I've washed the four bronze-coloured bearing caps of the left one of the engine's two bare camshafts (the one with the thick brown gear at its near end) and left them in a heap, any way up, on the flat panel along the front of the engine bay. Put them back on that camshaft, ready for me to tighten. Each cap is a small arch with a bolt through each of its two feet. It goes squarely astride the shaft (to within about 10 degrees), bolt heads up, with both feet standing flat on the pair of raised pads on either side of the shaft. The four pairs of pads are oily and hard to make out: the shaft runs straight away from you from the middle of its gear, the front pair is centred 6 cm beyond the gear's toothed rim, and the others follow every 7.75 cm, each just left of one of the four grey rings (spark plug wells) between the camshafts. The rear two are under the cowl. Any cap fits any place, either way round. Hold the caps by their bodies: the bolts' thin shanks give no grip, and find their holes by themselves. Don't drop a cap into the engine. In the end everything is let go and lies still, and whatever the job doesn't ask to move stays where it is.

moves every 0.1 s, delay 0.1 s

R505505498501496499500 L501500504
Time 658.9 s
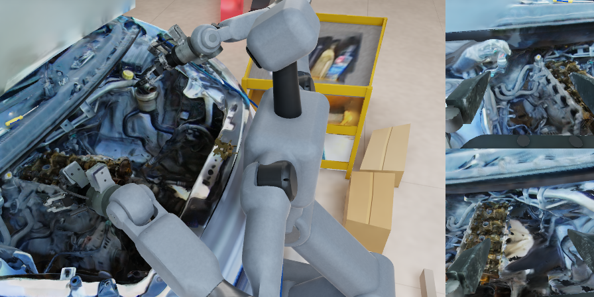C539 R424684576418556509515506599089e564634615 L389685448421528554556500583088e514694351

R510510495502492497500 L503500508499500499500
R518517492503488495500 L505500513498500498480e494476496
R523519491505485495500 L505500514498500498480e493472496
R528519490504484494500 L507502517498500498485
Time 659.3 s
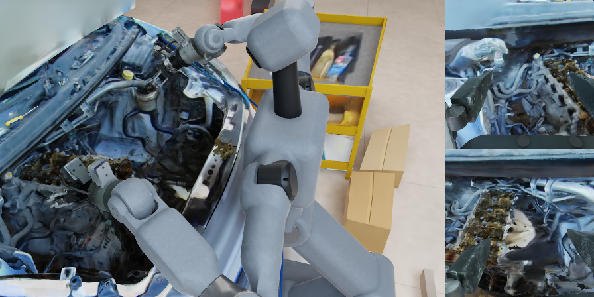C539 R429689574420560500500500600089e568639617 L390685451421530553556499583078e512688350

R529517488504483494500e526510498 L507502519498500497495
R529513489504483494500e532472483 L509504523497501497500
R532514494506484493500 L509503524497501497500
R532512497507485494500 L510506525497500496500
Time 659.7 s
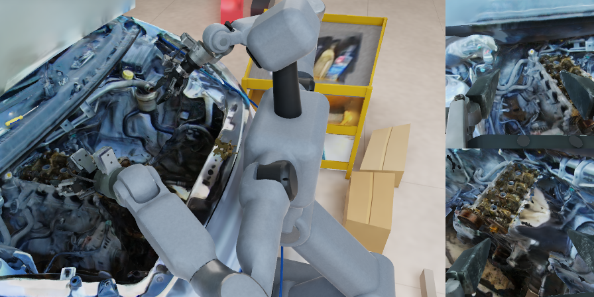C539 R441696567429568484473495596089e578641616 L392686459422535552555499583069e507675350

R532512493506484494500e521478482 L509507523497500497500
R532512493506484494500e518477482 L510510523497501496500
R532511493506484493500 L509511523497500496500
R533511491506484493500 L508510523497500497500
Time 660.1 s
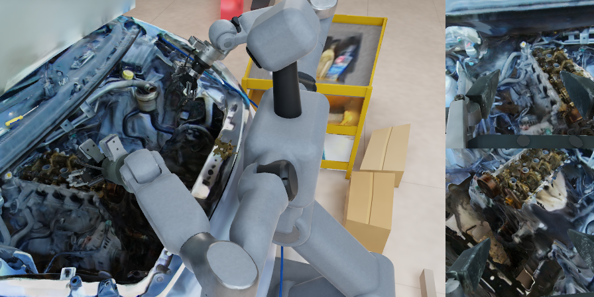C539 R454701564441576473449490585089e587632609 L396688469424541551555498584069e500658353

R531509492505484494500e509472478 L509512523497501496500
R532509491505484494500e507464473 L508513522497500496500
R534511496507484493500 L508512521497500497500
R533510492506483493500 L509514521497501496500
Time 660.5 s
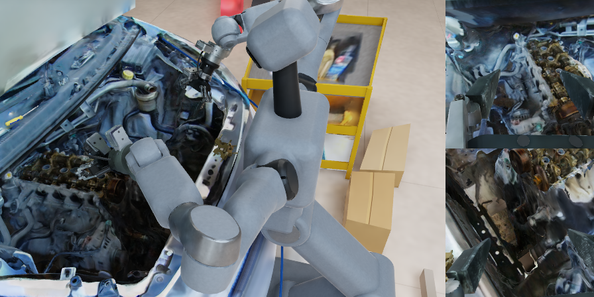C539 R468705559456583466428490569089e590623601 L398693478426547549554499584069e493643360

R532509490506483494500e499474479 L508515521497500496500
R532509490506483494500e498473477 L507514520497500497500
R535512493507484492500 L507515519498500497500
R533510491505484493500 L505514517498500497500
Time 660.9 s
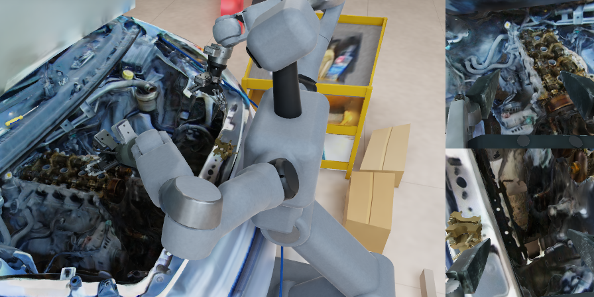C539 R481709555473589464412492547089e590615595 L402699486429553547555499584069e485634369

R529507490505485494500 L504512514498500497500
R520505493504490496500 L502506509
R516504494503491497500 L501504506
R516504495502491497500 L501504505499500499500
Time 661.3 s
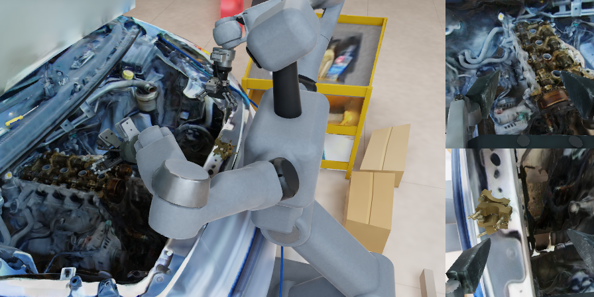C539 R492711552486593466405496530089e589613593 L404703491431556546554499584069e480630375

R514504496502492497500 L501505504
R512504496502494498500 L500503503
R510503497502495498500 L500502502
R509502497502496498500 L500501503500500499500
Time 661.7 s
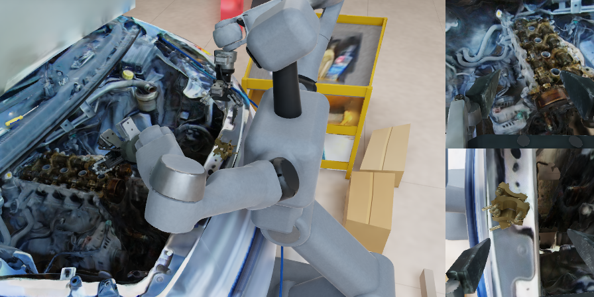C539 R497713550492594467402499520089e588612593 L404705493431557545555499584069e479629377

R507502498502496498500 L501502503
R508502498501496498500 L500502503
R508502498501496499500 L501503503499499499500
R506502498501497499500 L501502503
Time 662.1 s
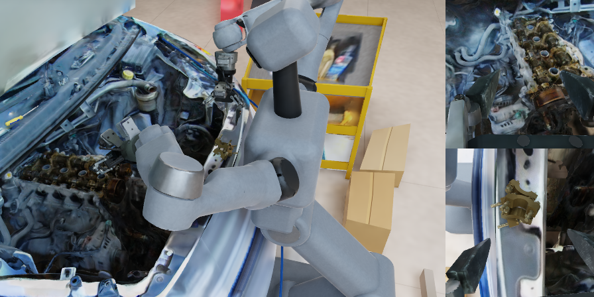C539 R500713549496595469401501515089e588612592 L404706494432558545554498584069e478628378

R503501499 L499499502
hold
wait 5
R498499500 L508501504500505501505
R496499501 L516502507499509501505
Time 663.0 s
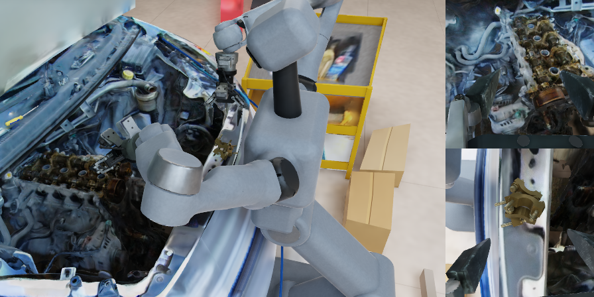C539 R501714549498595470401502513089e587611592 L405706495432558545555499584069e477628379

R494498502 L527505510498513501500
R494498502 L532504514498516502500
R496499501 L523505508499510500500
R495499501 L523504508499510500500
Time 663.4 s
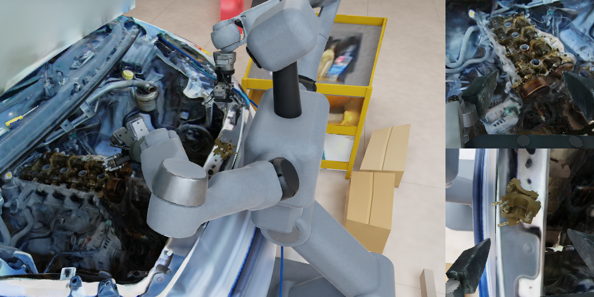C539 R499713550498595470401502513089e586611592 L415707499440558556569502572073e480630375

R493498502 L529503512498515502500
R494498502 L524504509498511501500
R494498502 L524504509498511501500
R492498502 L530503513498516502500
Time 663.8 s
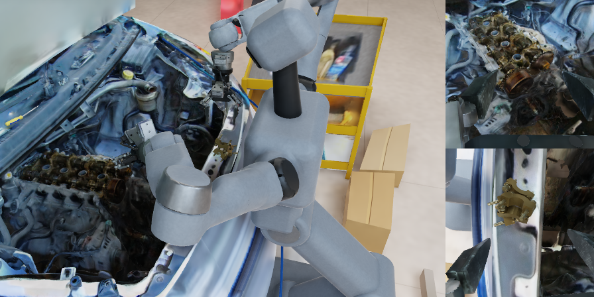C539 R497713550498595470401502513089e584610593 L424708504450558564580505559073e482632373

R493498501 L523503508499511500500
R492498502 L523504508499510501500
R490498503 L530504512498515502500
R492498502 L525504509498512500500
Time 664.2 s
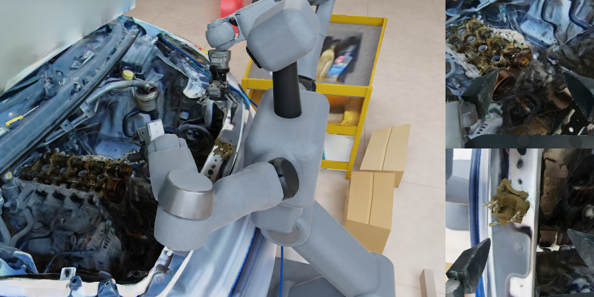C539 R495713551498595470401502512089e581610593 L435709508461559571590508542073e483633371

R491498502 L522503509498511501500
R489497503 L529503512498515502500
R491497503 L523503509499511501500
R490498503 L524504509499511501500
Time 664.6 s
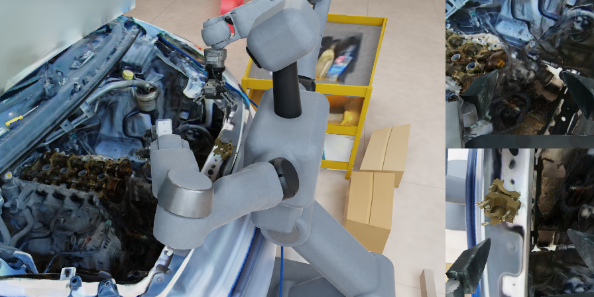C539 R491712552498595470401502513089e578609593 L446711512474560576596510525073e482632372

R488497503 L532504514498516502500
R491498503 L524504510498512501500
R491498503 L522503510498511501500
R489497503e490494496 L529503513498515502500
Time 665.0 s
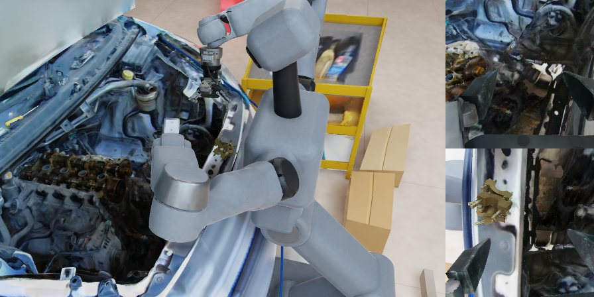C539 R488711553498595470401502513089e574608593 L456713516487562577599512507073e480631375

R491497502e492495496 L522502510499512501500
R492498503 L521503510499511501500
R491498503 L528503513499515502500
R492498502 L523502510499512501500
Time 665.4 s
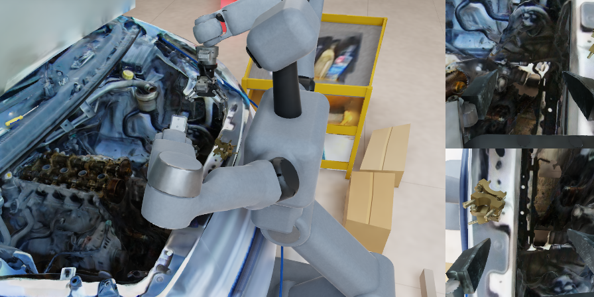C539 R484710554498595470401502513089e571606593 L467714521501563577598514487073e477628380

R493498502 L521502509498511501500
R492498502 L529503513498515502500
R494499502 L522503510499512502500
R495499502 L521503510499512502500
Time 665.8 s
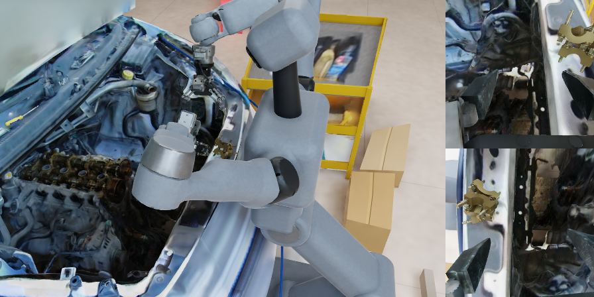C539 R482710555498595470401502513089e569606593 L478715525514566574594516469073e472624387

R494498502 L527503512498514502500
R494498501 L523502510499511501500
R496499501 L518502508499510501500
R497499501 L517502507499509501500
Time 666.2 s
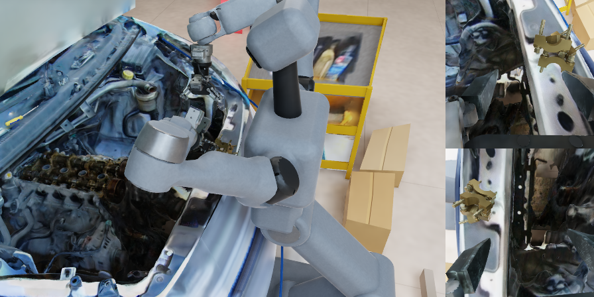C539 R480709555498595470401502513089e567605593 L487716528525567570587516453073e468622395

R497499501 L515501507499508501500
R497499501 L512501506499507501500
R497499500 L509501505500506501500
R497499500e498496496 L508501504500504500500
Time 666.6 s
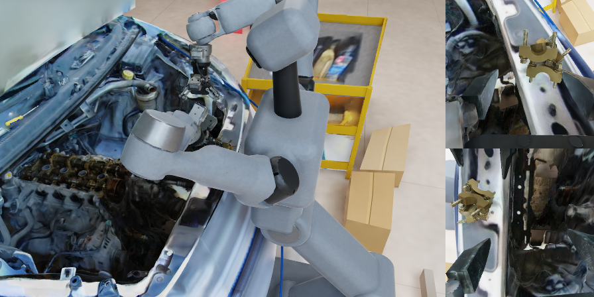C539 R479709556498595470401502513089e566605592 L493717531531569565581517444073e466620402

R498499501 L508501503500504500500
R498499502 L508500503500504501500
R497499502 L507501503499504501500
R497499501 L507501503499504500500
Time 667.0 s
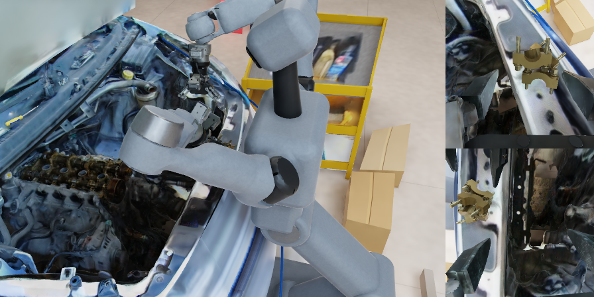C539 R479709556498595470401502512089e566604592 L496717532535569563578517439073e465620405

R498499500 L504500502
hold
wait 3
L503501505
L506501510
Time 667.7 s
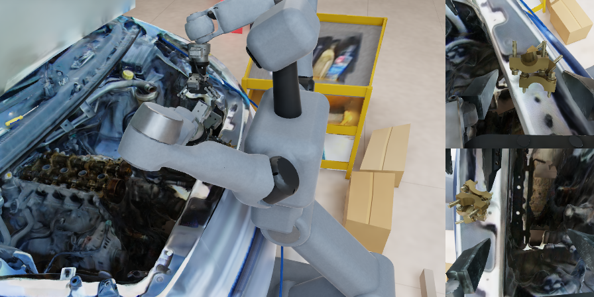C539 R478709556498595470401502513089e565604591 L498718533536570562576516437073e464620407

L506505511
L504509510499500500500
L503511507
L502510505
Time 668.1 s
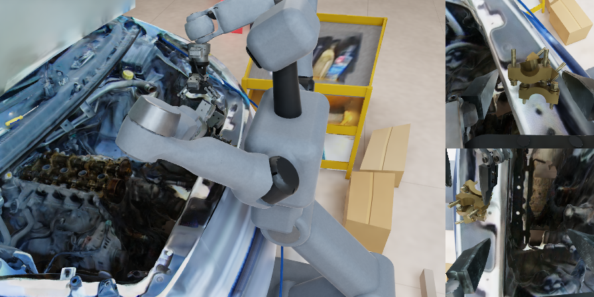C539 R478709556498595470401502513089e565604591 L500720537537570561576516437073e462620413

L501510503
L501510503
L501507502
L500505502
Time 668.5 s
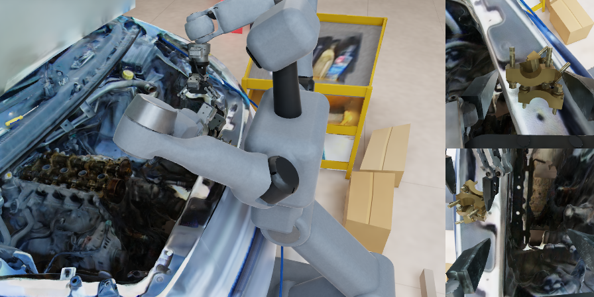C539 R478709556498595470401502513089e565604591 L501724538537570561576516437073e460621416

L500503501500500500485
L499502500500500500485
L499501500500500500460
L499500500500500500460
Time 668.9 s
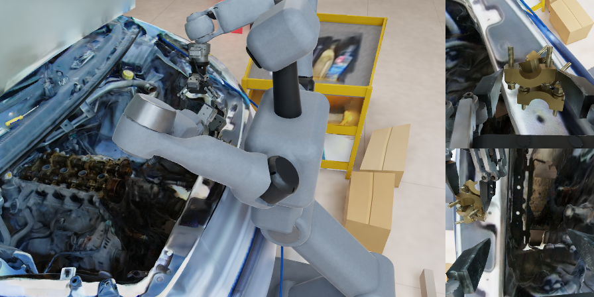C539 R478709556498595470401502513089e565604591 L501725539537570561576516436058e459621417

L499500500500500500460
L499500500500500500460
L499497500500500500460
L499494500
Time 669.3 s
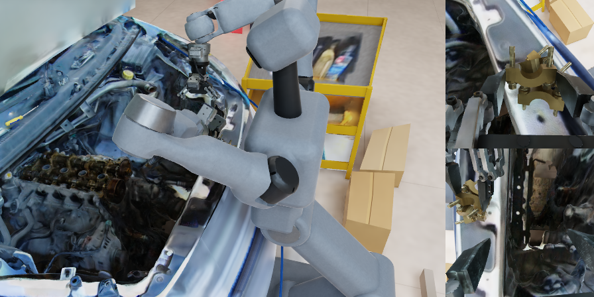C539 R478709556498595470401502513089e565604591 L501724539537570561575516436054e459621417

L499487500
L499481501
L496475502
L492471503
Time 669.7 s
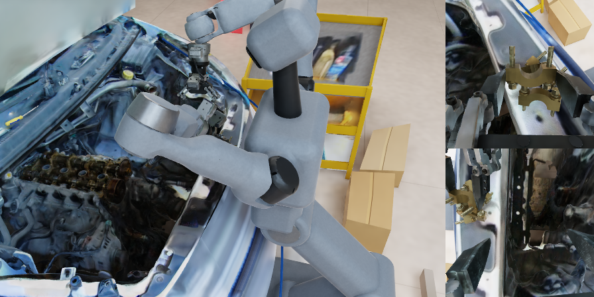C539 R478709556498595470401502513089e565604591 L501719538538570561575515436054e461619415

L493481503
L496492503
hold
hold
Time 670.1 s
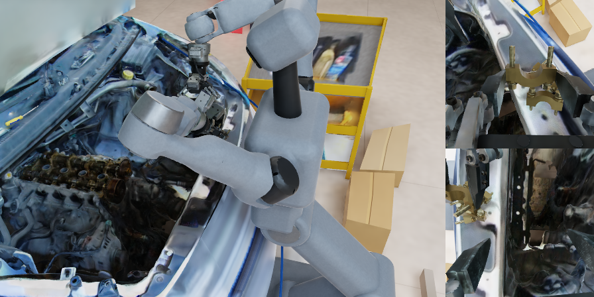C539 R478709556498595470401502513089e565604591 L500714539537570561575516436054e464617413

L499501495497501502490
L498503491495502504490
L497505486492504507490
L496507481490505509490
L495507480489506510490
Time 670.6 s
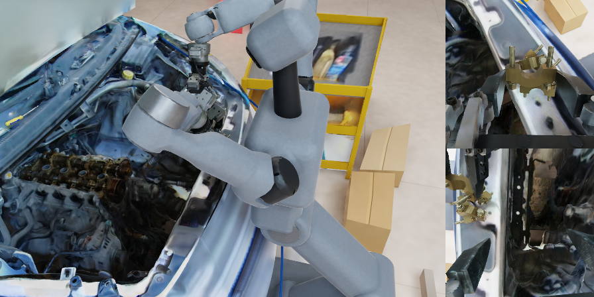C539 R478709556498595470401502513089e565604591 L499716534534578552572514432054e467613414

L496508479488506511490
L495508479488506511490
L496508479488506511490
L495508479488506511490
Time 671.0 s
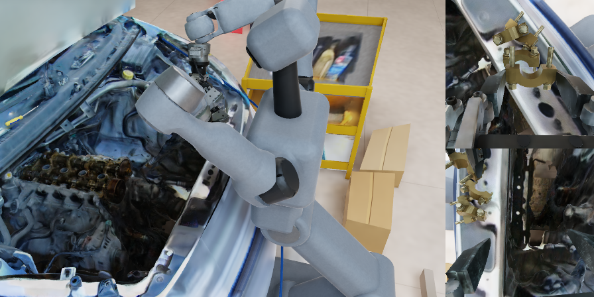C539 R478709556498595470401502513089e565604591 L497720524526590534563511423054e474606419

L496508478487506510490
L495508479488506510490e509491516
L495506482490506509490e506495514
L499504488493504506490
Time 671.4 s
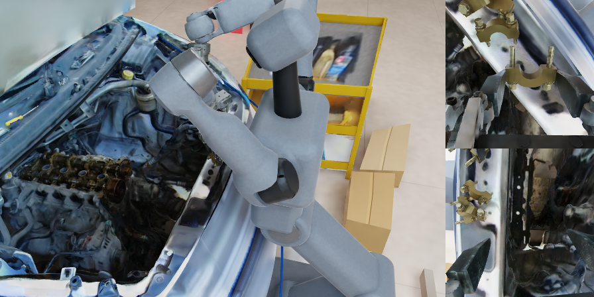C539 R478709556498595470401502513089e565604591 L495724515514598515555505417054e479601426

L498504490494503505490
L498504490494503505490
L498503491495502504490
L499502493496502504490e502499506
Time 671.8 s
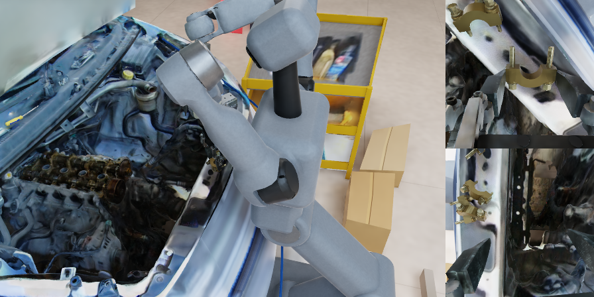C539 R478709556498595470401502513089e565604591 L494726510508600506551501414054e482598431

L499502494496502503490
L501503494496502502490
L499503493497502503490
L498502494497502503490
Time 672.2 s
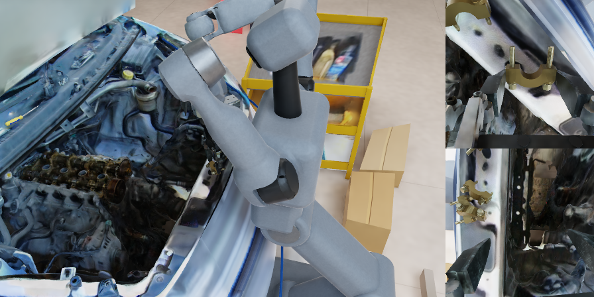C539 R478709556498595470401502513089e565604591 L494727507503600501549499413054e483598433

L500502495497501502490
L500501498
hold
hold
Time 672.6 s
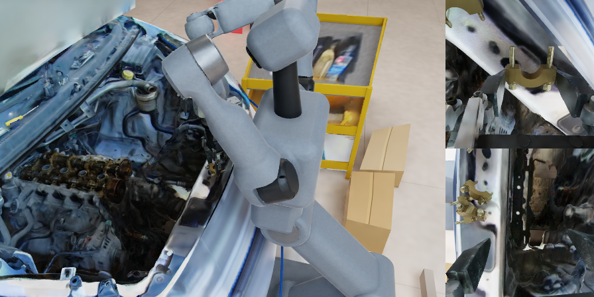C539 R478709556498595470401502513089e565604591 L494727506501600498548497412054e484597435

hold
L500502500501500499490
L500504500
L500506499
L501508499
L501508499
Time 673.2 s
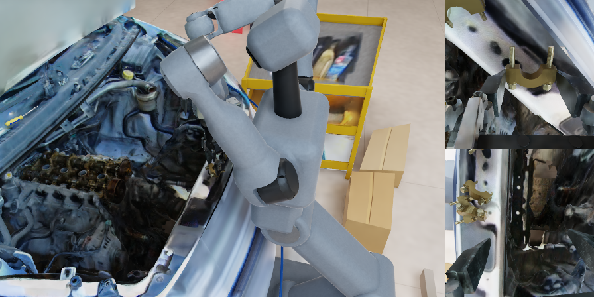C539 R478709556498595470401502513089e565604591 L493729506502600499548498412054e483598435

L501508498
L501508498e491505502
L501507498e492505501
L502505499
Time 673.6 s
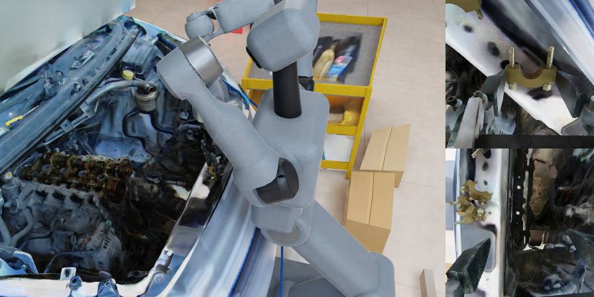C539 R478709556498595470401502513089e565604591 L493731506502600499548498412054e481599436

L500504499
L500505499
L501505498
L500500500
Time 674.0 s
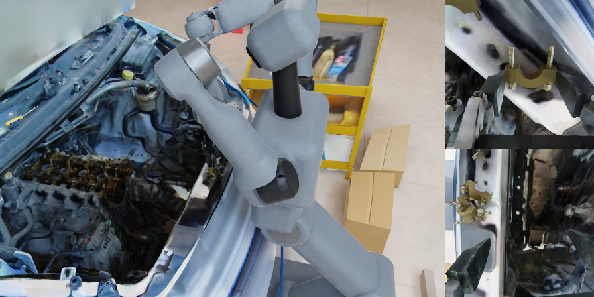C539 R478709556498595470401502513089e565604591 L494732506502600499548498412054e480600437

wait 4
L500501500
L500502500
L500503500
L500500500
hold
hold
hold
R509505495499503499483 L500500500500500500514
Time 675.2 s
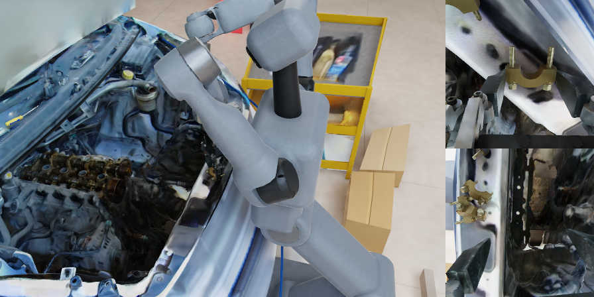C539 R478709556498595470401502513089e566604591 L494733506502600499548498412054e480600437

R517509490499506497483 L500500500500500500514
R526512485498509495487 L500499500500500500512
R529513483497510495500 L500498500
R527512484498508496500 L500497500
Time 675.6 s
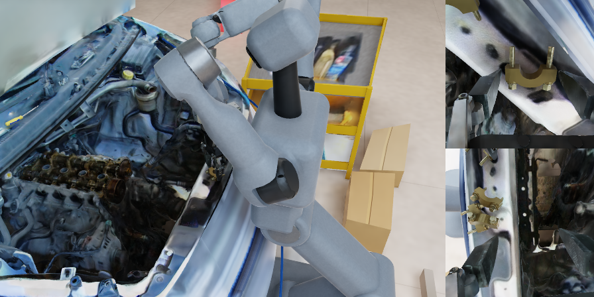C539 R485712551499595468403507523072e569604591 L494732506502600498548498412066e480600437

R524511485498508496500 L500492501
R521510487498507497500 L500489501
R518509489498506497500 L499489502
R515507491498505497500 L500492501
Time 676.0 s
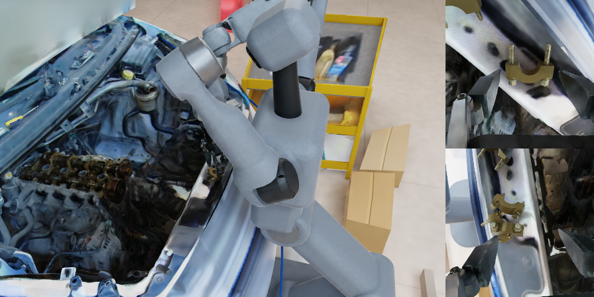C539 R494717546500594465407513534072e575605590 L494730506502600498547497412066e481599436

R512506493499504498500 L500493501
R507503496 L500496500
R506503496e503495493 L500495501
R506503496499502499500e502494491 L500494501
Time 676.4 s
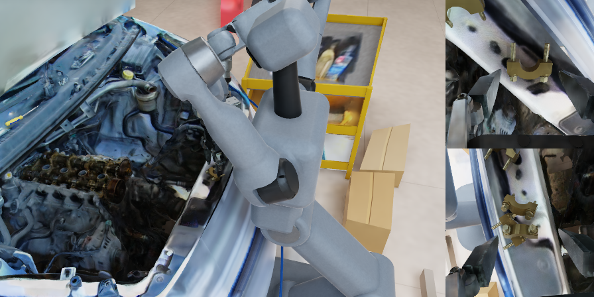C539 R498719543501593464409515538072e577605589 L493728506502600498547497412066e482598434

R507503497 L500493501
R506503497500502499500 L500493501
R506503496499503499500 L500493501
R507504496 L500493501
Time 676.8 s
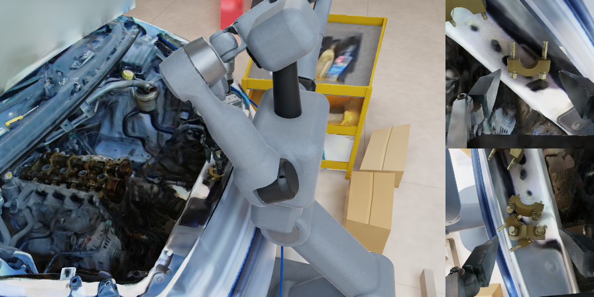C539 R500720542501593463410517541072e578604587 L493725506502600498547497412066e483598433

R504502498e502495492 L501495501
R502501498e500494492 L501498501
hold
hold
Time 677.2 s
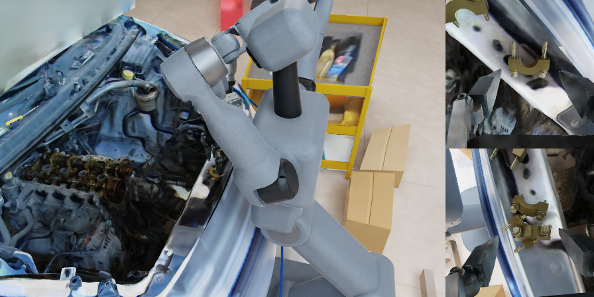C539 R502720541501593463411518542072e578602585 L493724506502600498547498412066e484597432

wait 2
R500506500
R500512501
R502515500
R502515499
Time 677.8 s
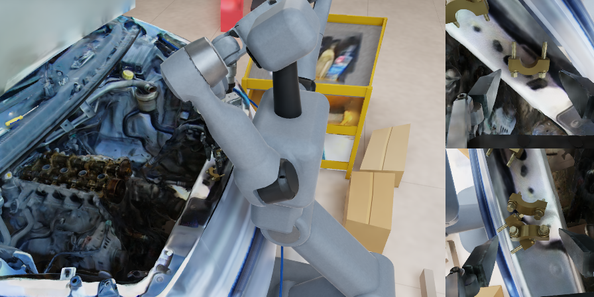C539 R501723542500593463411517542072e576603586 L494724506502600498547498412066e484597432

R502514499
R502513498
R502509498
R502507499
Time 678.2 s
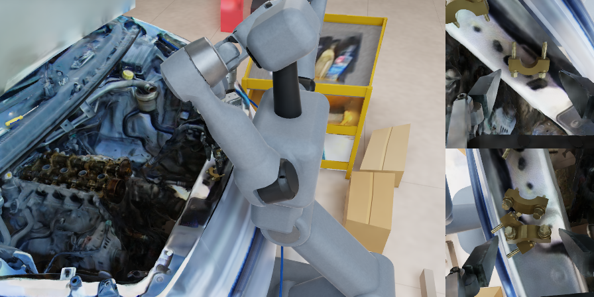C539 R502728542501593463411517542072e573603589 L494724506502600498547498412066e484597432

R501504500500500499486
R501502499500500499486
R500500499500500500490
hold
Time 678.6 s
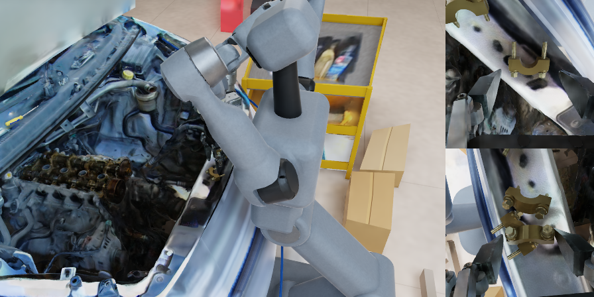C539 R502730541501593463411518542060e572604589 L494724506502600498547498412066e484597432

hold
hold
hold
R500500500500500500460
R500499500500500500460
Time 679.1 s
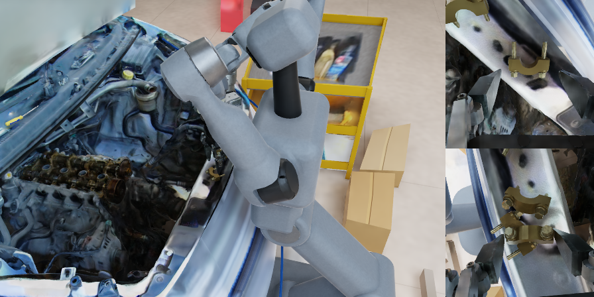C539 R502730541501593463411518542057e572604589 L494724506502600498548498412066e484597432

R500499500500500500460
R500498500500500500460
R500496500500500500460
R499495500
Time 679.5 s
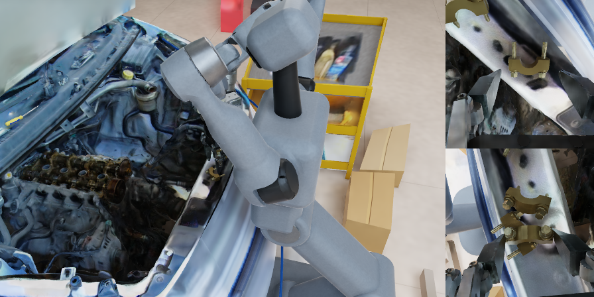C539 R502729541501593463411518542056e572603589 L494724506502600498548498412066e484597432

R499489501
R499482502
R494476503
R490473504
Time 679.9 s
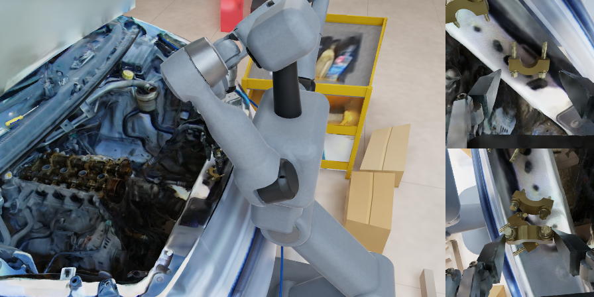C539 R503724541502593462411519542056e575603587 L494724506502600498548498412066e484597432

R492483504
R495494503
hold
hold
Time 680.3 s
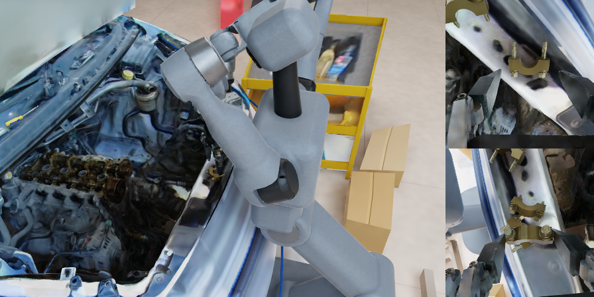C539 R501719542501593463411518542056e577602585 L494724506502600498548498412066e484597432

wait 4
R487498498499503501490 L500497500
R475496496499506502490 L500494500500499499500
R468496496499508503490 L500494501
R466497495499509503490 L499495502501499499500
R465497495499509502490e476487488 L500496501
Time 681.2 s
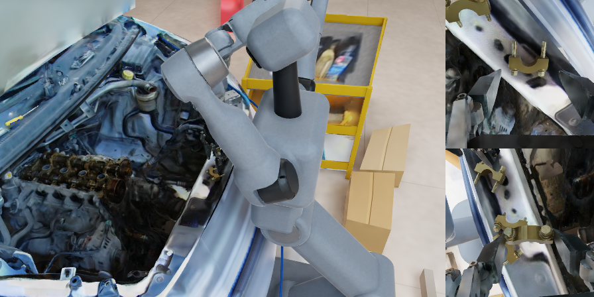C539 R490717540494592461415516550056e573601585 L493722506503600499548497413066e484597431

R479499498500505501490e482487484 L500497501
R478500500501505502490 L501497502500499499500
R470499496499508503490 L501497503
R465499495499509503490 L500496503501498499500
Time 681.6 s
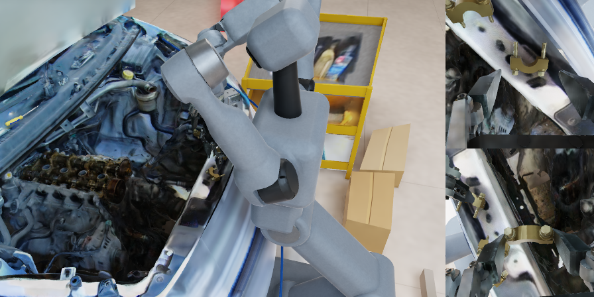C539 R479715538487591461421514559056e565597581 L494721507504600499549498413066e484597430

R477500497500506501490e481492488 L500497502
R477501497500506501490e479491486 L500498503500499499507e505497502
R468502496499508502490 L501498504500499499507e505497503
R464502495499509503490 L500497504500498500505
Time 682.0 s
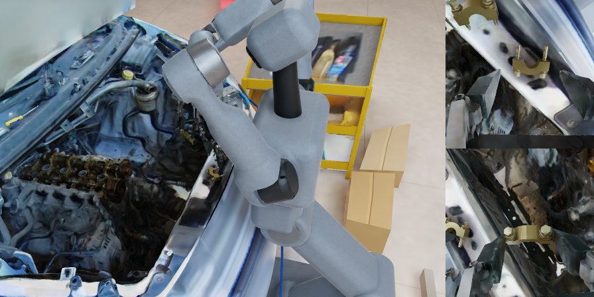C539 R467715537479590462428512568056e558595577 L494720508506600500551498414070e485597430

R476502497499506502490 L500498503
R477503497500505502490 L500499504501499499500
R468504495499508503490e476496488 L501499505
R465504494499509503490e472497486 L501498507501498498500
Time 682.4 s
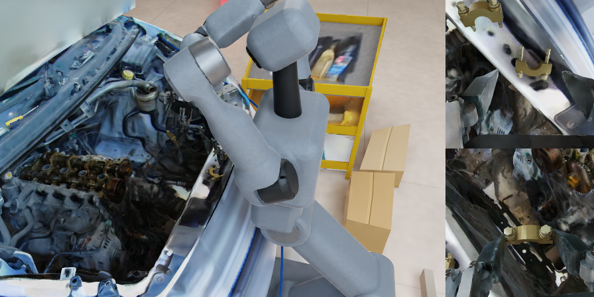C539 R454715535472589463435511576056e550594576 L494719510506600501553498415073e485596430

R477505498500506501490 L501498505
R476505496500505502490 L501500505500499499500
R468506495499508503490 L502500507500498499500
R465507494499509503490 L501500509500498498500
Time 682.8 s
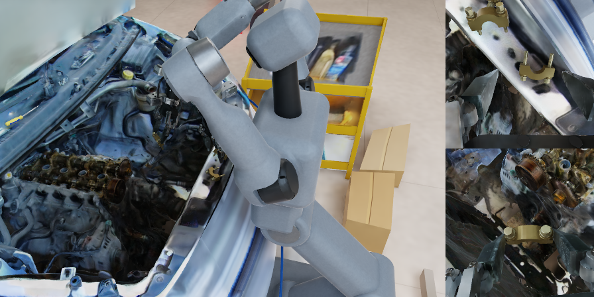C539 R442716533464587466444509582056e541594572 L495718512508600503555498417073e484597431

R477506496499506502490 L501500506
R477506496499505502490e481508506 L502501506500499499500e502499507
R469508496499508502490e476511507 L502502508500498499500
R465509493498509502490 L500502510501498499500
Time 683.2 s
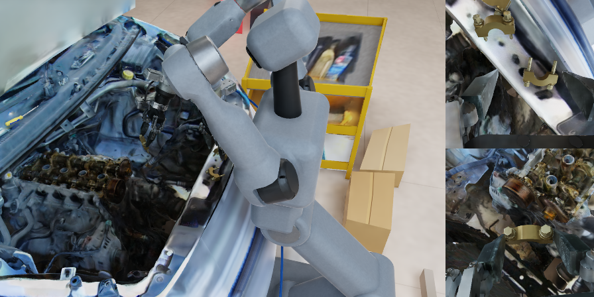C539 R431718532457585469453508588056e532595571 L496718515510599503557497418073e484597433

R477507494499506502490 L500502507
R476508495500506502490 L501503507500499499500
R469510495499508502490e475516510 L502503509500498498500
R465512494499509503490e471522515 L502503511501498498500
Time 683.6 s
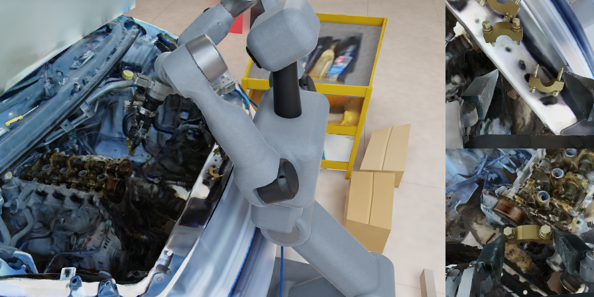C539 R419721530451583474464508593056e523598570 L496719518511599505559497419073e483597436

R477509494497506502490 L501502508
R478509493498505502490 L502502507500499499500
R470511496499509503490 L502502508500498499500
R466514494499509503490e470528512 L502503510500498499500
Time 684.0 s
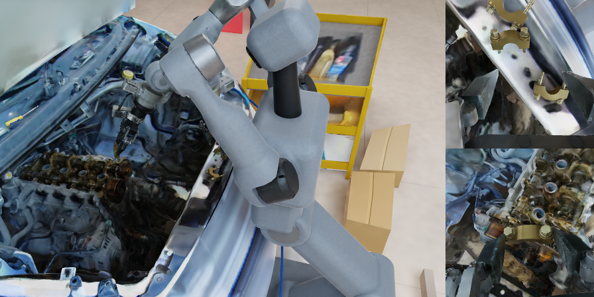C539 R407724528445581478474509596056e514605573 L496719522513599506561497421073e482598438

R477511495499506502490e479529523 L501502507
R478511493497506501490 L501502506500499499500
R471513494498508502490 L502502507501498498500
R466515494499509503490e471532504 L502503508
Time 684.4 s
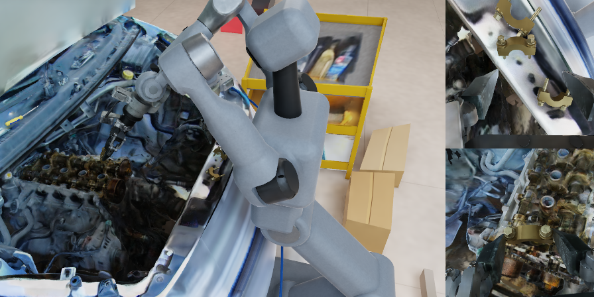C539 R396728527441579483485509598056e505614576 L497720525514599507563496422073e481599441

R478512495499506502490e479532514 L501502505
R478513493497507502490 L501502505500499499500
R471515496498509503490 L501502506
R468519494498509503490e473536497 L501502506
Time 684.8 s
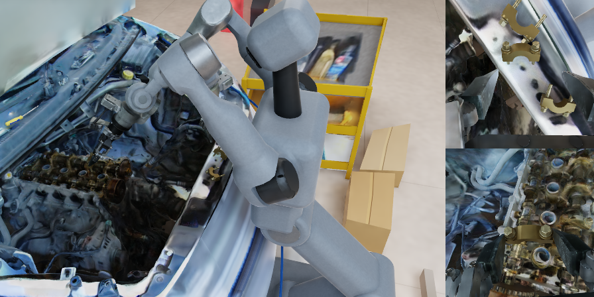C539 R385733525436576489496510599056e496624576 L497720527516598508564496423073e480600442

R478514496499506502490e481535507 L501502505500499499500
R483516495498507501490 L501502504
R483517497498508502490 L501502503
R485518496499506502490e485532501 L501502503
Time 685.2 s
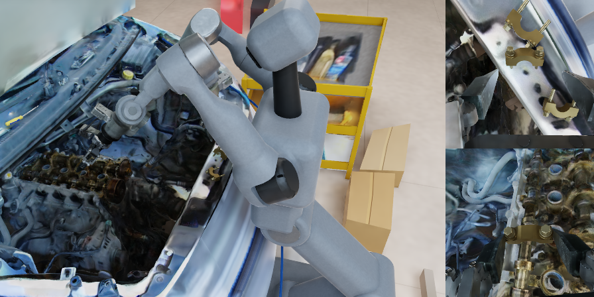C539 R375738524432574496506511599056e488635575 L498720529516598508565496424073e480600444

R488516498499505501490e488534507 L501501503
R491513498497505501490 L501501503500499499500
R494511500499504501490 L501501502
R497511500500503501490e496523506 L500502502
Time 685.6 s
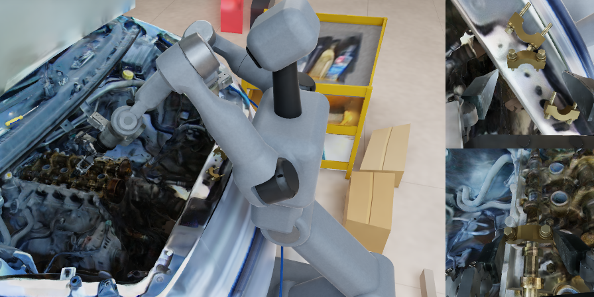C539 R371743523431572499513513598056e483645575 L498720530517598509565495425073e480600445

R498510499e497526509 L500502502
R500512500498503499490 L501502502
R499509501499503500490 L501502502
R498508500499503501490 L501501502
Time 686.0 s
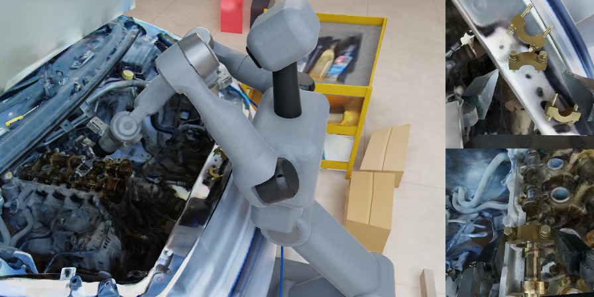C539 R370747522430571502516513598056e482652577 L498721531517598509566495425073e479601445

R499507500e499517505
R500504501e500515506
R501503501
R500502502
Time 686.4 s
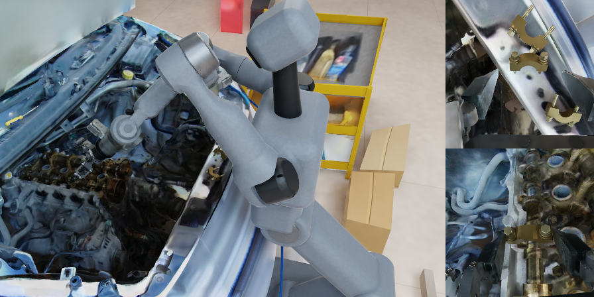C539 R369748522429571502517514598056e481656577 L498721531517598509566495425073e479601446

R500502502
R501502502
R501501502
hold
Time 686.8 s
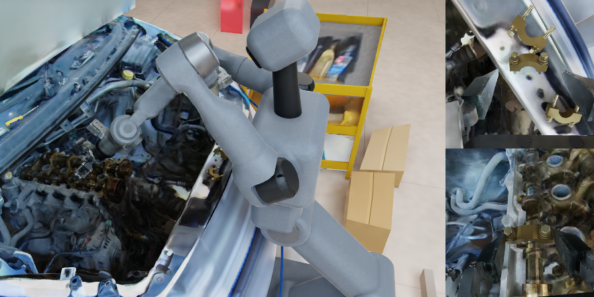C539 R369748522430571502517514597056e481656577 L498721531517598508566495425073e479601446

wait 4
R500500501
R500500503499499498490
R500503502
R498504502
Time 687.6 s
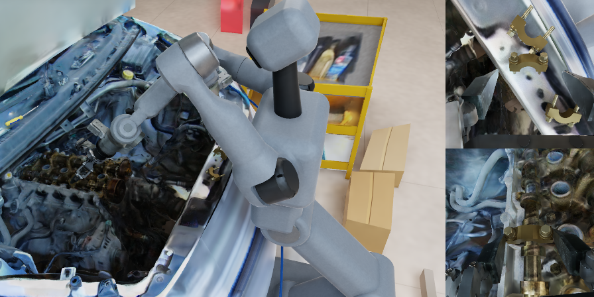C539 R370749523431572501517514598056e481657578 L498721531517598508566495425073e479601446

R499505500e499511503
R500506499e499513503
R501508500
R500507500
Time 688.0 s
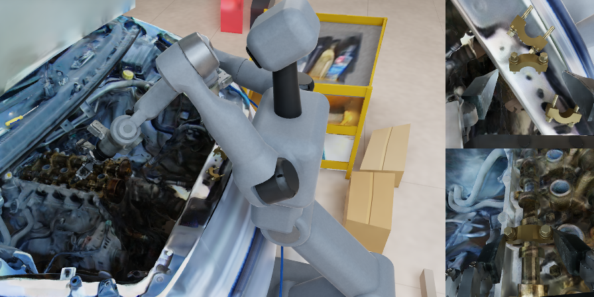C539 R370751523431572501517514598056e481660579 L498721531517598508566495425073e479601446

R499505501
R499505500
R500505500
R500504499e500509501
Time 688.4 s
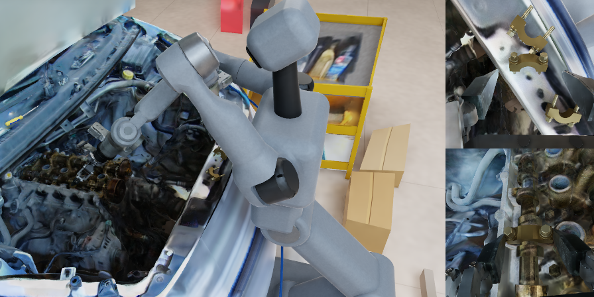C539 R370753523431572501517515597056e481661579 L498721531517598508566495425073e479601446

R499502499e500509502
R500503500
R500502501
R500503501
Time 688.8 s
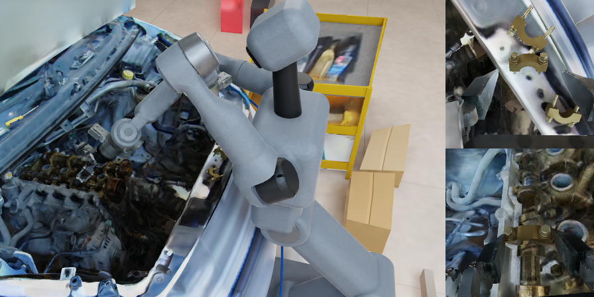C539 R369754523431572501517515597056e481664580 L498721531517598508566495425073e479601446

R500503501
R500500500
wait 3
R500500500500500500514 L501507500
R500500500500500500509 L501514500
R500500500500500500507 L502518499
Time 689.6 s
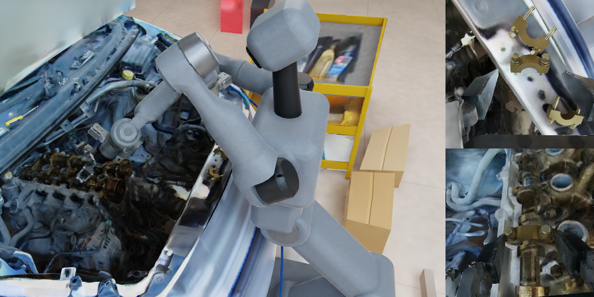C539 R369754523431572501517515597060e481664580 L498722532517598509566496425073e479601447

L503518499
L503515500
R500499500 L503513500
R501497500e502505504 L502510500
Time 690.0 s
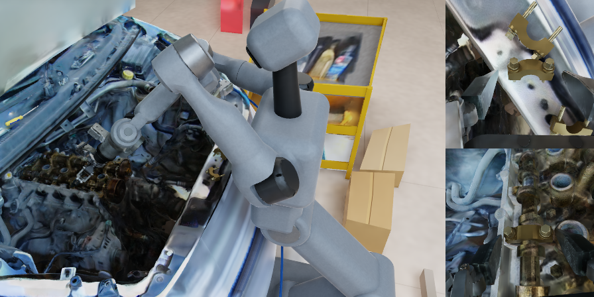C539 R369754523431572501517515597064e481664580 L499729532517598509566495425073e476604450

R502495499e502505505 L503507499
R504493498 L501504499500500500485
R505491498 L500502499500500501485
R506487498 L500501499500500501460
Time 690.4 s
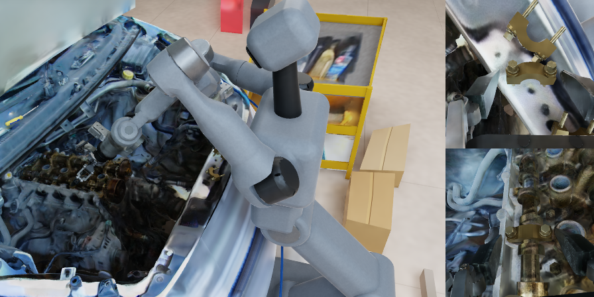C539 R370752523431572501517514597064e482664581 L499731532517598509566495425066e474606451

R507484497 L501500499500501500460
R507484497 L500500499500501500460
R507485497 L500500499500500500460
R505488498 L500497500500500500460
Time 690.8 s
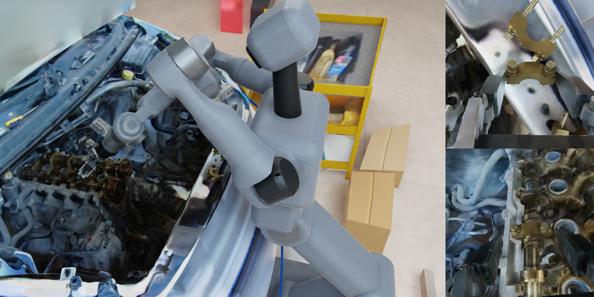C539 R373747522431572502517514597064e483661582 L499731532517598508566495425054e474606451

R504490498 L500495500
R502494499 L500487500
R501496500 L499482501
L498486503
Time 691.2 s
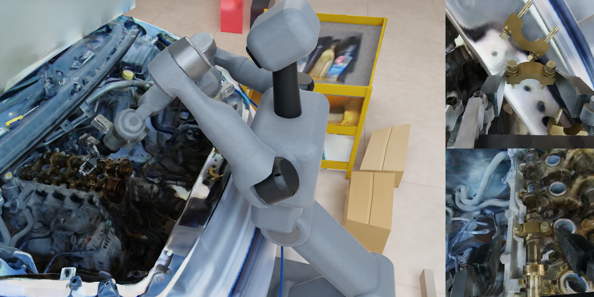C539 R375744521431572501517515597064e484660583 L500728531517598508565494424054e475605450

Re501506503 L497489503e510492496
Re501506503 L496489502e511491496
L494490502
L496491502
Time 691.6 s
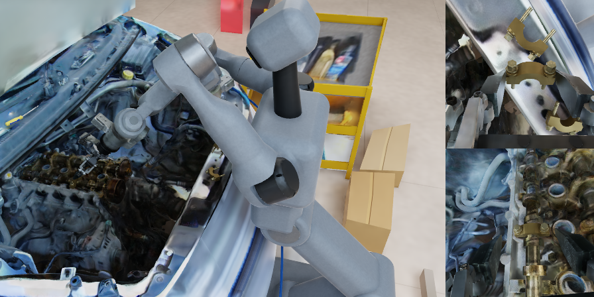C539 R374743521431572501517515597064e484661584 L500724532517598508565495425054e478602448

L496491502
L496491503
L496490503
L497493502
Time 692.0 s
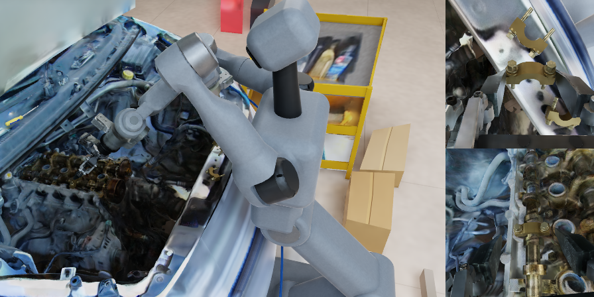C539 R375743521431572501517515597064e484661584 L499721532517598508566494425054e479601447

L497496502
L498498502
L499498502
L499498502
L499498501
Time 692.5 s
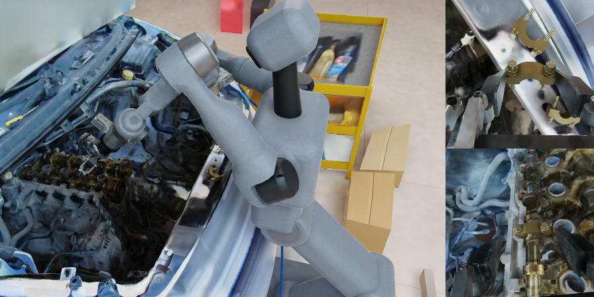C539 R375743521431572501517515597064e484661584 L498720532517598508566495425054e479601447

hold
hold
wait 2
R501493500501497499500 L490501495502496500490
R502486500502494498500 L480502490504493501490
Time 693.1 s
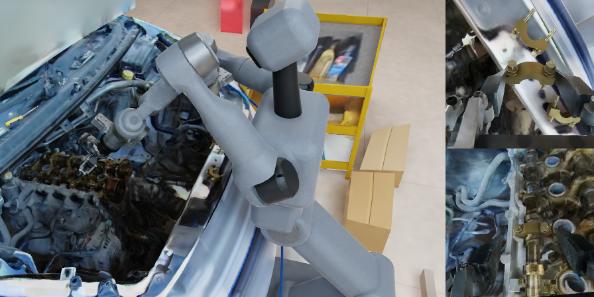C539 R375743521431572501516514598064e485661585 L497720533516598509566496425054e479601445

R505480503503492498464 L473504483505490501490
R510480505504491498464 L472505480505489501490
R511483506503492498473 L473505480504489500490e503498472
R517488508503491498491 L474505480504489500490e507496474
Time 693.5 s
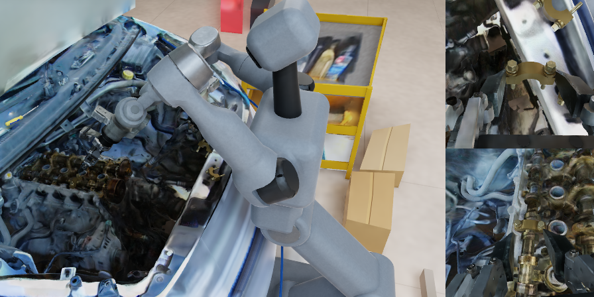C539 R378737522434575496505509599033e488656588 L486720528513597520576503435054e477602433

R522491510504491498500 L470504480505489502490
R524493511504491497500 L470505480505489501490
R525493509504490497500 L471505481505489501490
R526493510504490498500 L470505481505488501490e507500477
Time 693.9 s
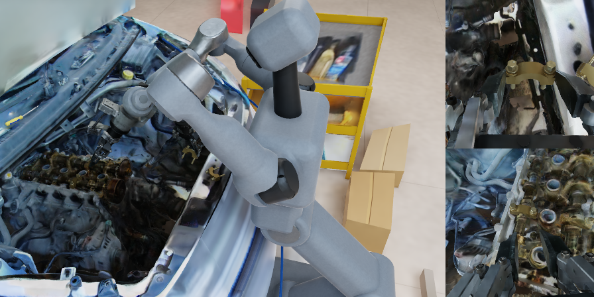C539 R387734526439578491491504600028e495651594 L473721521507595529586510449054e478602421

R526494509504490497500e520477510 L471505481505489501490e510498480
R527495508504491497500e519473507 L469505481505489501490
R526493510505491498500 L469505483505488501490
R528495509504490497500 L470505484505488501490
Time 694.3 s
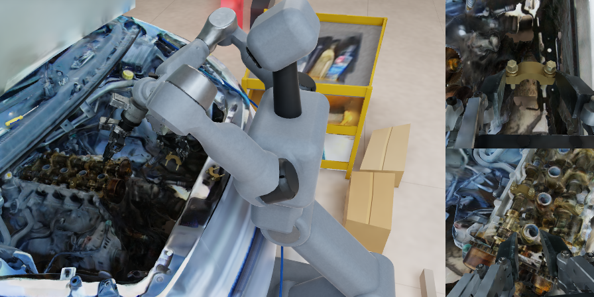C539 R398733529444582487477499597028e503644599 L459722515499593538592515465054e480603411

R527495508504491497500 L471505485505489500490e503505484
R527495507504491497500e520471500 L470506485506489500490e502505485
R528495505504490497500e520466496 L467505484506488501490
R526494510505491498500 L468505485505488501490
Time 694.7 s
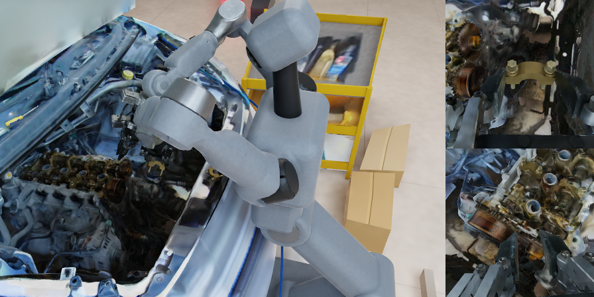C539 R410731531450585483462496593028e510637602 L446723509490589545596519482054e480606404

R528496508504491497500 L469505486505488501490
R527496506504491497500e519477497 L468505487506489501490
R527495504504490497500e519471492 L467505488506489500490
R527494507505490497500 L465506489506488500490
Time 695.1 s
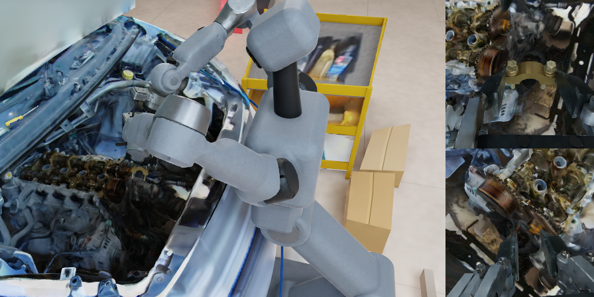C539 R422730533456588481449493586028e518629602 L432724504481585550598522500054e479611397

R528496507505491497500 L465505491506488501490
R527496505504491497500e519476491 L466506491505488501490
R528496504504490497500e519473488 L465505492506488501490
R527495506505491498500 L465505493506489501490
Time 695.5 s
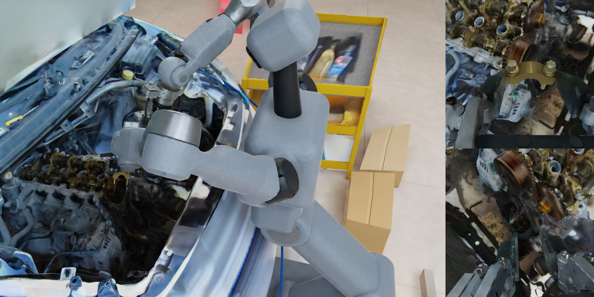C539 R433729535464591481436491577028e525621600 L417725501471580553596523518054e476615394

R528496505505491497500 L465507495505489501490
R529496503504490497500e518479489 L464506497506488501490
R527496505504491497500e518477486 L465506499506488501490e485517499
R528496505505491497500 L466506502506489501490
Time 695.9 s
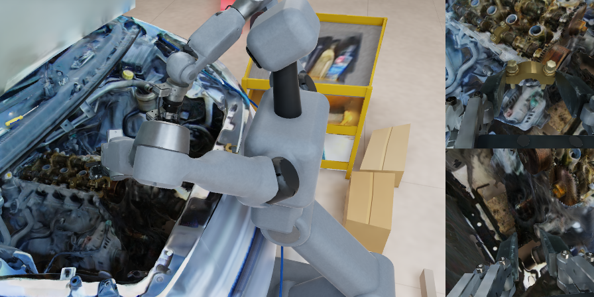C539 R445727536470594482426489566028e533614597 L402727499460574554590523536054e471620393

R528496504505490497500 L466506506506489501490
R528497502504490497500e518479483 L466506507505489501490
R527497503503491497500e519475477 L468507512505489501490
R528497506505491497500 L469507516506488501490
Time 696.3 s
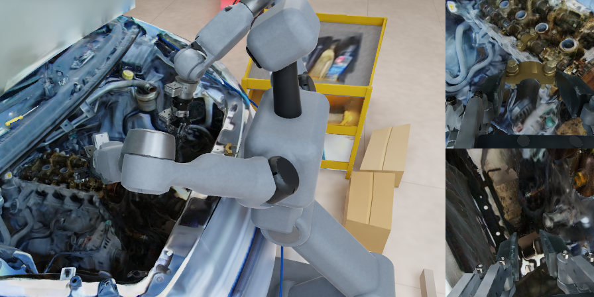C539 R456726536478596483416490553028e539607593 L388729501450569552582520553054e464626397

R527496505505491497500 L472507517506489501490
R528496502504490497500e518480476 L474507522505490502490
R529496501504490497500e520476469 L476507526505489502490
R528497506506491497500 L480507528506490501490
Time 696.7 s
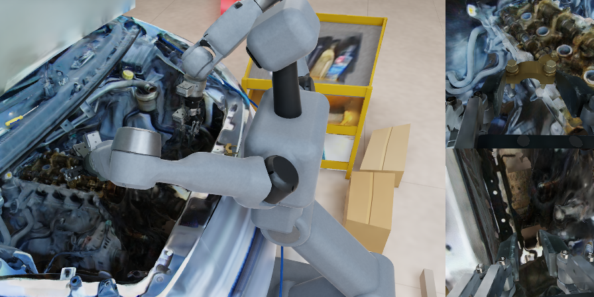C539 R468725537485598485409492540028e546600586 L375731509439563548572517568054e456632406

R528497504505491497500 L481508528506490501490
R529497502504490497500e520485475 L480509528506488501490
R527497501504491497500e520483471 L483508529506489501490
R528497505505491497500 L479511524506489501490
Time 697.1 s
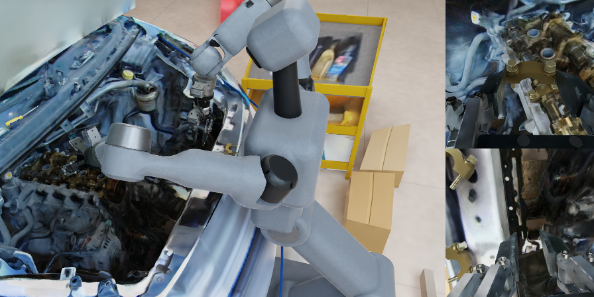C539 R480724538491599490404494526028e554595578 L367733520431558543559512580054e449639419

R530497503504489497500 L474515519506488502490
R528497501504491497500e521494485 L475516515505489502490
R524497500503492498500e518494484 L477516511505491501490e490530519
R520498502504493498500 L477513508504492501490e492530513
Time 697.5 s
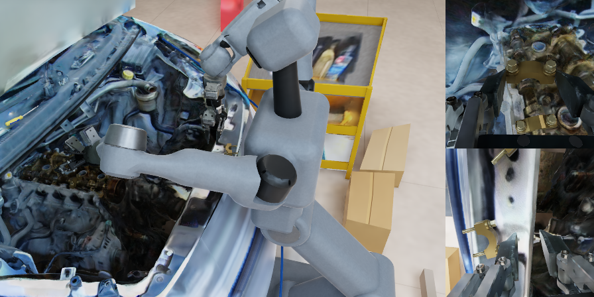C539 R491723538497600495401497512028e561592572 L357738527423553536546506589054e444648430

R517498502503495498500 L480512505504492500490
R513498501502495499500 L486510507503494500490
R510498500501496499500 L488508504502495501490
R509498499501497499500 L490507503502496501490
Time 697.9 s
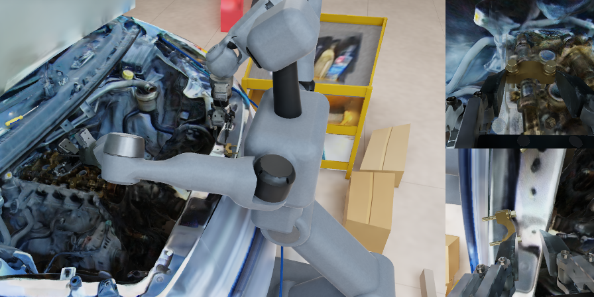C539 R498723539500600498400500504028e565591570 L349742529419551531536502593054e442657435

R506499499 L493506503502497500490e498516502
R505499500501498500500 L494505503e498516500
R505499500501497500500 L495506502501497499490
R506499500 L494505500501497500490
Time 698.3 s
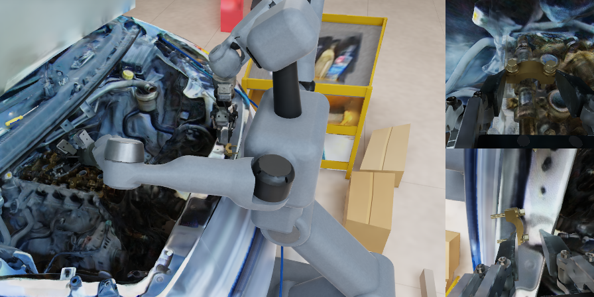C539 R500723539500600500400500501028e567591569 L346744530418550528533500595054e441662437

R506499500500498499500 L495505504502498500490
R504499500 L497504503
L499502502e499509499
L501501503e499508499
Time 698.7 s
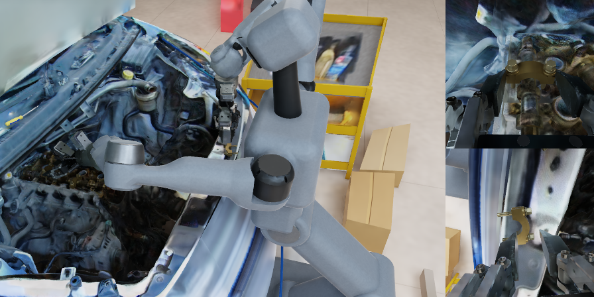C539 R502723539501600500400501499028e569592569 L344745531417549527530498595054e441665438

L501503500
L501502499
L501502499
hold
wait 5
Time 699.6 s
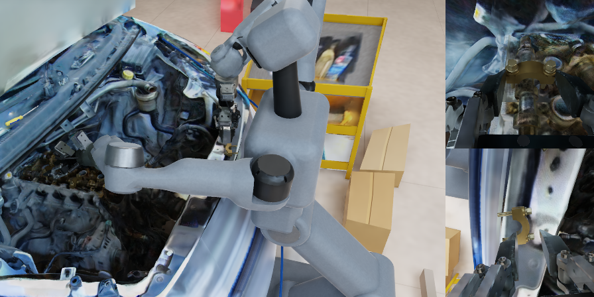C539 R502722539501600500400501499028e569592569 L344746531417549527530498595054e441667438

hold
L497500501
L494500502
L492499503
L493499504
L493500504e500510501
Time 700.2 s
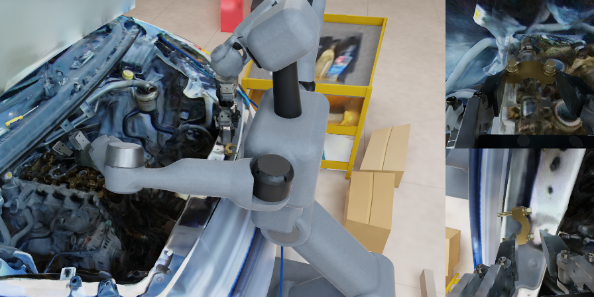C539 R502722539501600500400501499028e569592569 L342746531417549527530498595054e441668439

L494500503e500511500
L493500502
L491499500
L492499503
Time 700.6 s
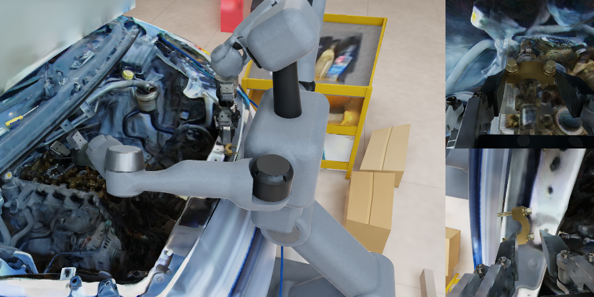C539 R502722539501600500400501499028e569592569 L339746531417549527530498595054e440670439

L493500505
L493500504
L493499503e500509501
L494500503e500510501
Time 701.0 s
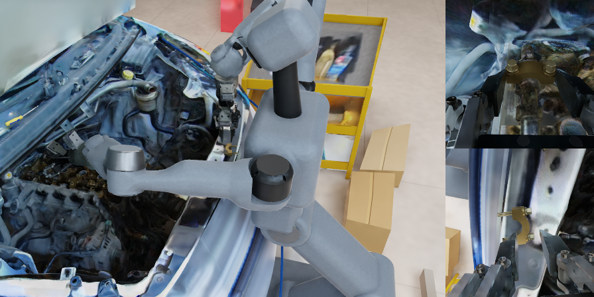C539 R502722539501600500400501499028e569592569 L336746533417549527530499595054e441672441

L493501502
L491500502
L492499504
L493499504
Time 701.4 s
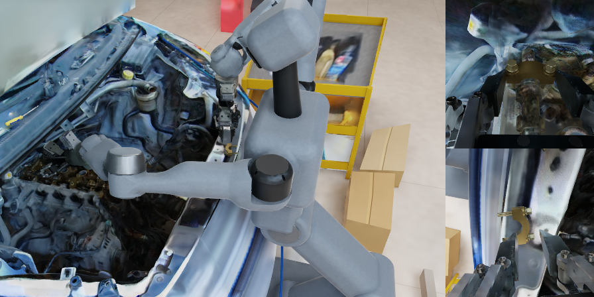C539 R502722539501600500400501499028e569592569 L334747533417549527530498595054e441674442

L494499503500500499490
L497502503
L499504502
L500508502e500510500
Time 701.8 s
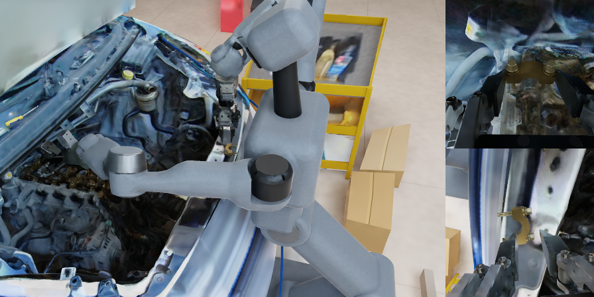C539 R502722539501600500400501499028e569592569 L332747533418550527530498595054e441675443

L500507503e500510500
L500507501
L499505500
L500505502
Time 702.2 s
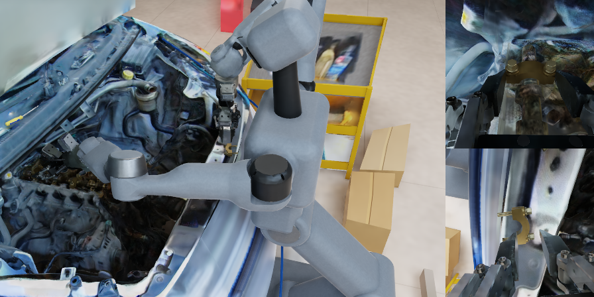C539 R502722539501600500400501499028e569592569 L332750533418550527530498595054e441678444

L500505503
L500505503
L500504502
L500503502
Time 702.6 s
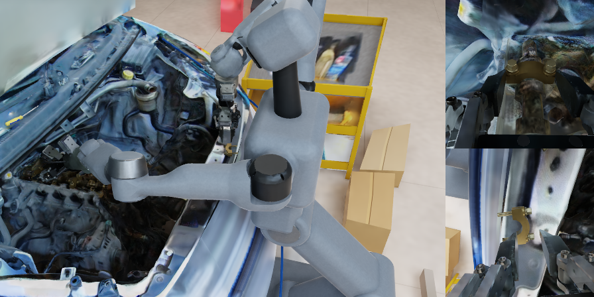C539 R502722539501600500400501499028e569592569 L332753533418550527530498595054e441680444

L500502502
L500502502
L500502502
L501503502
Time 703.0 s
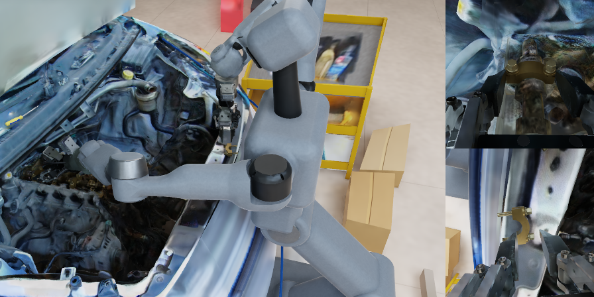C539 R502722539501600500400501499028e569592569 L331753533418550527530498595054e441680444

L500500500
hold
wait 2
R501506500501499500500 L500500500500500500514
R501512500 L500500500500500500511
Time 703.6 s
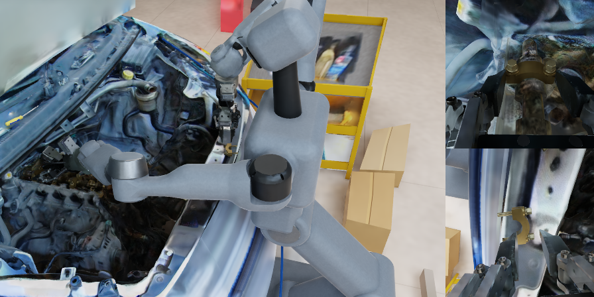C539 R502723539501600500400501498028e568592569 L331753534418550527530498595054e441680444

R503517501 L500500500500500500509
R503518501500499499500
R504516501
R503514500 L501499500
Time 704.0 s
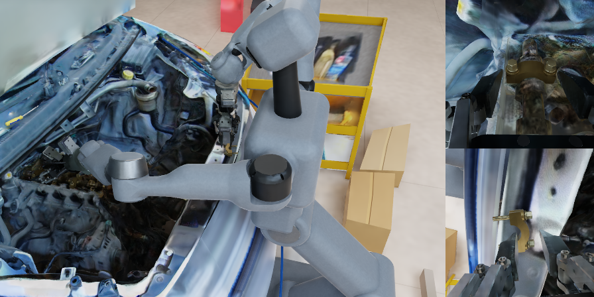C539 R502728539500600500400500497028e563591570 L331753533418550527530498595063e441680444

R502510501 L502497500
R503508501 L503496499
R502505501501500500486 L505493498
R502502501501500500486 L507492498
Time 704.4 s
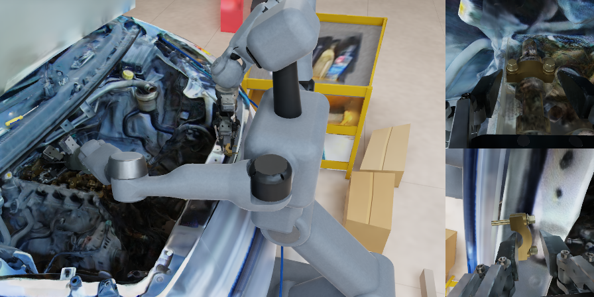C539 R502732539500600500400500497026e559591570 L332752533418550527530498595063e441679443

R501501501500500500476 L510489499
R500500501500500500483 L513488499
R500499500500500500491 L513488499
R500499500500500500491 L512490499
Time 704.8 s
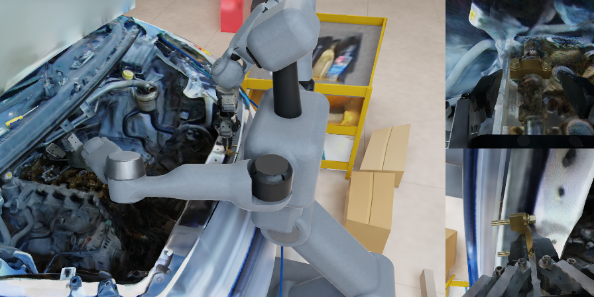C539 R503732539501600500400501497009e559591570 L336748531417550527530498595063e441676439

R500497500500500500491 L510492500
R500495500 L508493500
R499488499 L505496500
R498483499 L502498500
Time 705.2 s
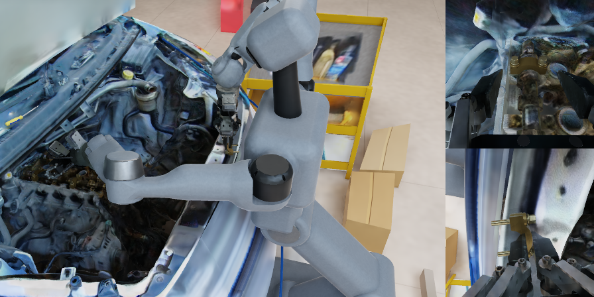C539 R503731540501600501400501497009e561591570 L340746531418550527530498595063e440674436

R496487499
R495489500
R497490500
R495490500
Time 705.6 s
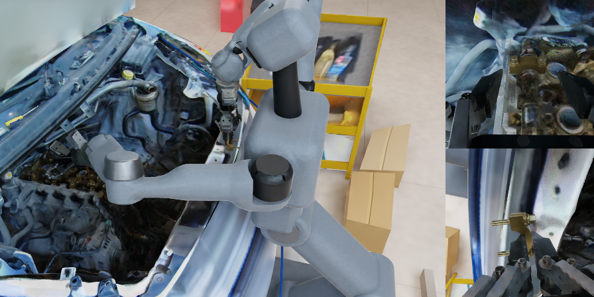C539 R503726540501600500400501497009e566591570 L340746531418550527530498595063e440673436

R496491500 Le500505498
R496492500 Le500506498
R496492500 L501502500
R496492501
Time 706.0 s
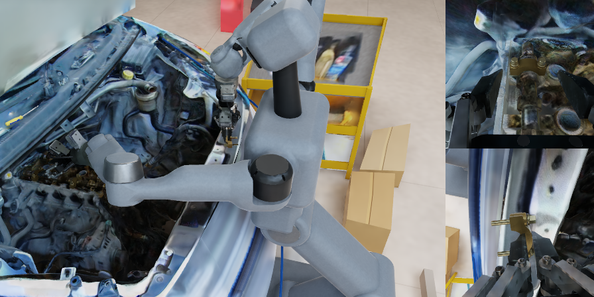C539 R502723540501600500400501497009e568592569 L340745531417550527530498595063e440674435

R496494500
R498497500
hold
hold
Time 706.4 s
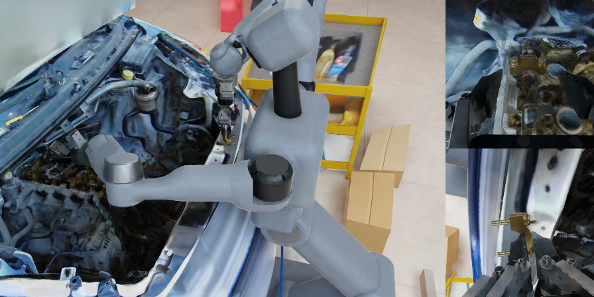C539 R501721540501600500400501497009e570592569 L340745531418550527530498595063e440674435

hold
hold
R497498499498499500491 L507496498502503499500
R494497499497498501491 L515491496504506498500
R490497498495498502491 L523485495506510496506
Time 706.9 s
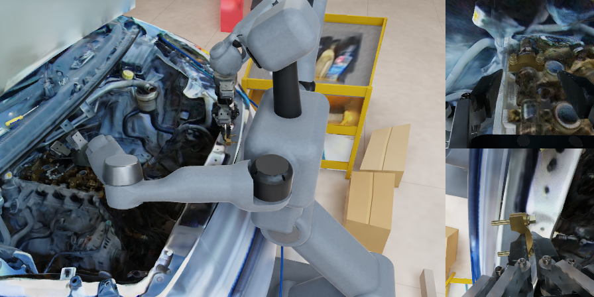C539 R501721540500600499400500495009e570592571 L342745530419550530533496594063e441674431

R490496498493498502491 L531482498508513495506
R493497499495499501491 L524486498506509497500
R492497498494498502491 L526489499505510497500
R489496497492496503491 L533487502507513496500
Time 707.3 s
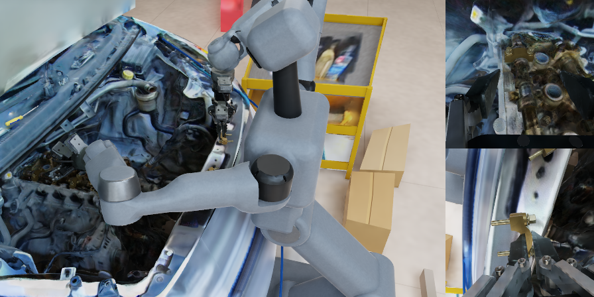C539 R497719539498600491400497492009e571595576 L352739528427551546545486588069e443670416

R490496498493498502491 L523487496506509497500
R490495498493498501491 L527488500506510496500
R488495498492497502491 L534487501507513495500
R489496499494498502491 L524489497506509497500
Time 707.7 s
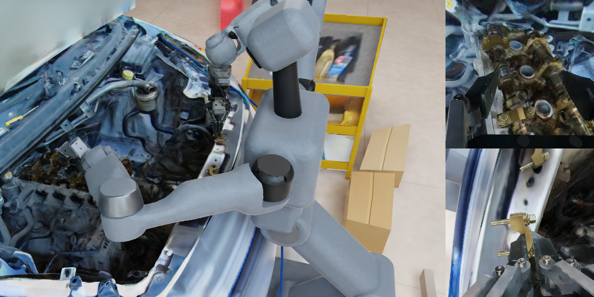C539 R493717538495598481401493487009e572599582 L364735527440550562558475577069e446668403

R490496498493498502491 L526489498506509497500
R488495497492497502491 L534487500507512496500
R490497498493498502491 L524489497505509497500
R490497499493497502491 L525489499506509497500
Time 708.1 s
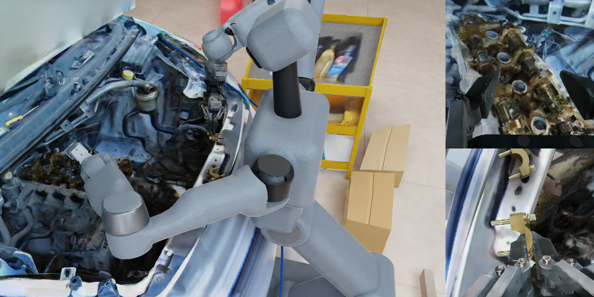C539 R488715536493595471402488484009e571603588 L376731526452547574567465566069e451668393

R488495498492497502491 L532486500507512496500
R489496499493498502491 L524490497505509496500
R490496499493497502491 L524489497506509496500
R488495497492497502491 L531487498508512496500
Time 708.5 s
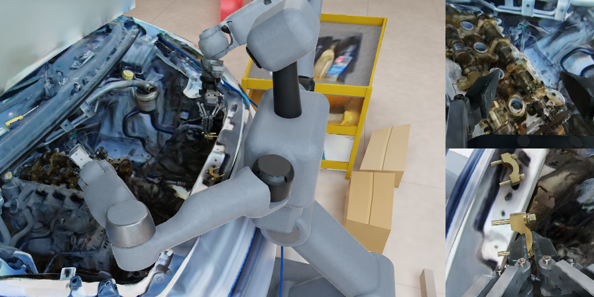C539 R484713535491592461403483480009e570607594 L387726525466543584573456552069e455668386

R489497499493498502491 L523490496506509497500
R490497499493498502491 L524492497505509496500
R488495498492497502491 L532488498507512496500
R489496499494497502491 L524491497505509497500
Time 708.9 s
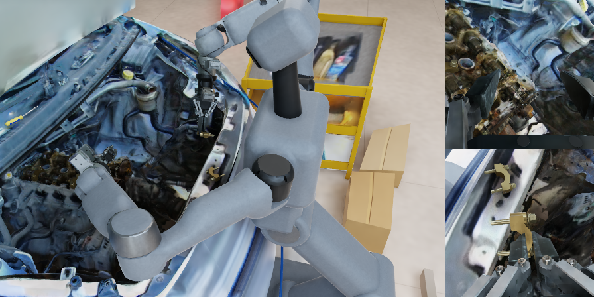C539 R480711534490587451405477478009e568611599 L399721524483535592577447535069e459668381

R489496498493497502491 L524492497505509496500
R488495497492497502491 L531488498507512495500
R490497499493498502491 L522492496506509497500
R490496498493497502491 L521492496506508497500
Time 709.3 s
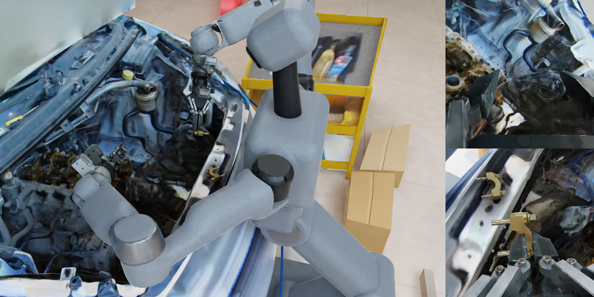C539 R476709533490581442407472476009e565616603 L411717523500528596578440518069e461669378

R487495497492496502491 L528489496507511495500
R489496499494498502491 L522491497505509496500
R489497499493498502491 L521491496505509497500
R488495497491496502491 L529488496507511496500
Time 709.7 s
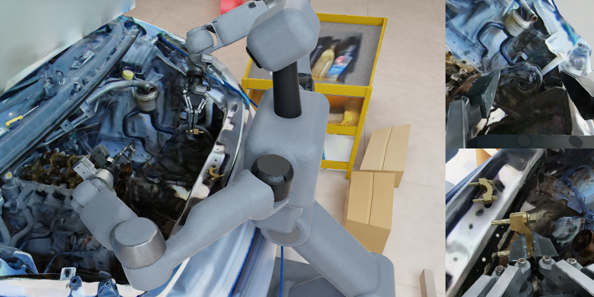C539 R472707532491575434409466475009e562619606 L422713522515519597576435501069e461671378

R489496498493498501491 L521492497505508497500
R489496499494498502491 L522493497505509497500e497499504
R487495497492496503491e488522514 L529489496507512495500
R488496498493497502491e490524515 L523492498505509496500
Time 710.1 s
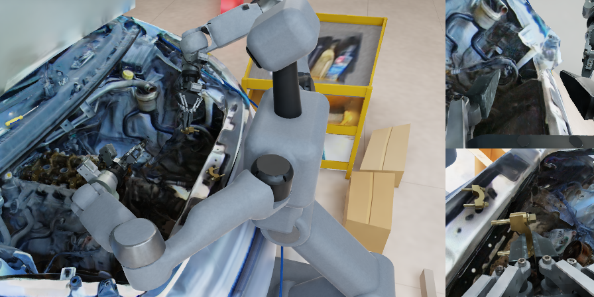C539 R467705531492567426412461474009e557623609 L434708520531508595571432483069e461671378

R489496498493498502491 L523493498505509497500
R488495497492497502491 L530490497507511496500
R490496498493498502491 L524493499506509496500
R492499500496498501491e493522511 L519494503504507497500
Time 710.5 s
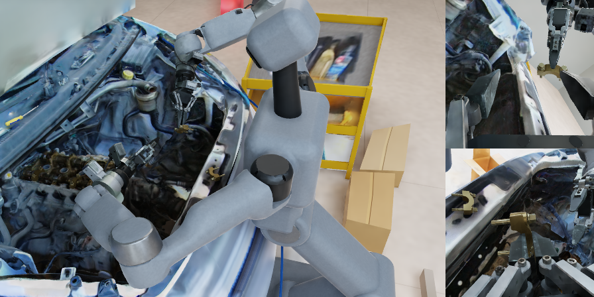C539 R463703530493558419414455475009e553630613 L445704519544498590563430467069e459673380

R493498499496498501491e494525512 L517494506503506498500
R492496498495499501491 L516494506503505499500
R495498498497499501491 L515495505503504499500
R497499499e498514506 L511496504502503499500
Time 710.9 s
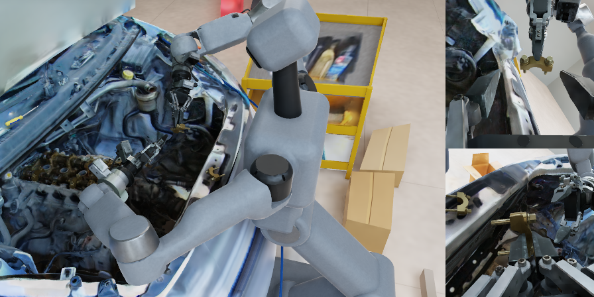C539 R460702530494554416416452475009e551637616 L452702520551493586559430460069e457674383

R497499499498499500491e498517507 L508497505e495495507
R497498499497499501491 L506497506501502499500e495494507
R497499499 L507498506
R498499499 L505499506
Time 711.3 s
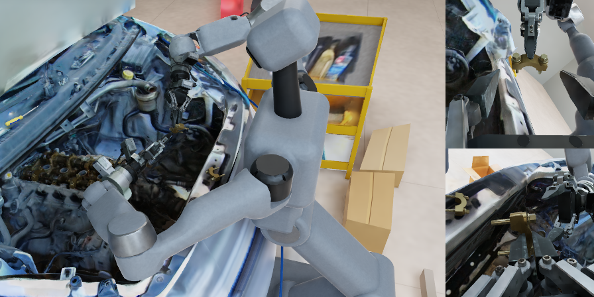C539 R460702530495552415417451475009e550641618 L455701522553491584556429457069e456673385

R497499499498500500491e498513505 L504498506501501500500
R497499499e498516506 L506498506
R498499500 L503498503
hold
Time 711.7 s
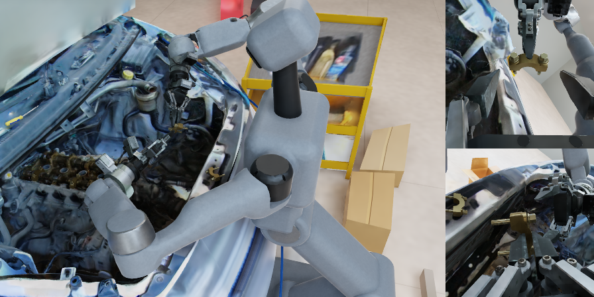C539 R459701530495551414417450475009e549644619 L457701524554491584556430456069e455673386

hold
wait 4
L503499505
L506499510501501501500
L509499512
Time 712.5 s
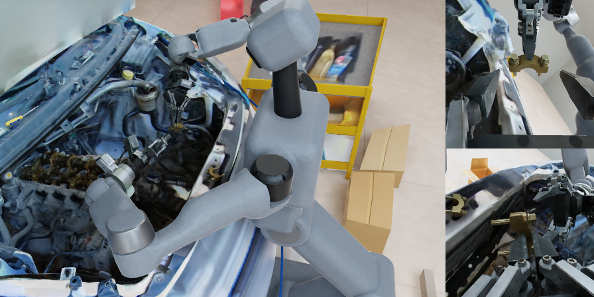C539 R459701530495551414417450476009e549644619 L457700525554490583556430455069e455673387

L508500511
L507500508
L505501505
L503501505
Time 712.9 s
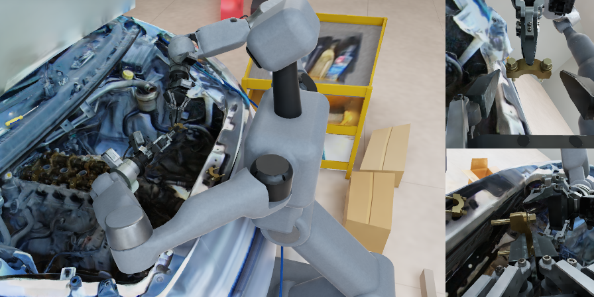C539 R459701530495551414417450476009e549644619 L460700529555490583556431455069e453673389

L503500506
L504499506
L503500504
L502500503e497495504
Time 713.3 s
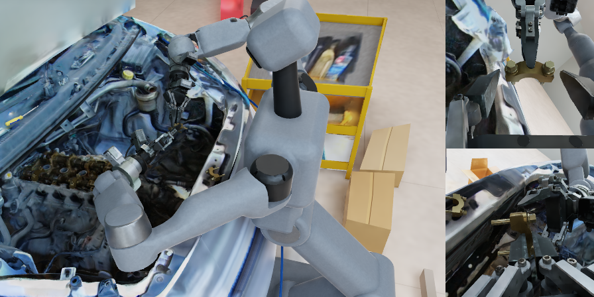C539 R459701530495551414417450476009e549644619 L461700531555490583556431455069e452673390

L502501504e497495505
L503502502500500500460
L501501501501500500460
L500501500500500500460
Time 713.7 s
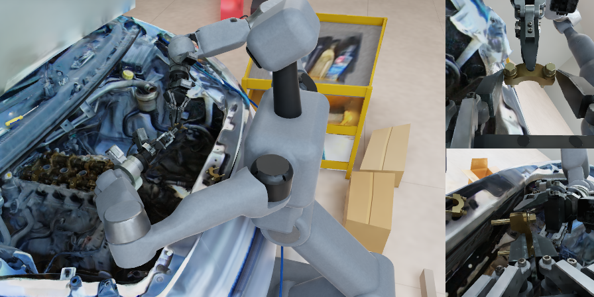C539 R459701530495551414417450476009e549644619 L462700533555490583556431454057e452672391

L501500500500500500460
L501500500500500500460
L501500499500500500460
hold
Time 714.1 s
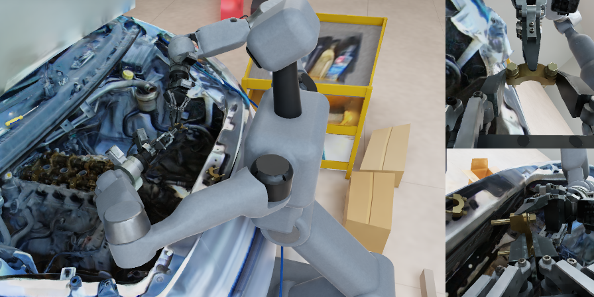C539 R459701530495551414417450476009e549645619 L462700533555490583556431454054e452673391

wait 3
R500501500500500500514
R500500500500500500514
R500500501500500500512
R501500501500499500505e501510503 L497501500
R501497506e503512504 L497501500
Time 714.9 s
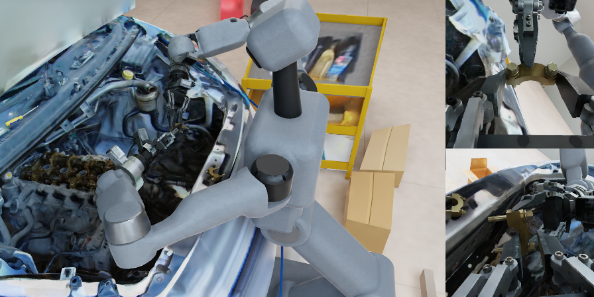C539 R459701530495551414417450475022e550645619 L463700532555489583556431454054e452673391

R500493510 L497501500
R503493511502501500507 L494502497
R506494511505501500507 L490502494499498501490
R512499500510500500505 L479504494495494502490
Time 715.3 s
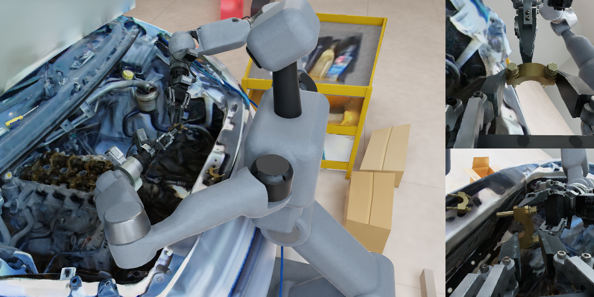C539 R460700534495553415416452475026e551647620 L461700532555490583557431454054e452672391

R516506490515500499500 L470505494493491503490
R519509482516500499500 L467505496493489504490
R519510480515500499500 L465506498492488504490
R516508483511499499500 L475503499494491503490
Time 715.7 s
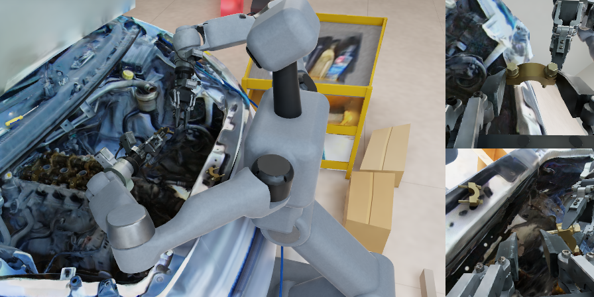C539 R465703531494569428415459468029e554644619 L449703530543501590565430470054e455669386

R515509484512499499500 L475504499494491503490
R516512483515500499500 L470508499492489504490
R515509484512499499500 L475505499494491503490
R516509484512498499500 L476504499494491503490
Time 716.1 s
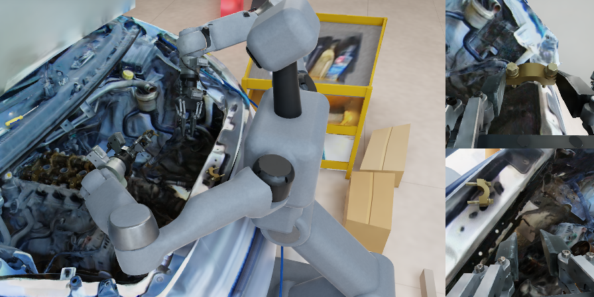C539 R470707525495581441413468462029e552637617 L436706530528512595572432487054e458666383

R516512484515500499500 L470509499492489504490
R515509485512499499500 L476505499494491503490
R516509485512498499500 L476506499494491503490
R516512484515500499500 L471510499493489504490
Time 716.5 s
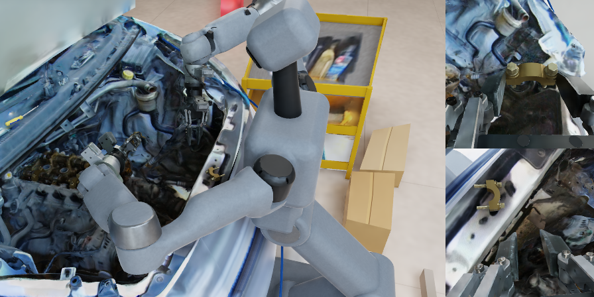C539 R475712520497590456412476458029e547628611 L425709529513523596576435505054e459663382

R515510486513499499500 L476507499494491503490
R515510487513499499500 L477507499494492503490e499491504
R516512484515500499500 L471510499492489504490
R515511486512498499500 L476509500494491503490
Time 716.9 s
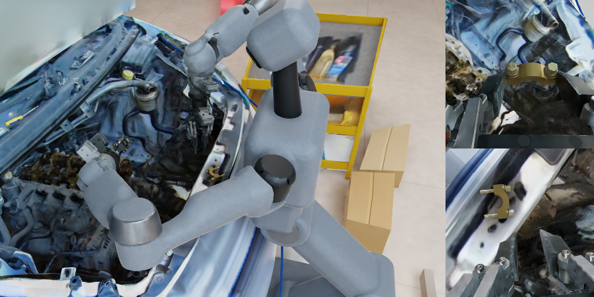C539 R481716514498597474411486456029e539616601 L413713529497533594577441523054e459661382

R514510488512498499500 L478508501494492503490
R515511486514500498500 L471513500492489504490
R513509488512499499500e485470453 L476508501494491504490
R509507491508499500500e495474459 L476510500494491503490
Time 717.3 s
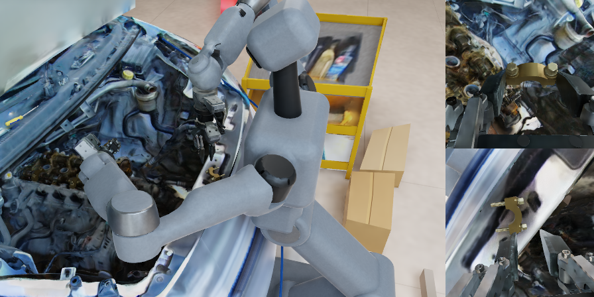C539 R486720508500600491411496455029e530605586 L402718528482542589576448540054e457658385

R507506495508500500500 L470513499493489504490
R506505497507500500500 L476510500494492503490
R502502498503499500500 L477510500494491503490
Re507491486 L469513499492488504490
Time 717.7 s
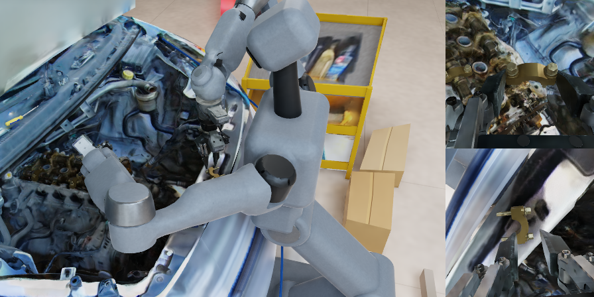C539 R489722506500600501411501455029e528598574 L391723528468549581571456555054e455657390

Re510490486 L477512501494492503490
R499499502 L476512501494492504490
R500500501 L469517497492488504490
L478514500494491503490
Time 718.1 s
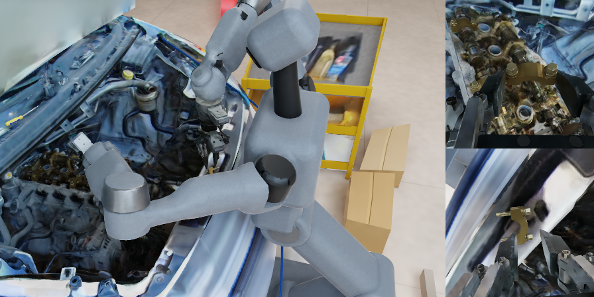C539 R489722506500600501411501454029e530596570 L379728527453555569564467569054e451656397

L477513500494491503490
Re505495493 L471517498492488504490
Re505495493 L478514501494491503490
L477516500494491503490
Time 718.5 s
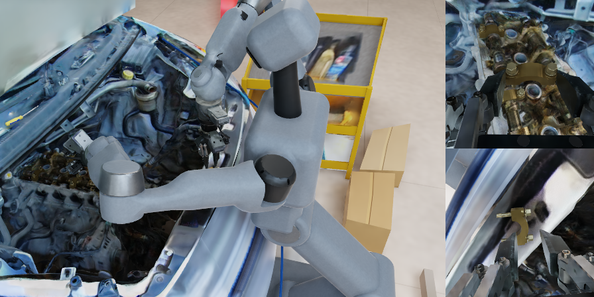C539 R489722506501600501411501454029e530595569 L369734527441558556555477581054e446656407

L470518498492489504490
L478516502493491503490
L481513502495492503490
L482512502496492503490
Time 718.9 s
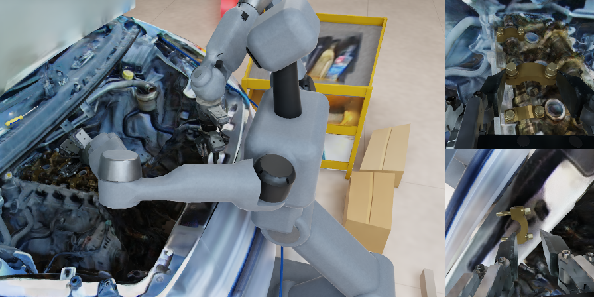C539 R489722506501600501411501454029e531595569 L359740527432560542544488589054e443658419

L485512503496494502490
L487509502496495501490
L489507500497495501490
L492506501498496501490
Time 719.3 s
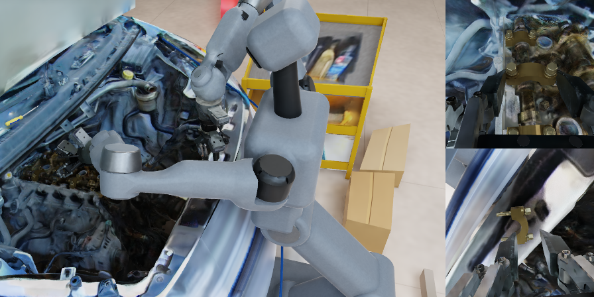C539 R489722506501600501411501454029e531595569 L354744528427560532537494593054e441660428

L493507501498497501490
L493506501498497501490
L494505501498497501490
L494505502498497501490
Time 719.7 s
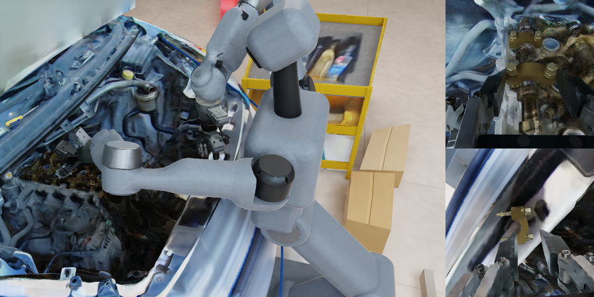C539 R489722506501600501411501454029e531595569 L351746528425560527533498595054e441662432

L496504501
L498503500e499508499
Le499507497
hold
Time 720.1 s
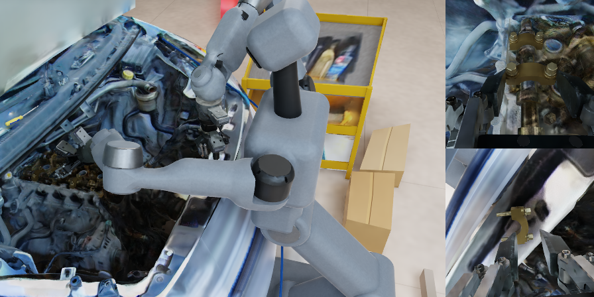C539 R489722506501600501411501454029e531595569 L349747529424559525531499595054e441664435

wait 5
L500502500
L501504500501500501490
L501506500
L502509500
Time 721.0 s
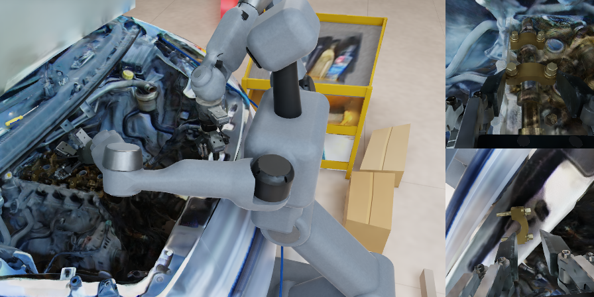C539 R489722506501600501411501454029e531595569 L349748528423559525530499595054e441665434

L502508501
L501507502
L500507502e499512499
L501507503e499512498
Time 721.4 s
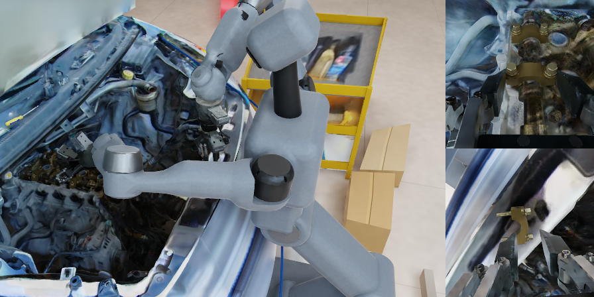C539 R489722506501600501411501454029e531595569 L349751528423559525530499595054e440667434

L501507501
L500504500
L500503501
L500502501
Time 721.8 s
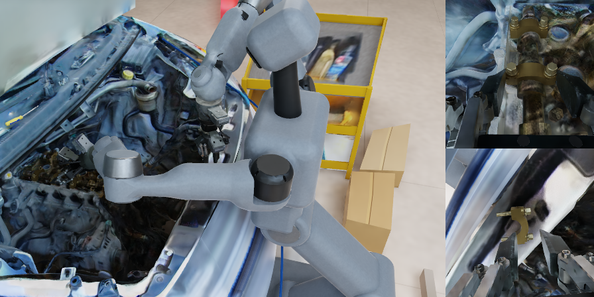C539 R489722506501600501411501454029e531595569 L350753528423559525530499595054e440670434

L500502502
L501502502
L501502502e500508498
L501502502e500508498
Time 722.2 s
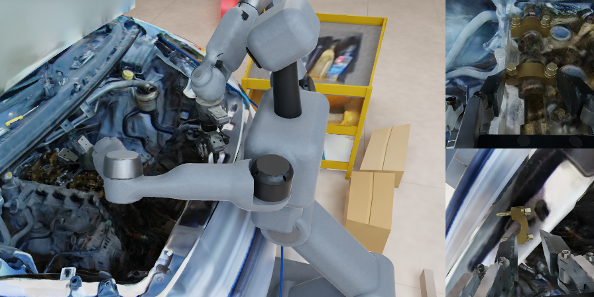C539 R489722506501600501411501454029e531595569 L349754528423559525530499595054e440671434

L501502501
L501502500
L501502500
L501502500
L501502500
L501502500
L500500500
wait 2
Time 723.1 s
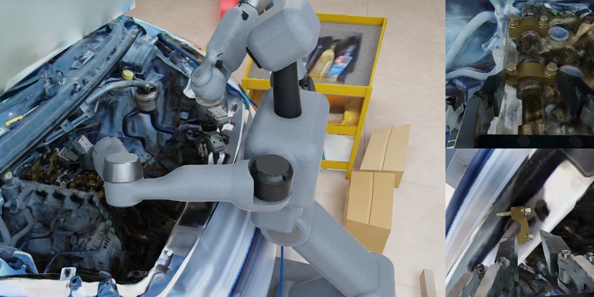C539 R489722506501600501411501454029e531595569 L349754528423558526530499595054e440673433

hold
R501506501 L500500500500500500514
R502512501 L500500500500500500511
R503517502 L500500500500500500509
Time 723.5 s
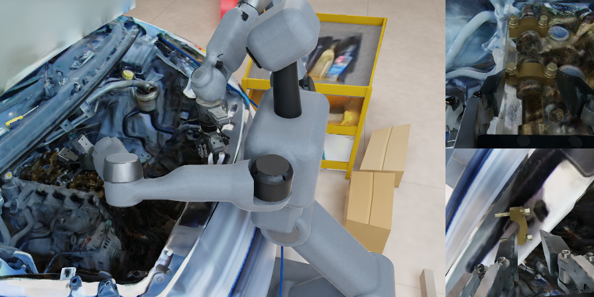C539 R489724506500600501411500454029e530595568 L349754528423559525531499595058e440673433

R502518502
R502516502 L500498500
R502513501 L500498500
R502510501 L501496500
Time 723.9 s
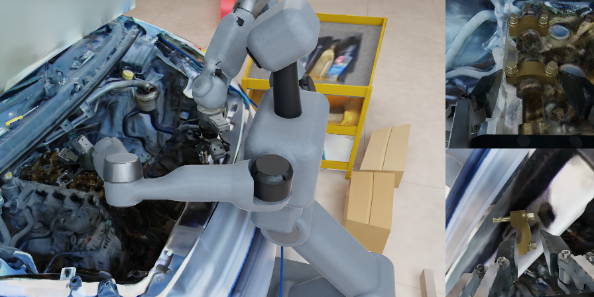C539 R489730506500600500411500454029e526596567 L349754528423559525531499595063e440673433

R501507501 L503495500
R501504501500500500485 L506493499
R500502501500500500485 L508491498
R500501501500500500475 L511488498e500498489
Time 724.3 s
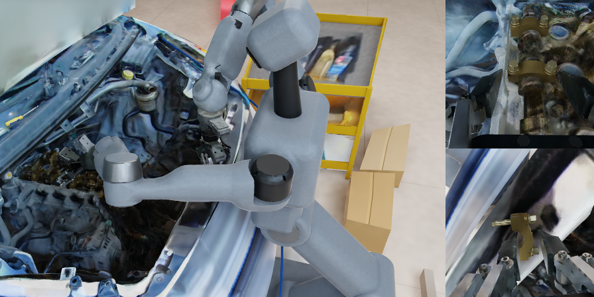C539 R489732506500600501411500454021e524597567 L351752527423559525530499595063e440671432

R500500501500500500482 L513487498e501498488
R500499500500500500492 L514489500
R500499500500500500491 L513490500
R500497500500500500491 L510491500
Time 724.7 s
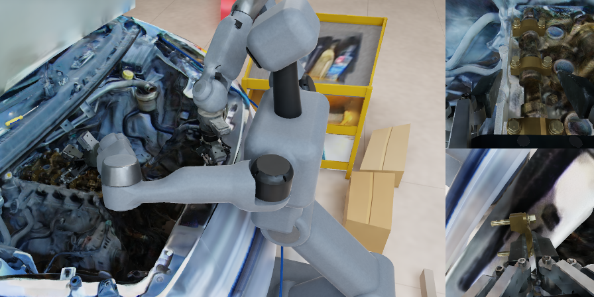C539 R490732506500600501411501454009e524597567 L355748526423559525530499595063e441670428

R499494500 L508492499
R498487500 L504495500
R498483499 L501497501
R497486498 L500498501
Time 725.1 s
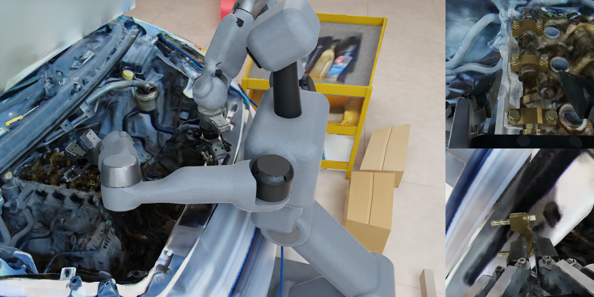C539 R490729507501600501411502454009e526596568 L358746526423559525531499595063e441669426

R496489498 L500498501
R496489499 L500498501
R496489499
R496490499
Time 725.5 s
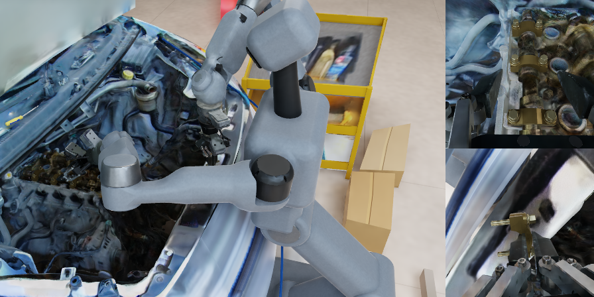C539 R489725507501600501411501454009e529595569 L358746526423559525531499595063e441668426

R496491499
R496491499
R496491499
R497494499
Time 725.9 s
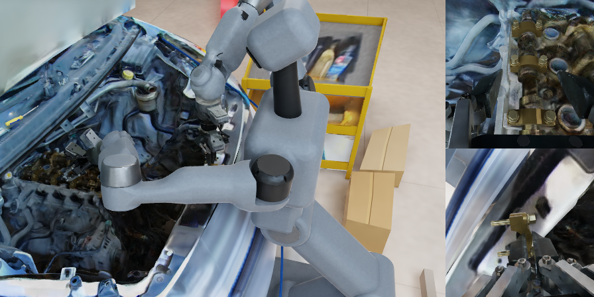C539 R489722507501600501411501454009e531595569 L358746526423559525531499595063e441668426

R498497498
R499498499
R499498499
R499499499
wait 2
R495498500499497502491 L507495498500503501500
R490498501497494504491 L514490496499506503500
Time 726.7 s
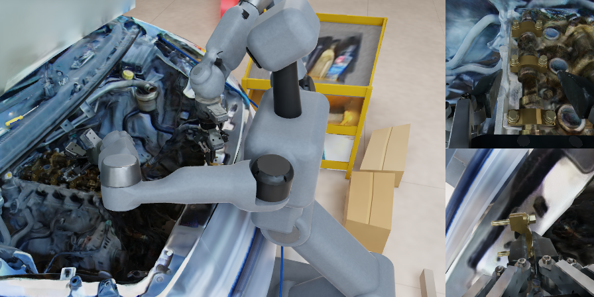C539 R488721507500600501412500453009e532595570 L358745526423558526531499595063e441668425

R486498503495492507491 L522485494498510504500
R484499506494490509491 L529484494498514504500
R491500504495493505491 L521489495498510503500
R491500504495494504491 L523491494498509503506
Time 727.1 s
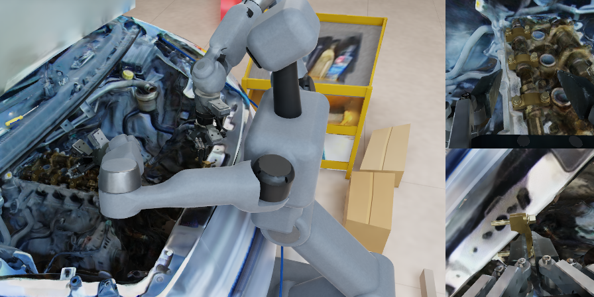C539 R481720508490599493419488442009e536598577 L366739523424554536544502590063e443663415

R485499504494491508491 L529487495498512504506
R490500504495493506491 L524490493498510503500
R491500504496492505491 L526490494498510503500
R485499504494490507491 L530487493497512504500
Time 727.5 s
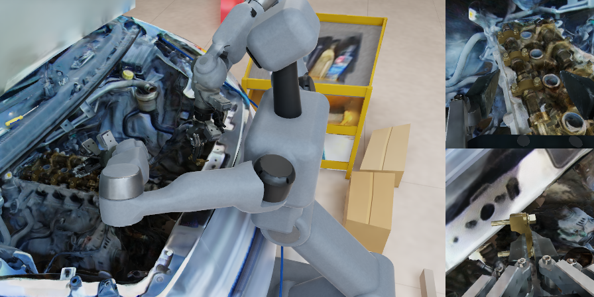C539 R476719509481597485429476434009e539601585 L376733521427551545556507583069e446659406

R489500504495493505491 L524490493498510503500
R490501504495493505491 L525490494498511503500
R486500503494490507491 L530488491497513504500
R490501504494493505491 L524490492498509503500
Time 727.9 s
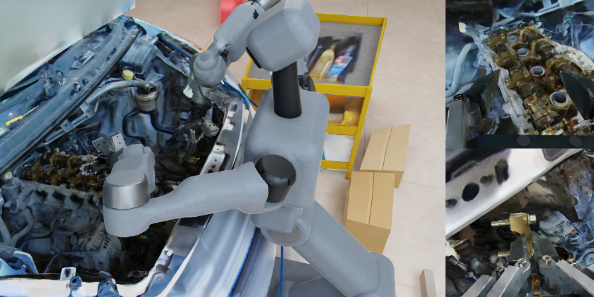C539 R469717510474593475442464427009e542607593 L386728519432548555568513572069e452655396

R490501504494493505491 L525490494498509503500
R486500503494491507491 L530487493498513504500
R489500503495493505491 L524490492498510503500
R488499504495493505491 L524490492498509503500
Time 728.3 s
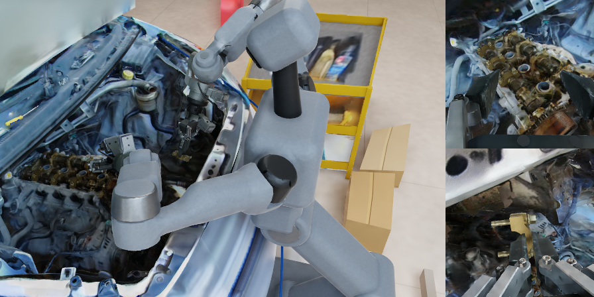C539 R463716511469588464456453423009e545614601 L397722516439546564577519560069e459652385

R484498504493491507491 L530487493498512504500
R487500503494493505491 L523490492498509503500
R488500504494493505491 L523490493498510503500
R485498503494490508491 L529487492498513505500
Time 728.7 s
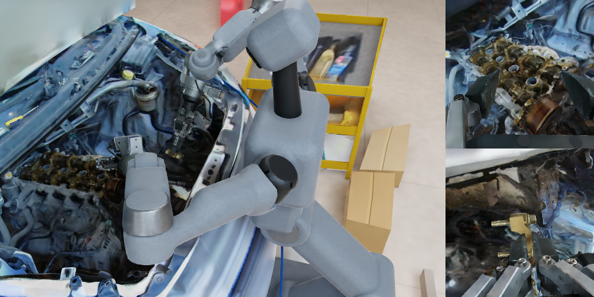C539 R458715512466581453472444422009e546621607 L408717514447545572585524548069e466651376

R487500504495494505491e500514509 L522490491498509504500
R487500504494493505491 L523490492498509503500
R484498504494490507491 L528486492498512504500
R486499505495494505491 L522489493498509503500
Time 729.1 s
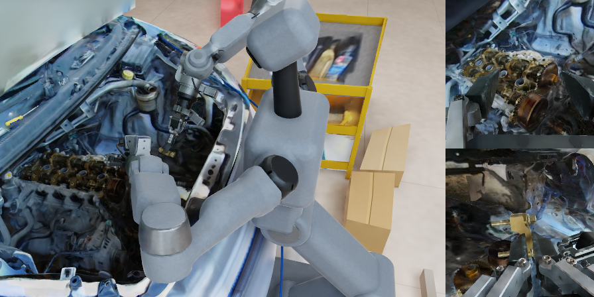C539 R452713513464574443490436424009e546628612 L418712511457543579589531532069e475652368

R486498503494493505491 L522489493498509503500
R485496502493490507491 L528486491498512505500
R486498504495494505491 L521489492499508504500
R487498503495494505491 L520490494499508503500
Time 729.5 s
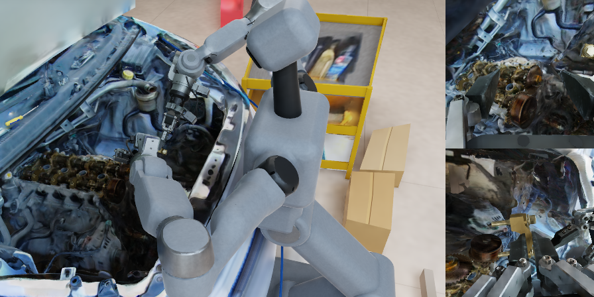C539 R446712514465566433506430429009e544635615 L429706508466543584591537518069e485655360

R488496501495492506491 L522491495498510503500
R487497503495493505491e489501498 L517490495499508503500
R491498501496495503491e491495496 L512493496499505502500
R492499502497495503491 L510496501499504502500
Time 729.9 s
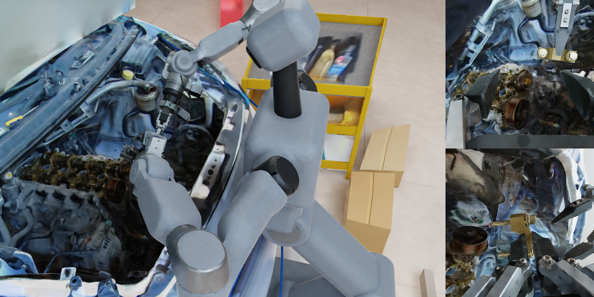C539 R442709514468558425519426435009e541638616 L437703506475543587591541506069e490658357

R492496501496493505491 L510498505499505502500
R492496500496494505491 L510499505499506502500
R494497500497496503491e490492494 L506500503499504502500
R496497498498497502491e491486492 L500501504
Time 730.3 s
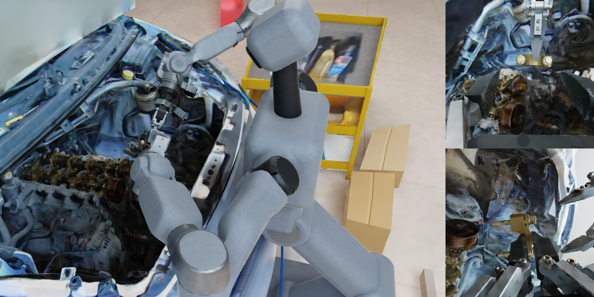C539 R439707515471551419530425441009e538639615 L441702507480544588590543499069e490657357

R497499500500497502491 L499503506
R498498500499497502491 L499504506499501500500
R497498499498498502491 L499504506
R498499499e494489493 L498503504
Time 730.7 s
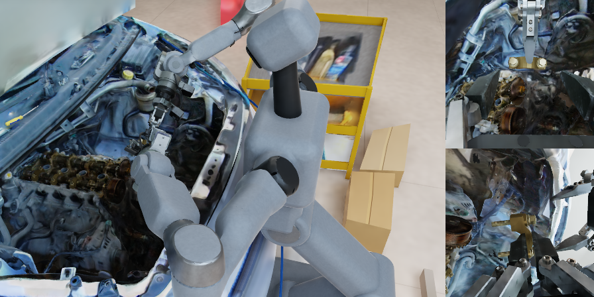C539 R438705515473549417535425444009e536636613 L442702510481544588590544498069e488655358

Re495487492 L499502501
L498501500
L498501500
L499501500
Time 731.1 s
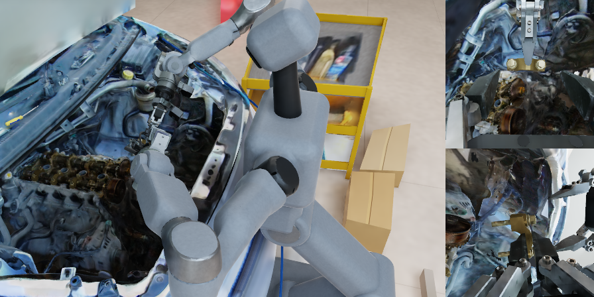C539 R438705515473548417535425445009e534634612 L441702510481544588590544497069e487654359

L499501500
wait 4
L498504504500501500500
L495506508
L494508510499502500500
L495507510
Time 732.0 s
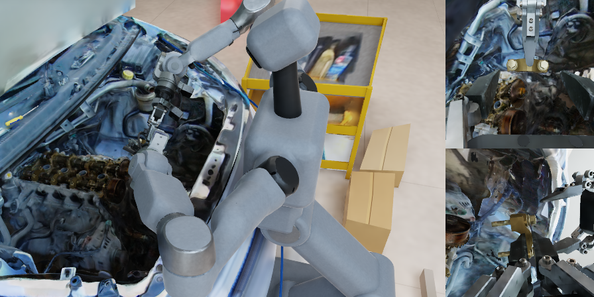C539 R438705515473548417535425445009e534633612 L440704513482544588590544496069e484653362

L496506508
L498504505
L499503505
L498502506
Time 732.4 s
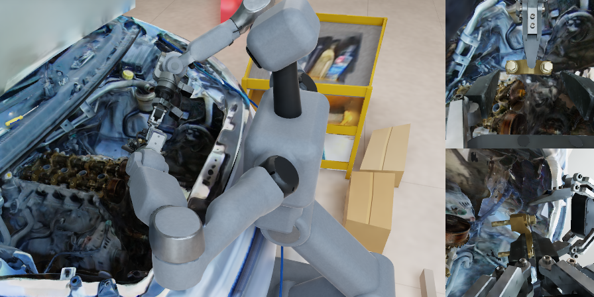C539 R438705515473548417535425445009e534633612 L439706516483545588590544495069e479650365

L499503506
L499502504
L500501503
L499501503
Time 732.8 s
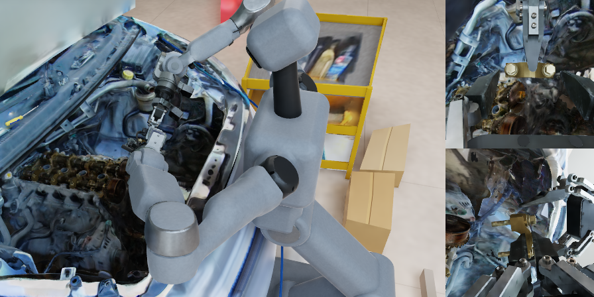C539 R438705515473548417535425445009e534633612 L438707518483545588590544495069e477649367

L499501503500501500460
L500500501500501500460
L500500500500500500460
L500500500500500500460
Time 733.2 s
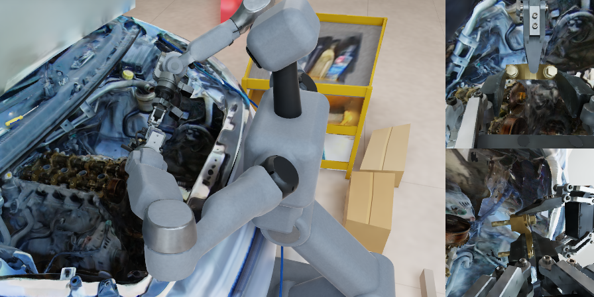C539 R438705515473548417535425445009e534633612 L438708518483545588590544494054e476649368

L500500500500500500460
L500500500500500500460
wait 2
R501500500500499500514
R501500500500499500514
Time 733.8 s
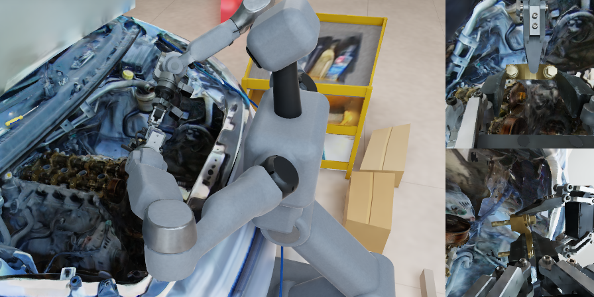C539 R438705515473548417536425445010e534633612 L438708518483545588590544494054e476649368

R500500500500500500512
R500500501500500500505e498488493
R503497507e502485493 L501500500
R504495513 L501500499
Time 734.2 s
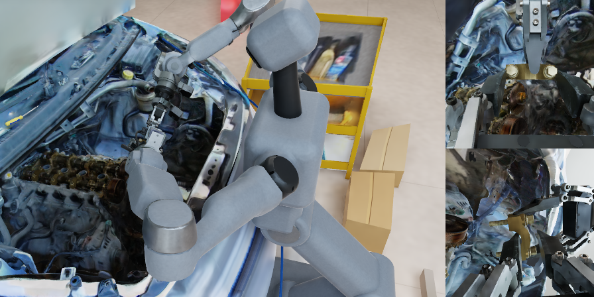C539 R438705515473547416536424446022e535632611 L438708518483545588590544494054e476649368

R506492524 L499499497500499499490
R508490532 L498498494500498499490
R504492526e514488496 L499498495
R504494525e511484493 L496499497500496498490
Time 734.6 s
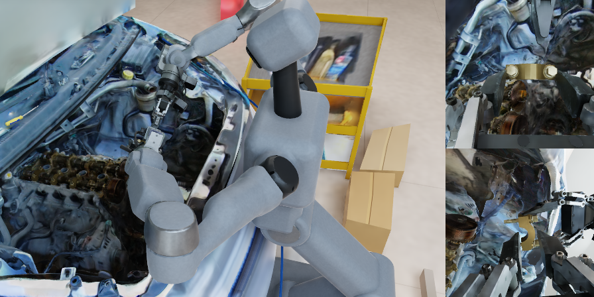C539 R441702524474548416536424445022e541631612 L437707517482545587590543496054e477649367

R508499533 L491500497499494496490
R509498538 L489500498499493497490
R504497524e507488494 L492499500499496499490
R504497523e503482490 L491501501499495497490
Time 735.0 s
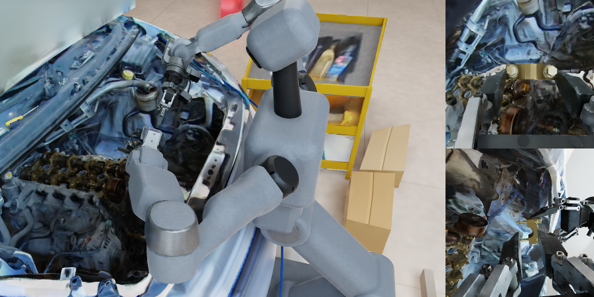C539 R444701535474548416536424445022e546629612 L434708516477547585592539503054e477649367

R509501532 L484503500499490495490
R508500538 L481504500499489495490
R507498533e505488493 L480508501498488494490
R506498529e499482488 L475510501498485492490
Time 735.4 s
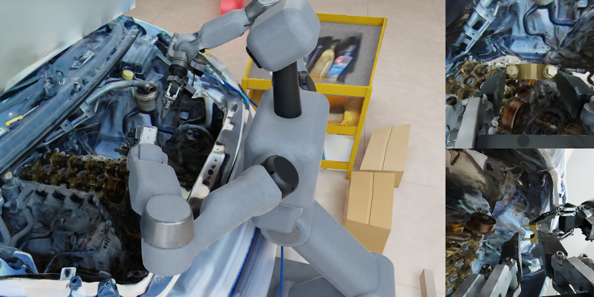C539 R448701546474548416536424446022e548626611 L427710516469551580593532516054e474647371

R504501519 L475512501498484492490
R501500508 L475513501497484492490
R501498501e493486489 L477515502497485492490
Re491484487 L476514502498484493490
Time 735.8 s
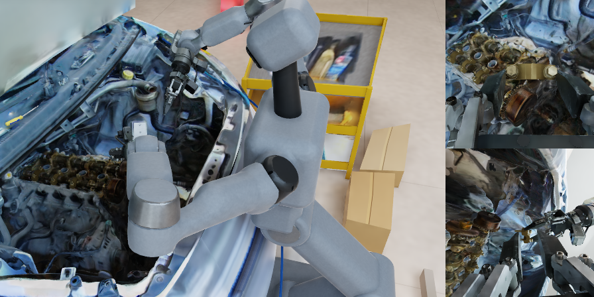C539 R449701552473548416536424445022e548622608 L417715516458558570590520538054e467644378

R501501502 L477517500498484492490
L479517501498485492490
L477517501498484492490
Re492488489 L478518502498484492490
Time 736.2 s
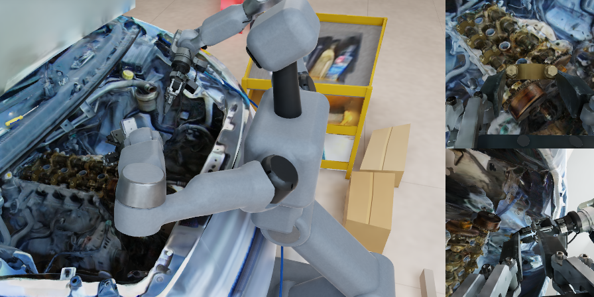C539 R449701552473548416536425445022e546619605 L407723516451566556581511558054e459643389

Re491487488 L478518502498484492490
R501502501 L478518502498484492490
L478518502498483493490
L479519501498483492490
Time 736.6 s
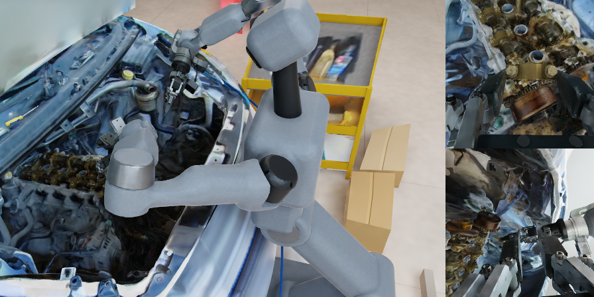C539 R449701552473548416536425445022e544617603 L399732516448575541565504576054e453644401

L481520503499484492490
L481517503499485494490
Re496494494 L488512503499491496490
Re496494494 L490509503499492497490
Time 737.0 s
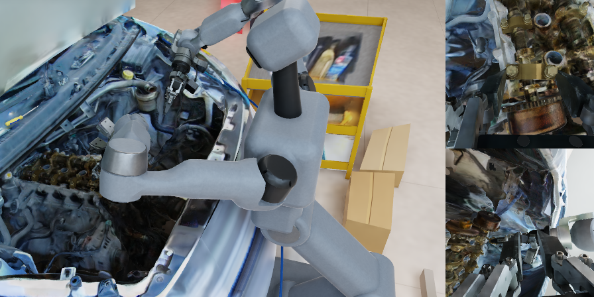C539 R449701552473548416536424445022e544616603 L393740516449581528548500588054e447646412

L491510501499492496490
L493509503500493496490
L492507501500494498490
L494505502500496499490
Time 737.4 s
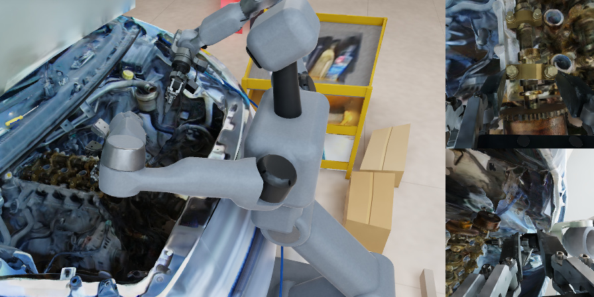C539 R449701552473548416536425445022e543615602 L390744517451585521538499592054e445649418

L496505502500496498490
L495505502500495498490e495515505
L495505502499495498490e495518504
L497505502500497498490
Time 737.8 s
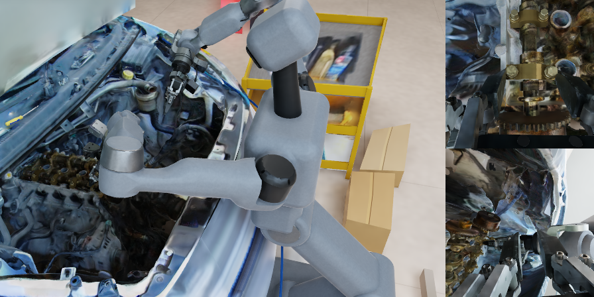C539 R449701552473548416536425445022e543615602 L388747517452586517532499595054e444652420

L498501503
hold
hold
hold
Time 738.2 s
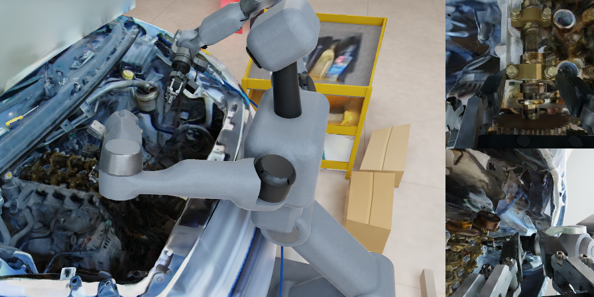C539 R449701552473548416536425445022e543615601 L387748517453587516530498595054e443654421

L500501502500500499490
L500503502
L500505501
L500507500e497515498
L500507500e497517497
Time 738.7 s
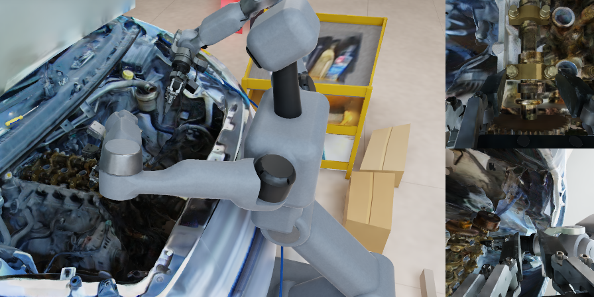C539 R449701552473548416536425445022e543615601 L387749518453587516530498595054e443655422

L500507499
L499506498
L498506498
L499506498
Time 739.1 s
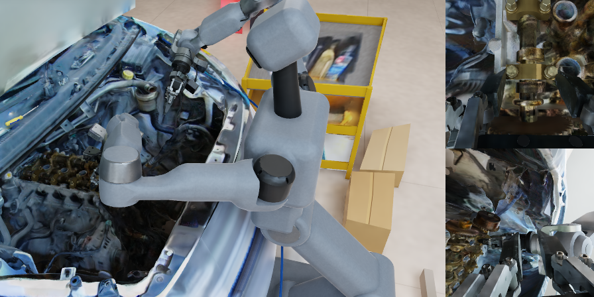C539 R449701552473548416536425445022e543615601 L388752518454587517530498595054e442660421

L498505498e499511498
L498504499e499512498
L499503499
L499501498
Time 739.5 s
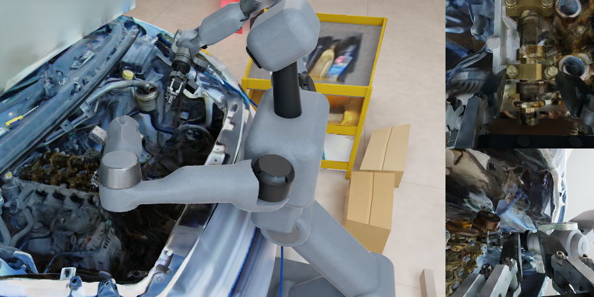C539 R449701552473548416536425445022e543615601 L388754518454587517530498595054e442663421

L498501498
L499501498
L499502498
L499502498e499507499
L499502498e499507499
L500500500
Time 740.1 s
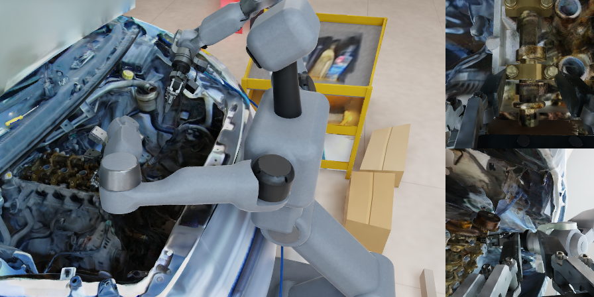C539 R449701552473548416536425445022e543615601 L387754518453587517530498595054e442664421

hold
hold
hold
hold
L500500500500500500514
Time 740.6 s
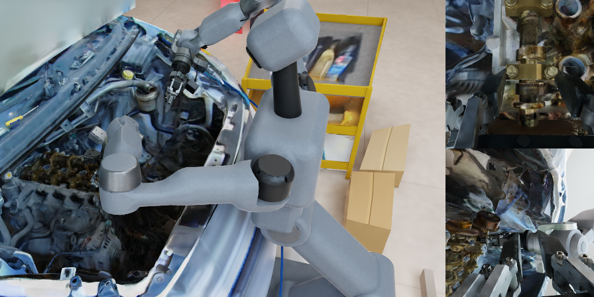C539 R449701552473548416536425445022e543615601 L387754518454587517530498595054e442665421

L500500500500500500511
L500498500500500500509
L501497500
L505489499
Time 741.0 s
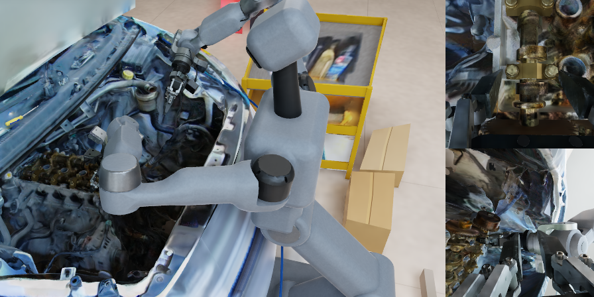C539 R449701552473548416536425445022e543615601 L388754518454587516530498595063e442664420

L509481498
L510471498502501503500
L511467498502501506500e504491485
L510465498503500511500e505490484
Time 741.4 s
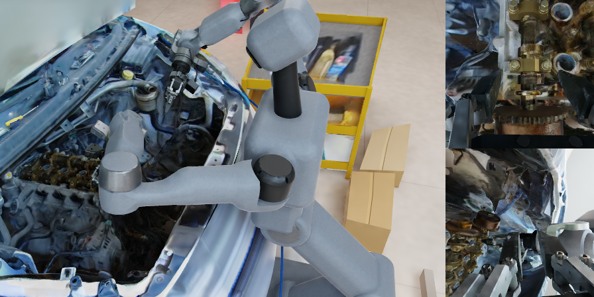C539 R449701552473548416536425445022e543615601 L390746516451586517530498595063e443661417

L510466501505501514500
L513470498505502516500
L515473496505501516500
L516481497504501512500e505485493
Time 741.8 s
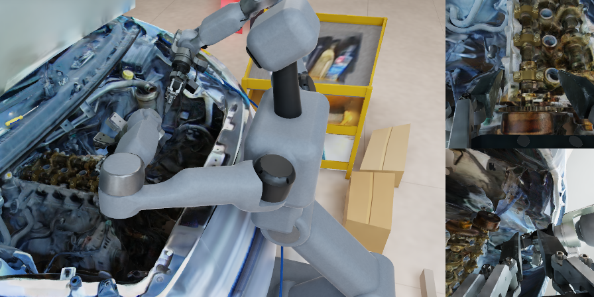C539 R449701552473548416536425445022e543615601 L393732516434572522530499595063e445658412

L513486498503501509500e504483497
L506492498501501505500
L504499499
hold
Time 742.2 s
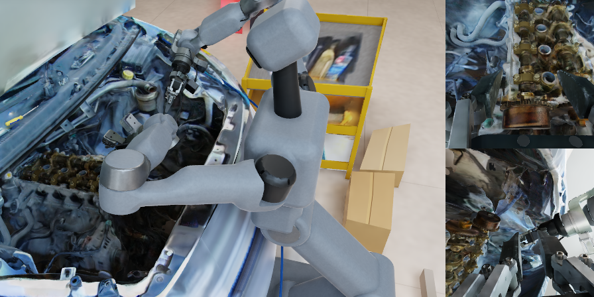C539 R449701552473548416536425445022e543615601 L397727515427563524531499595063e446654410

hold
hold
hold
hold
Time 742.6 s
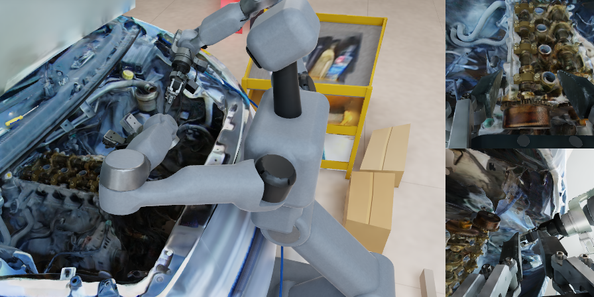C539 R449701552473548416536425445022e543615601 L397727515427563525531499595063e446653410

hold
hold
hold
hold
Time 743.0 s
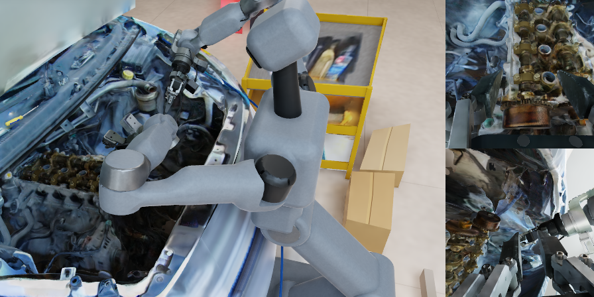C539 R449701552473548416536425445022e543615601 L397727515427563525531499595063e446653410

hold
hold
hold
hold
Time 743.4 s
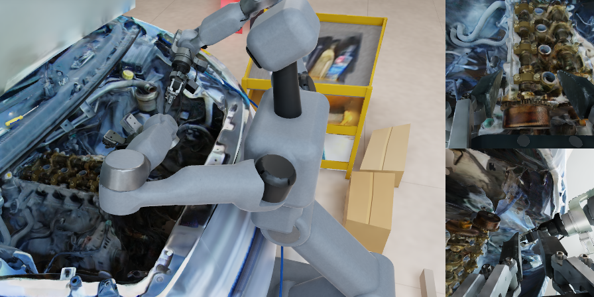C539 R449701552473548416536425445022e543615601 L397727515427563525531499595063e446653410

done
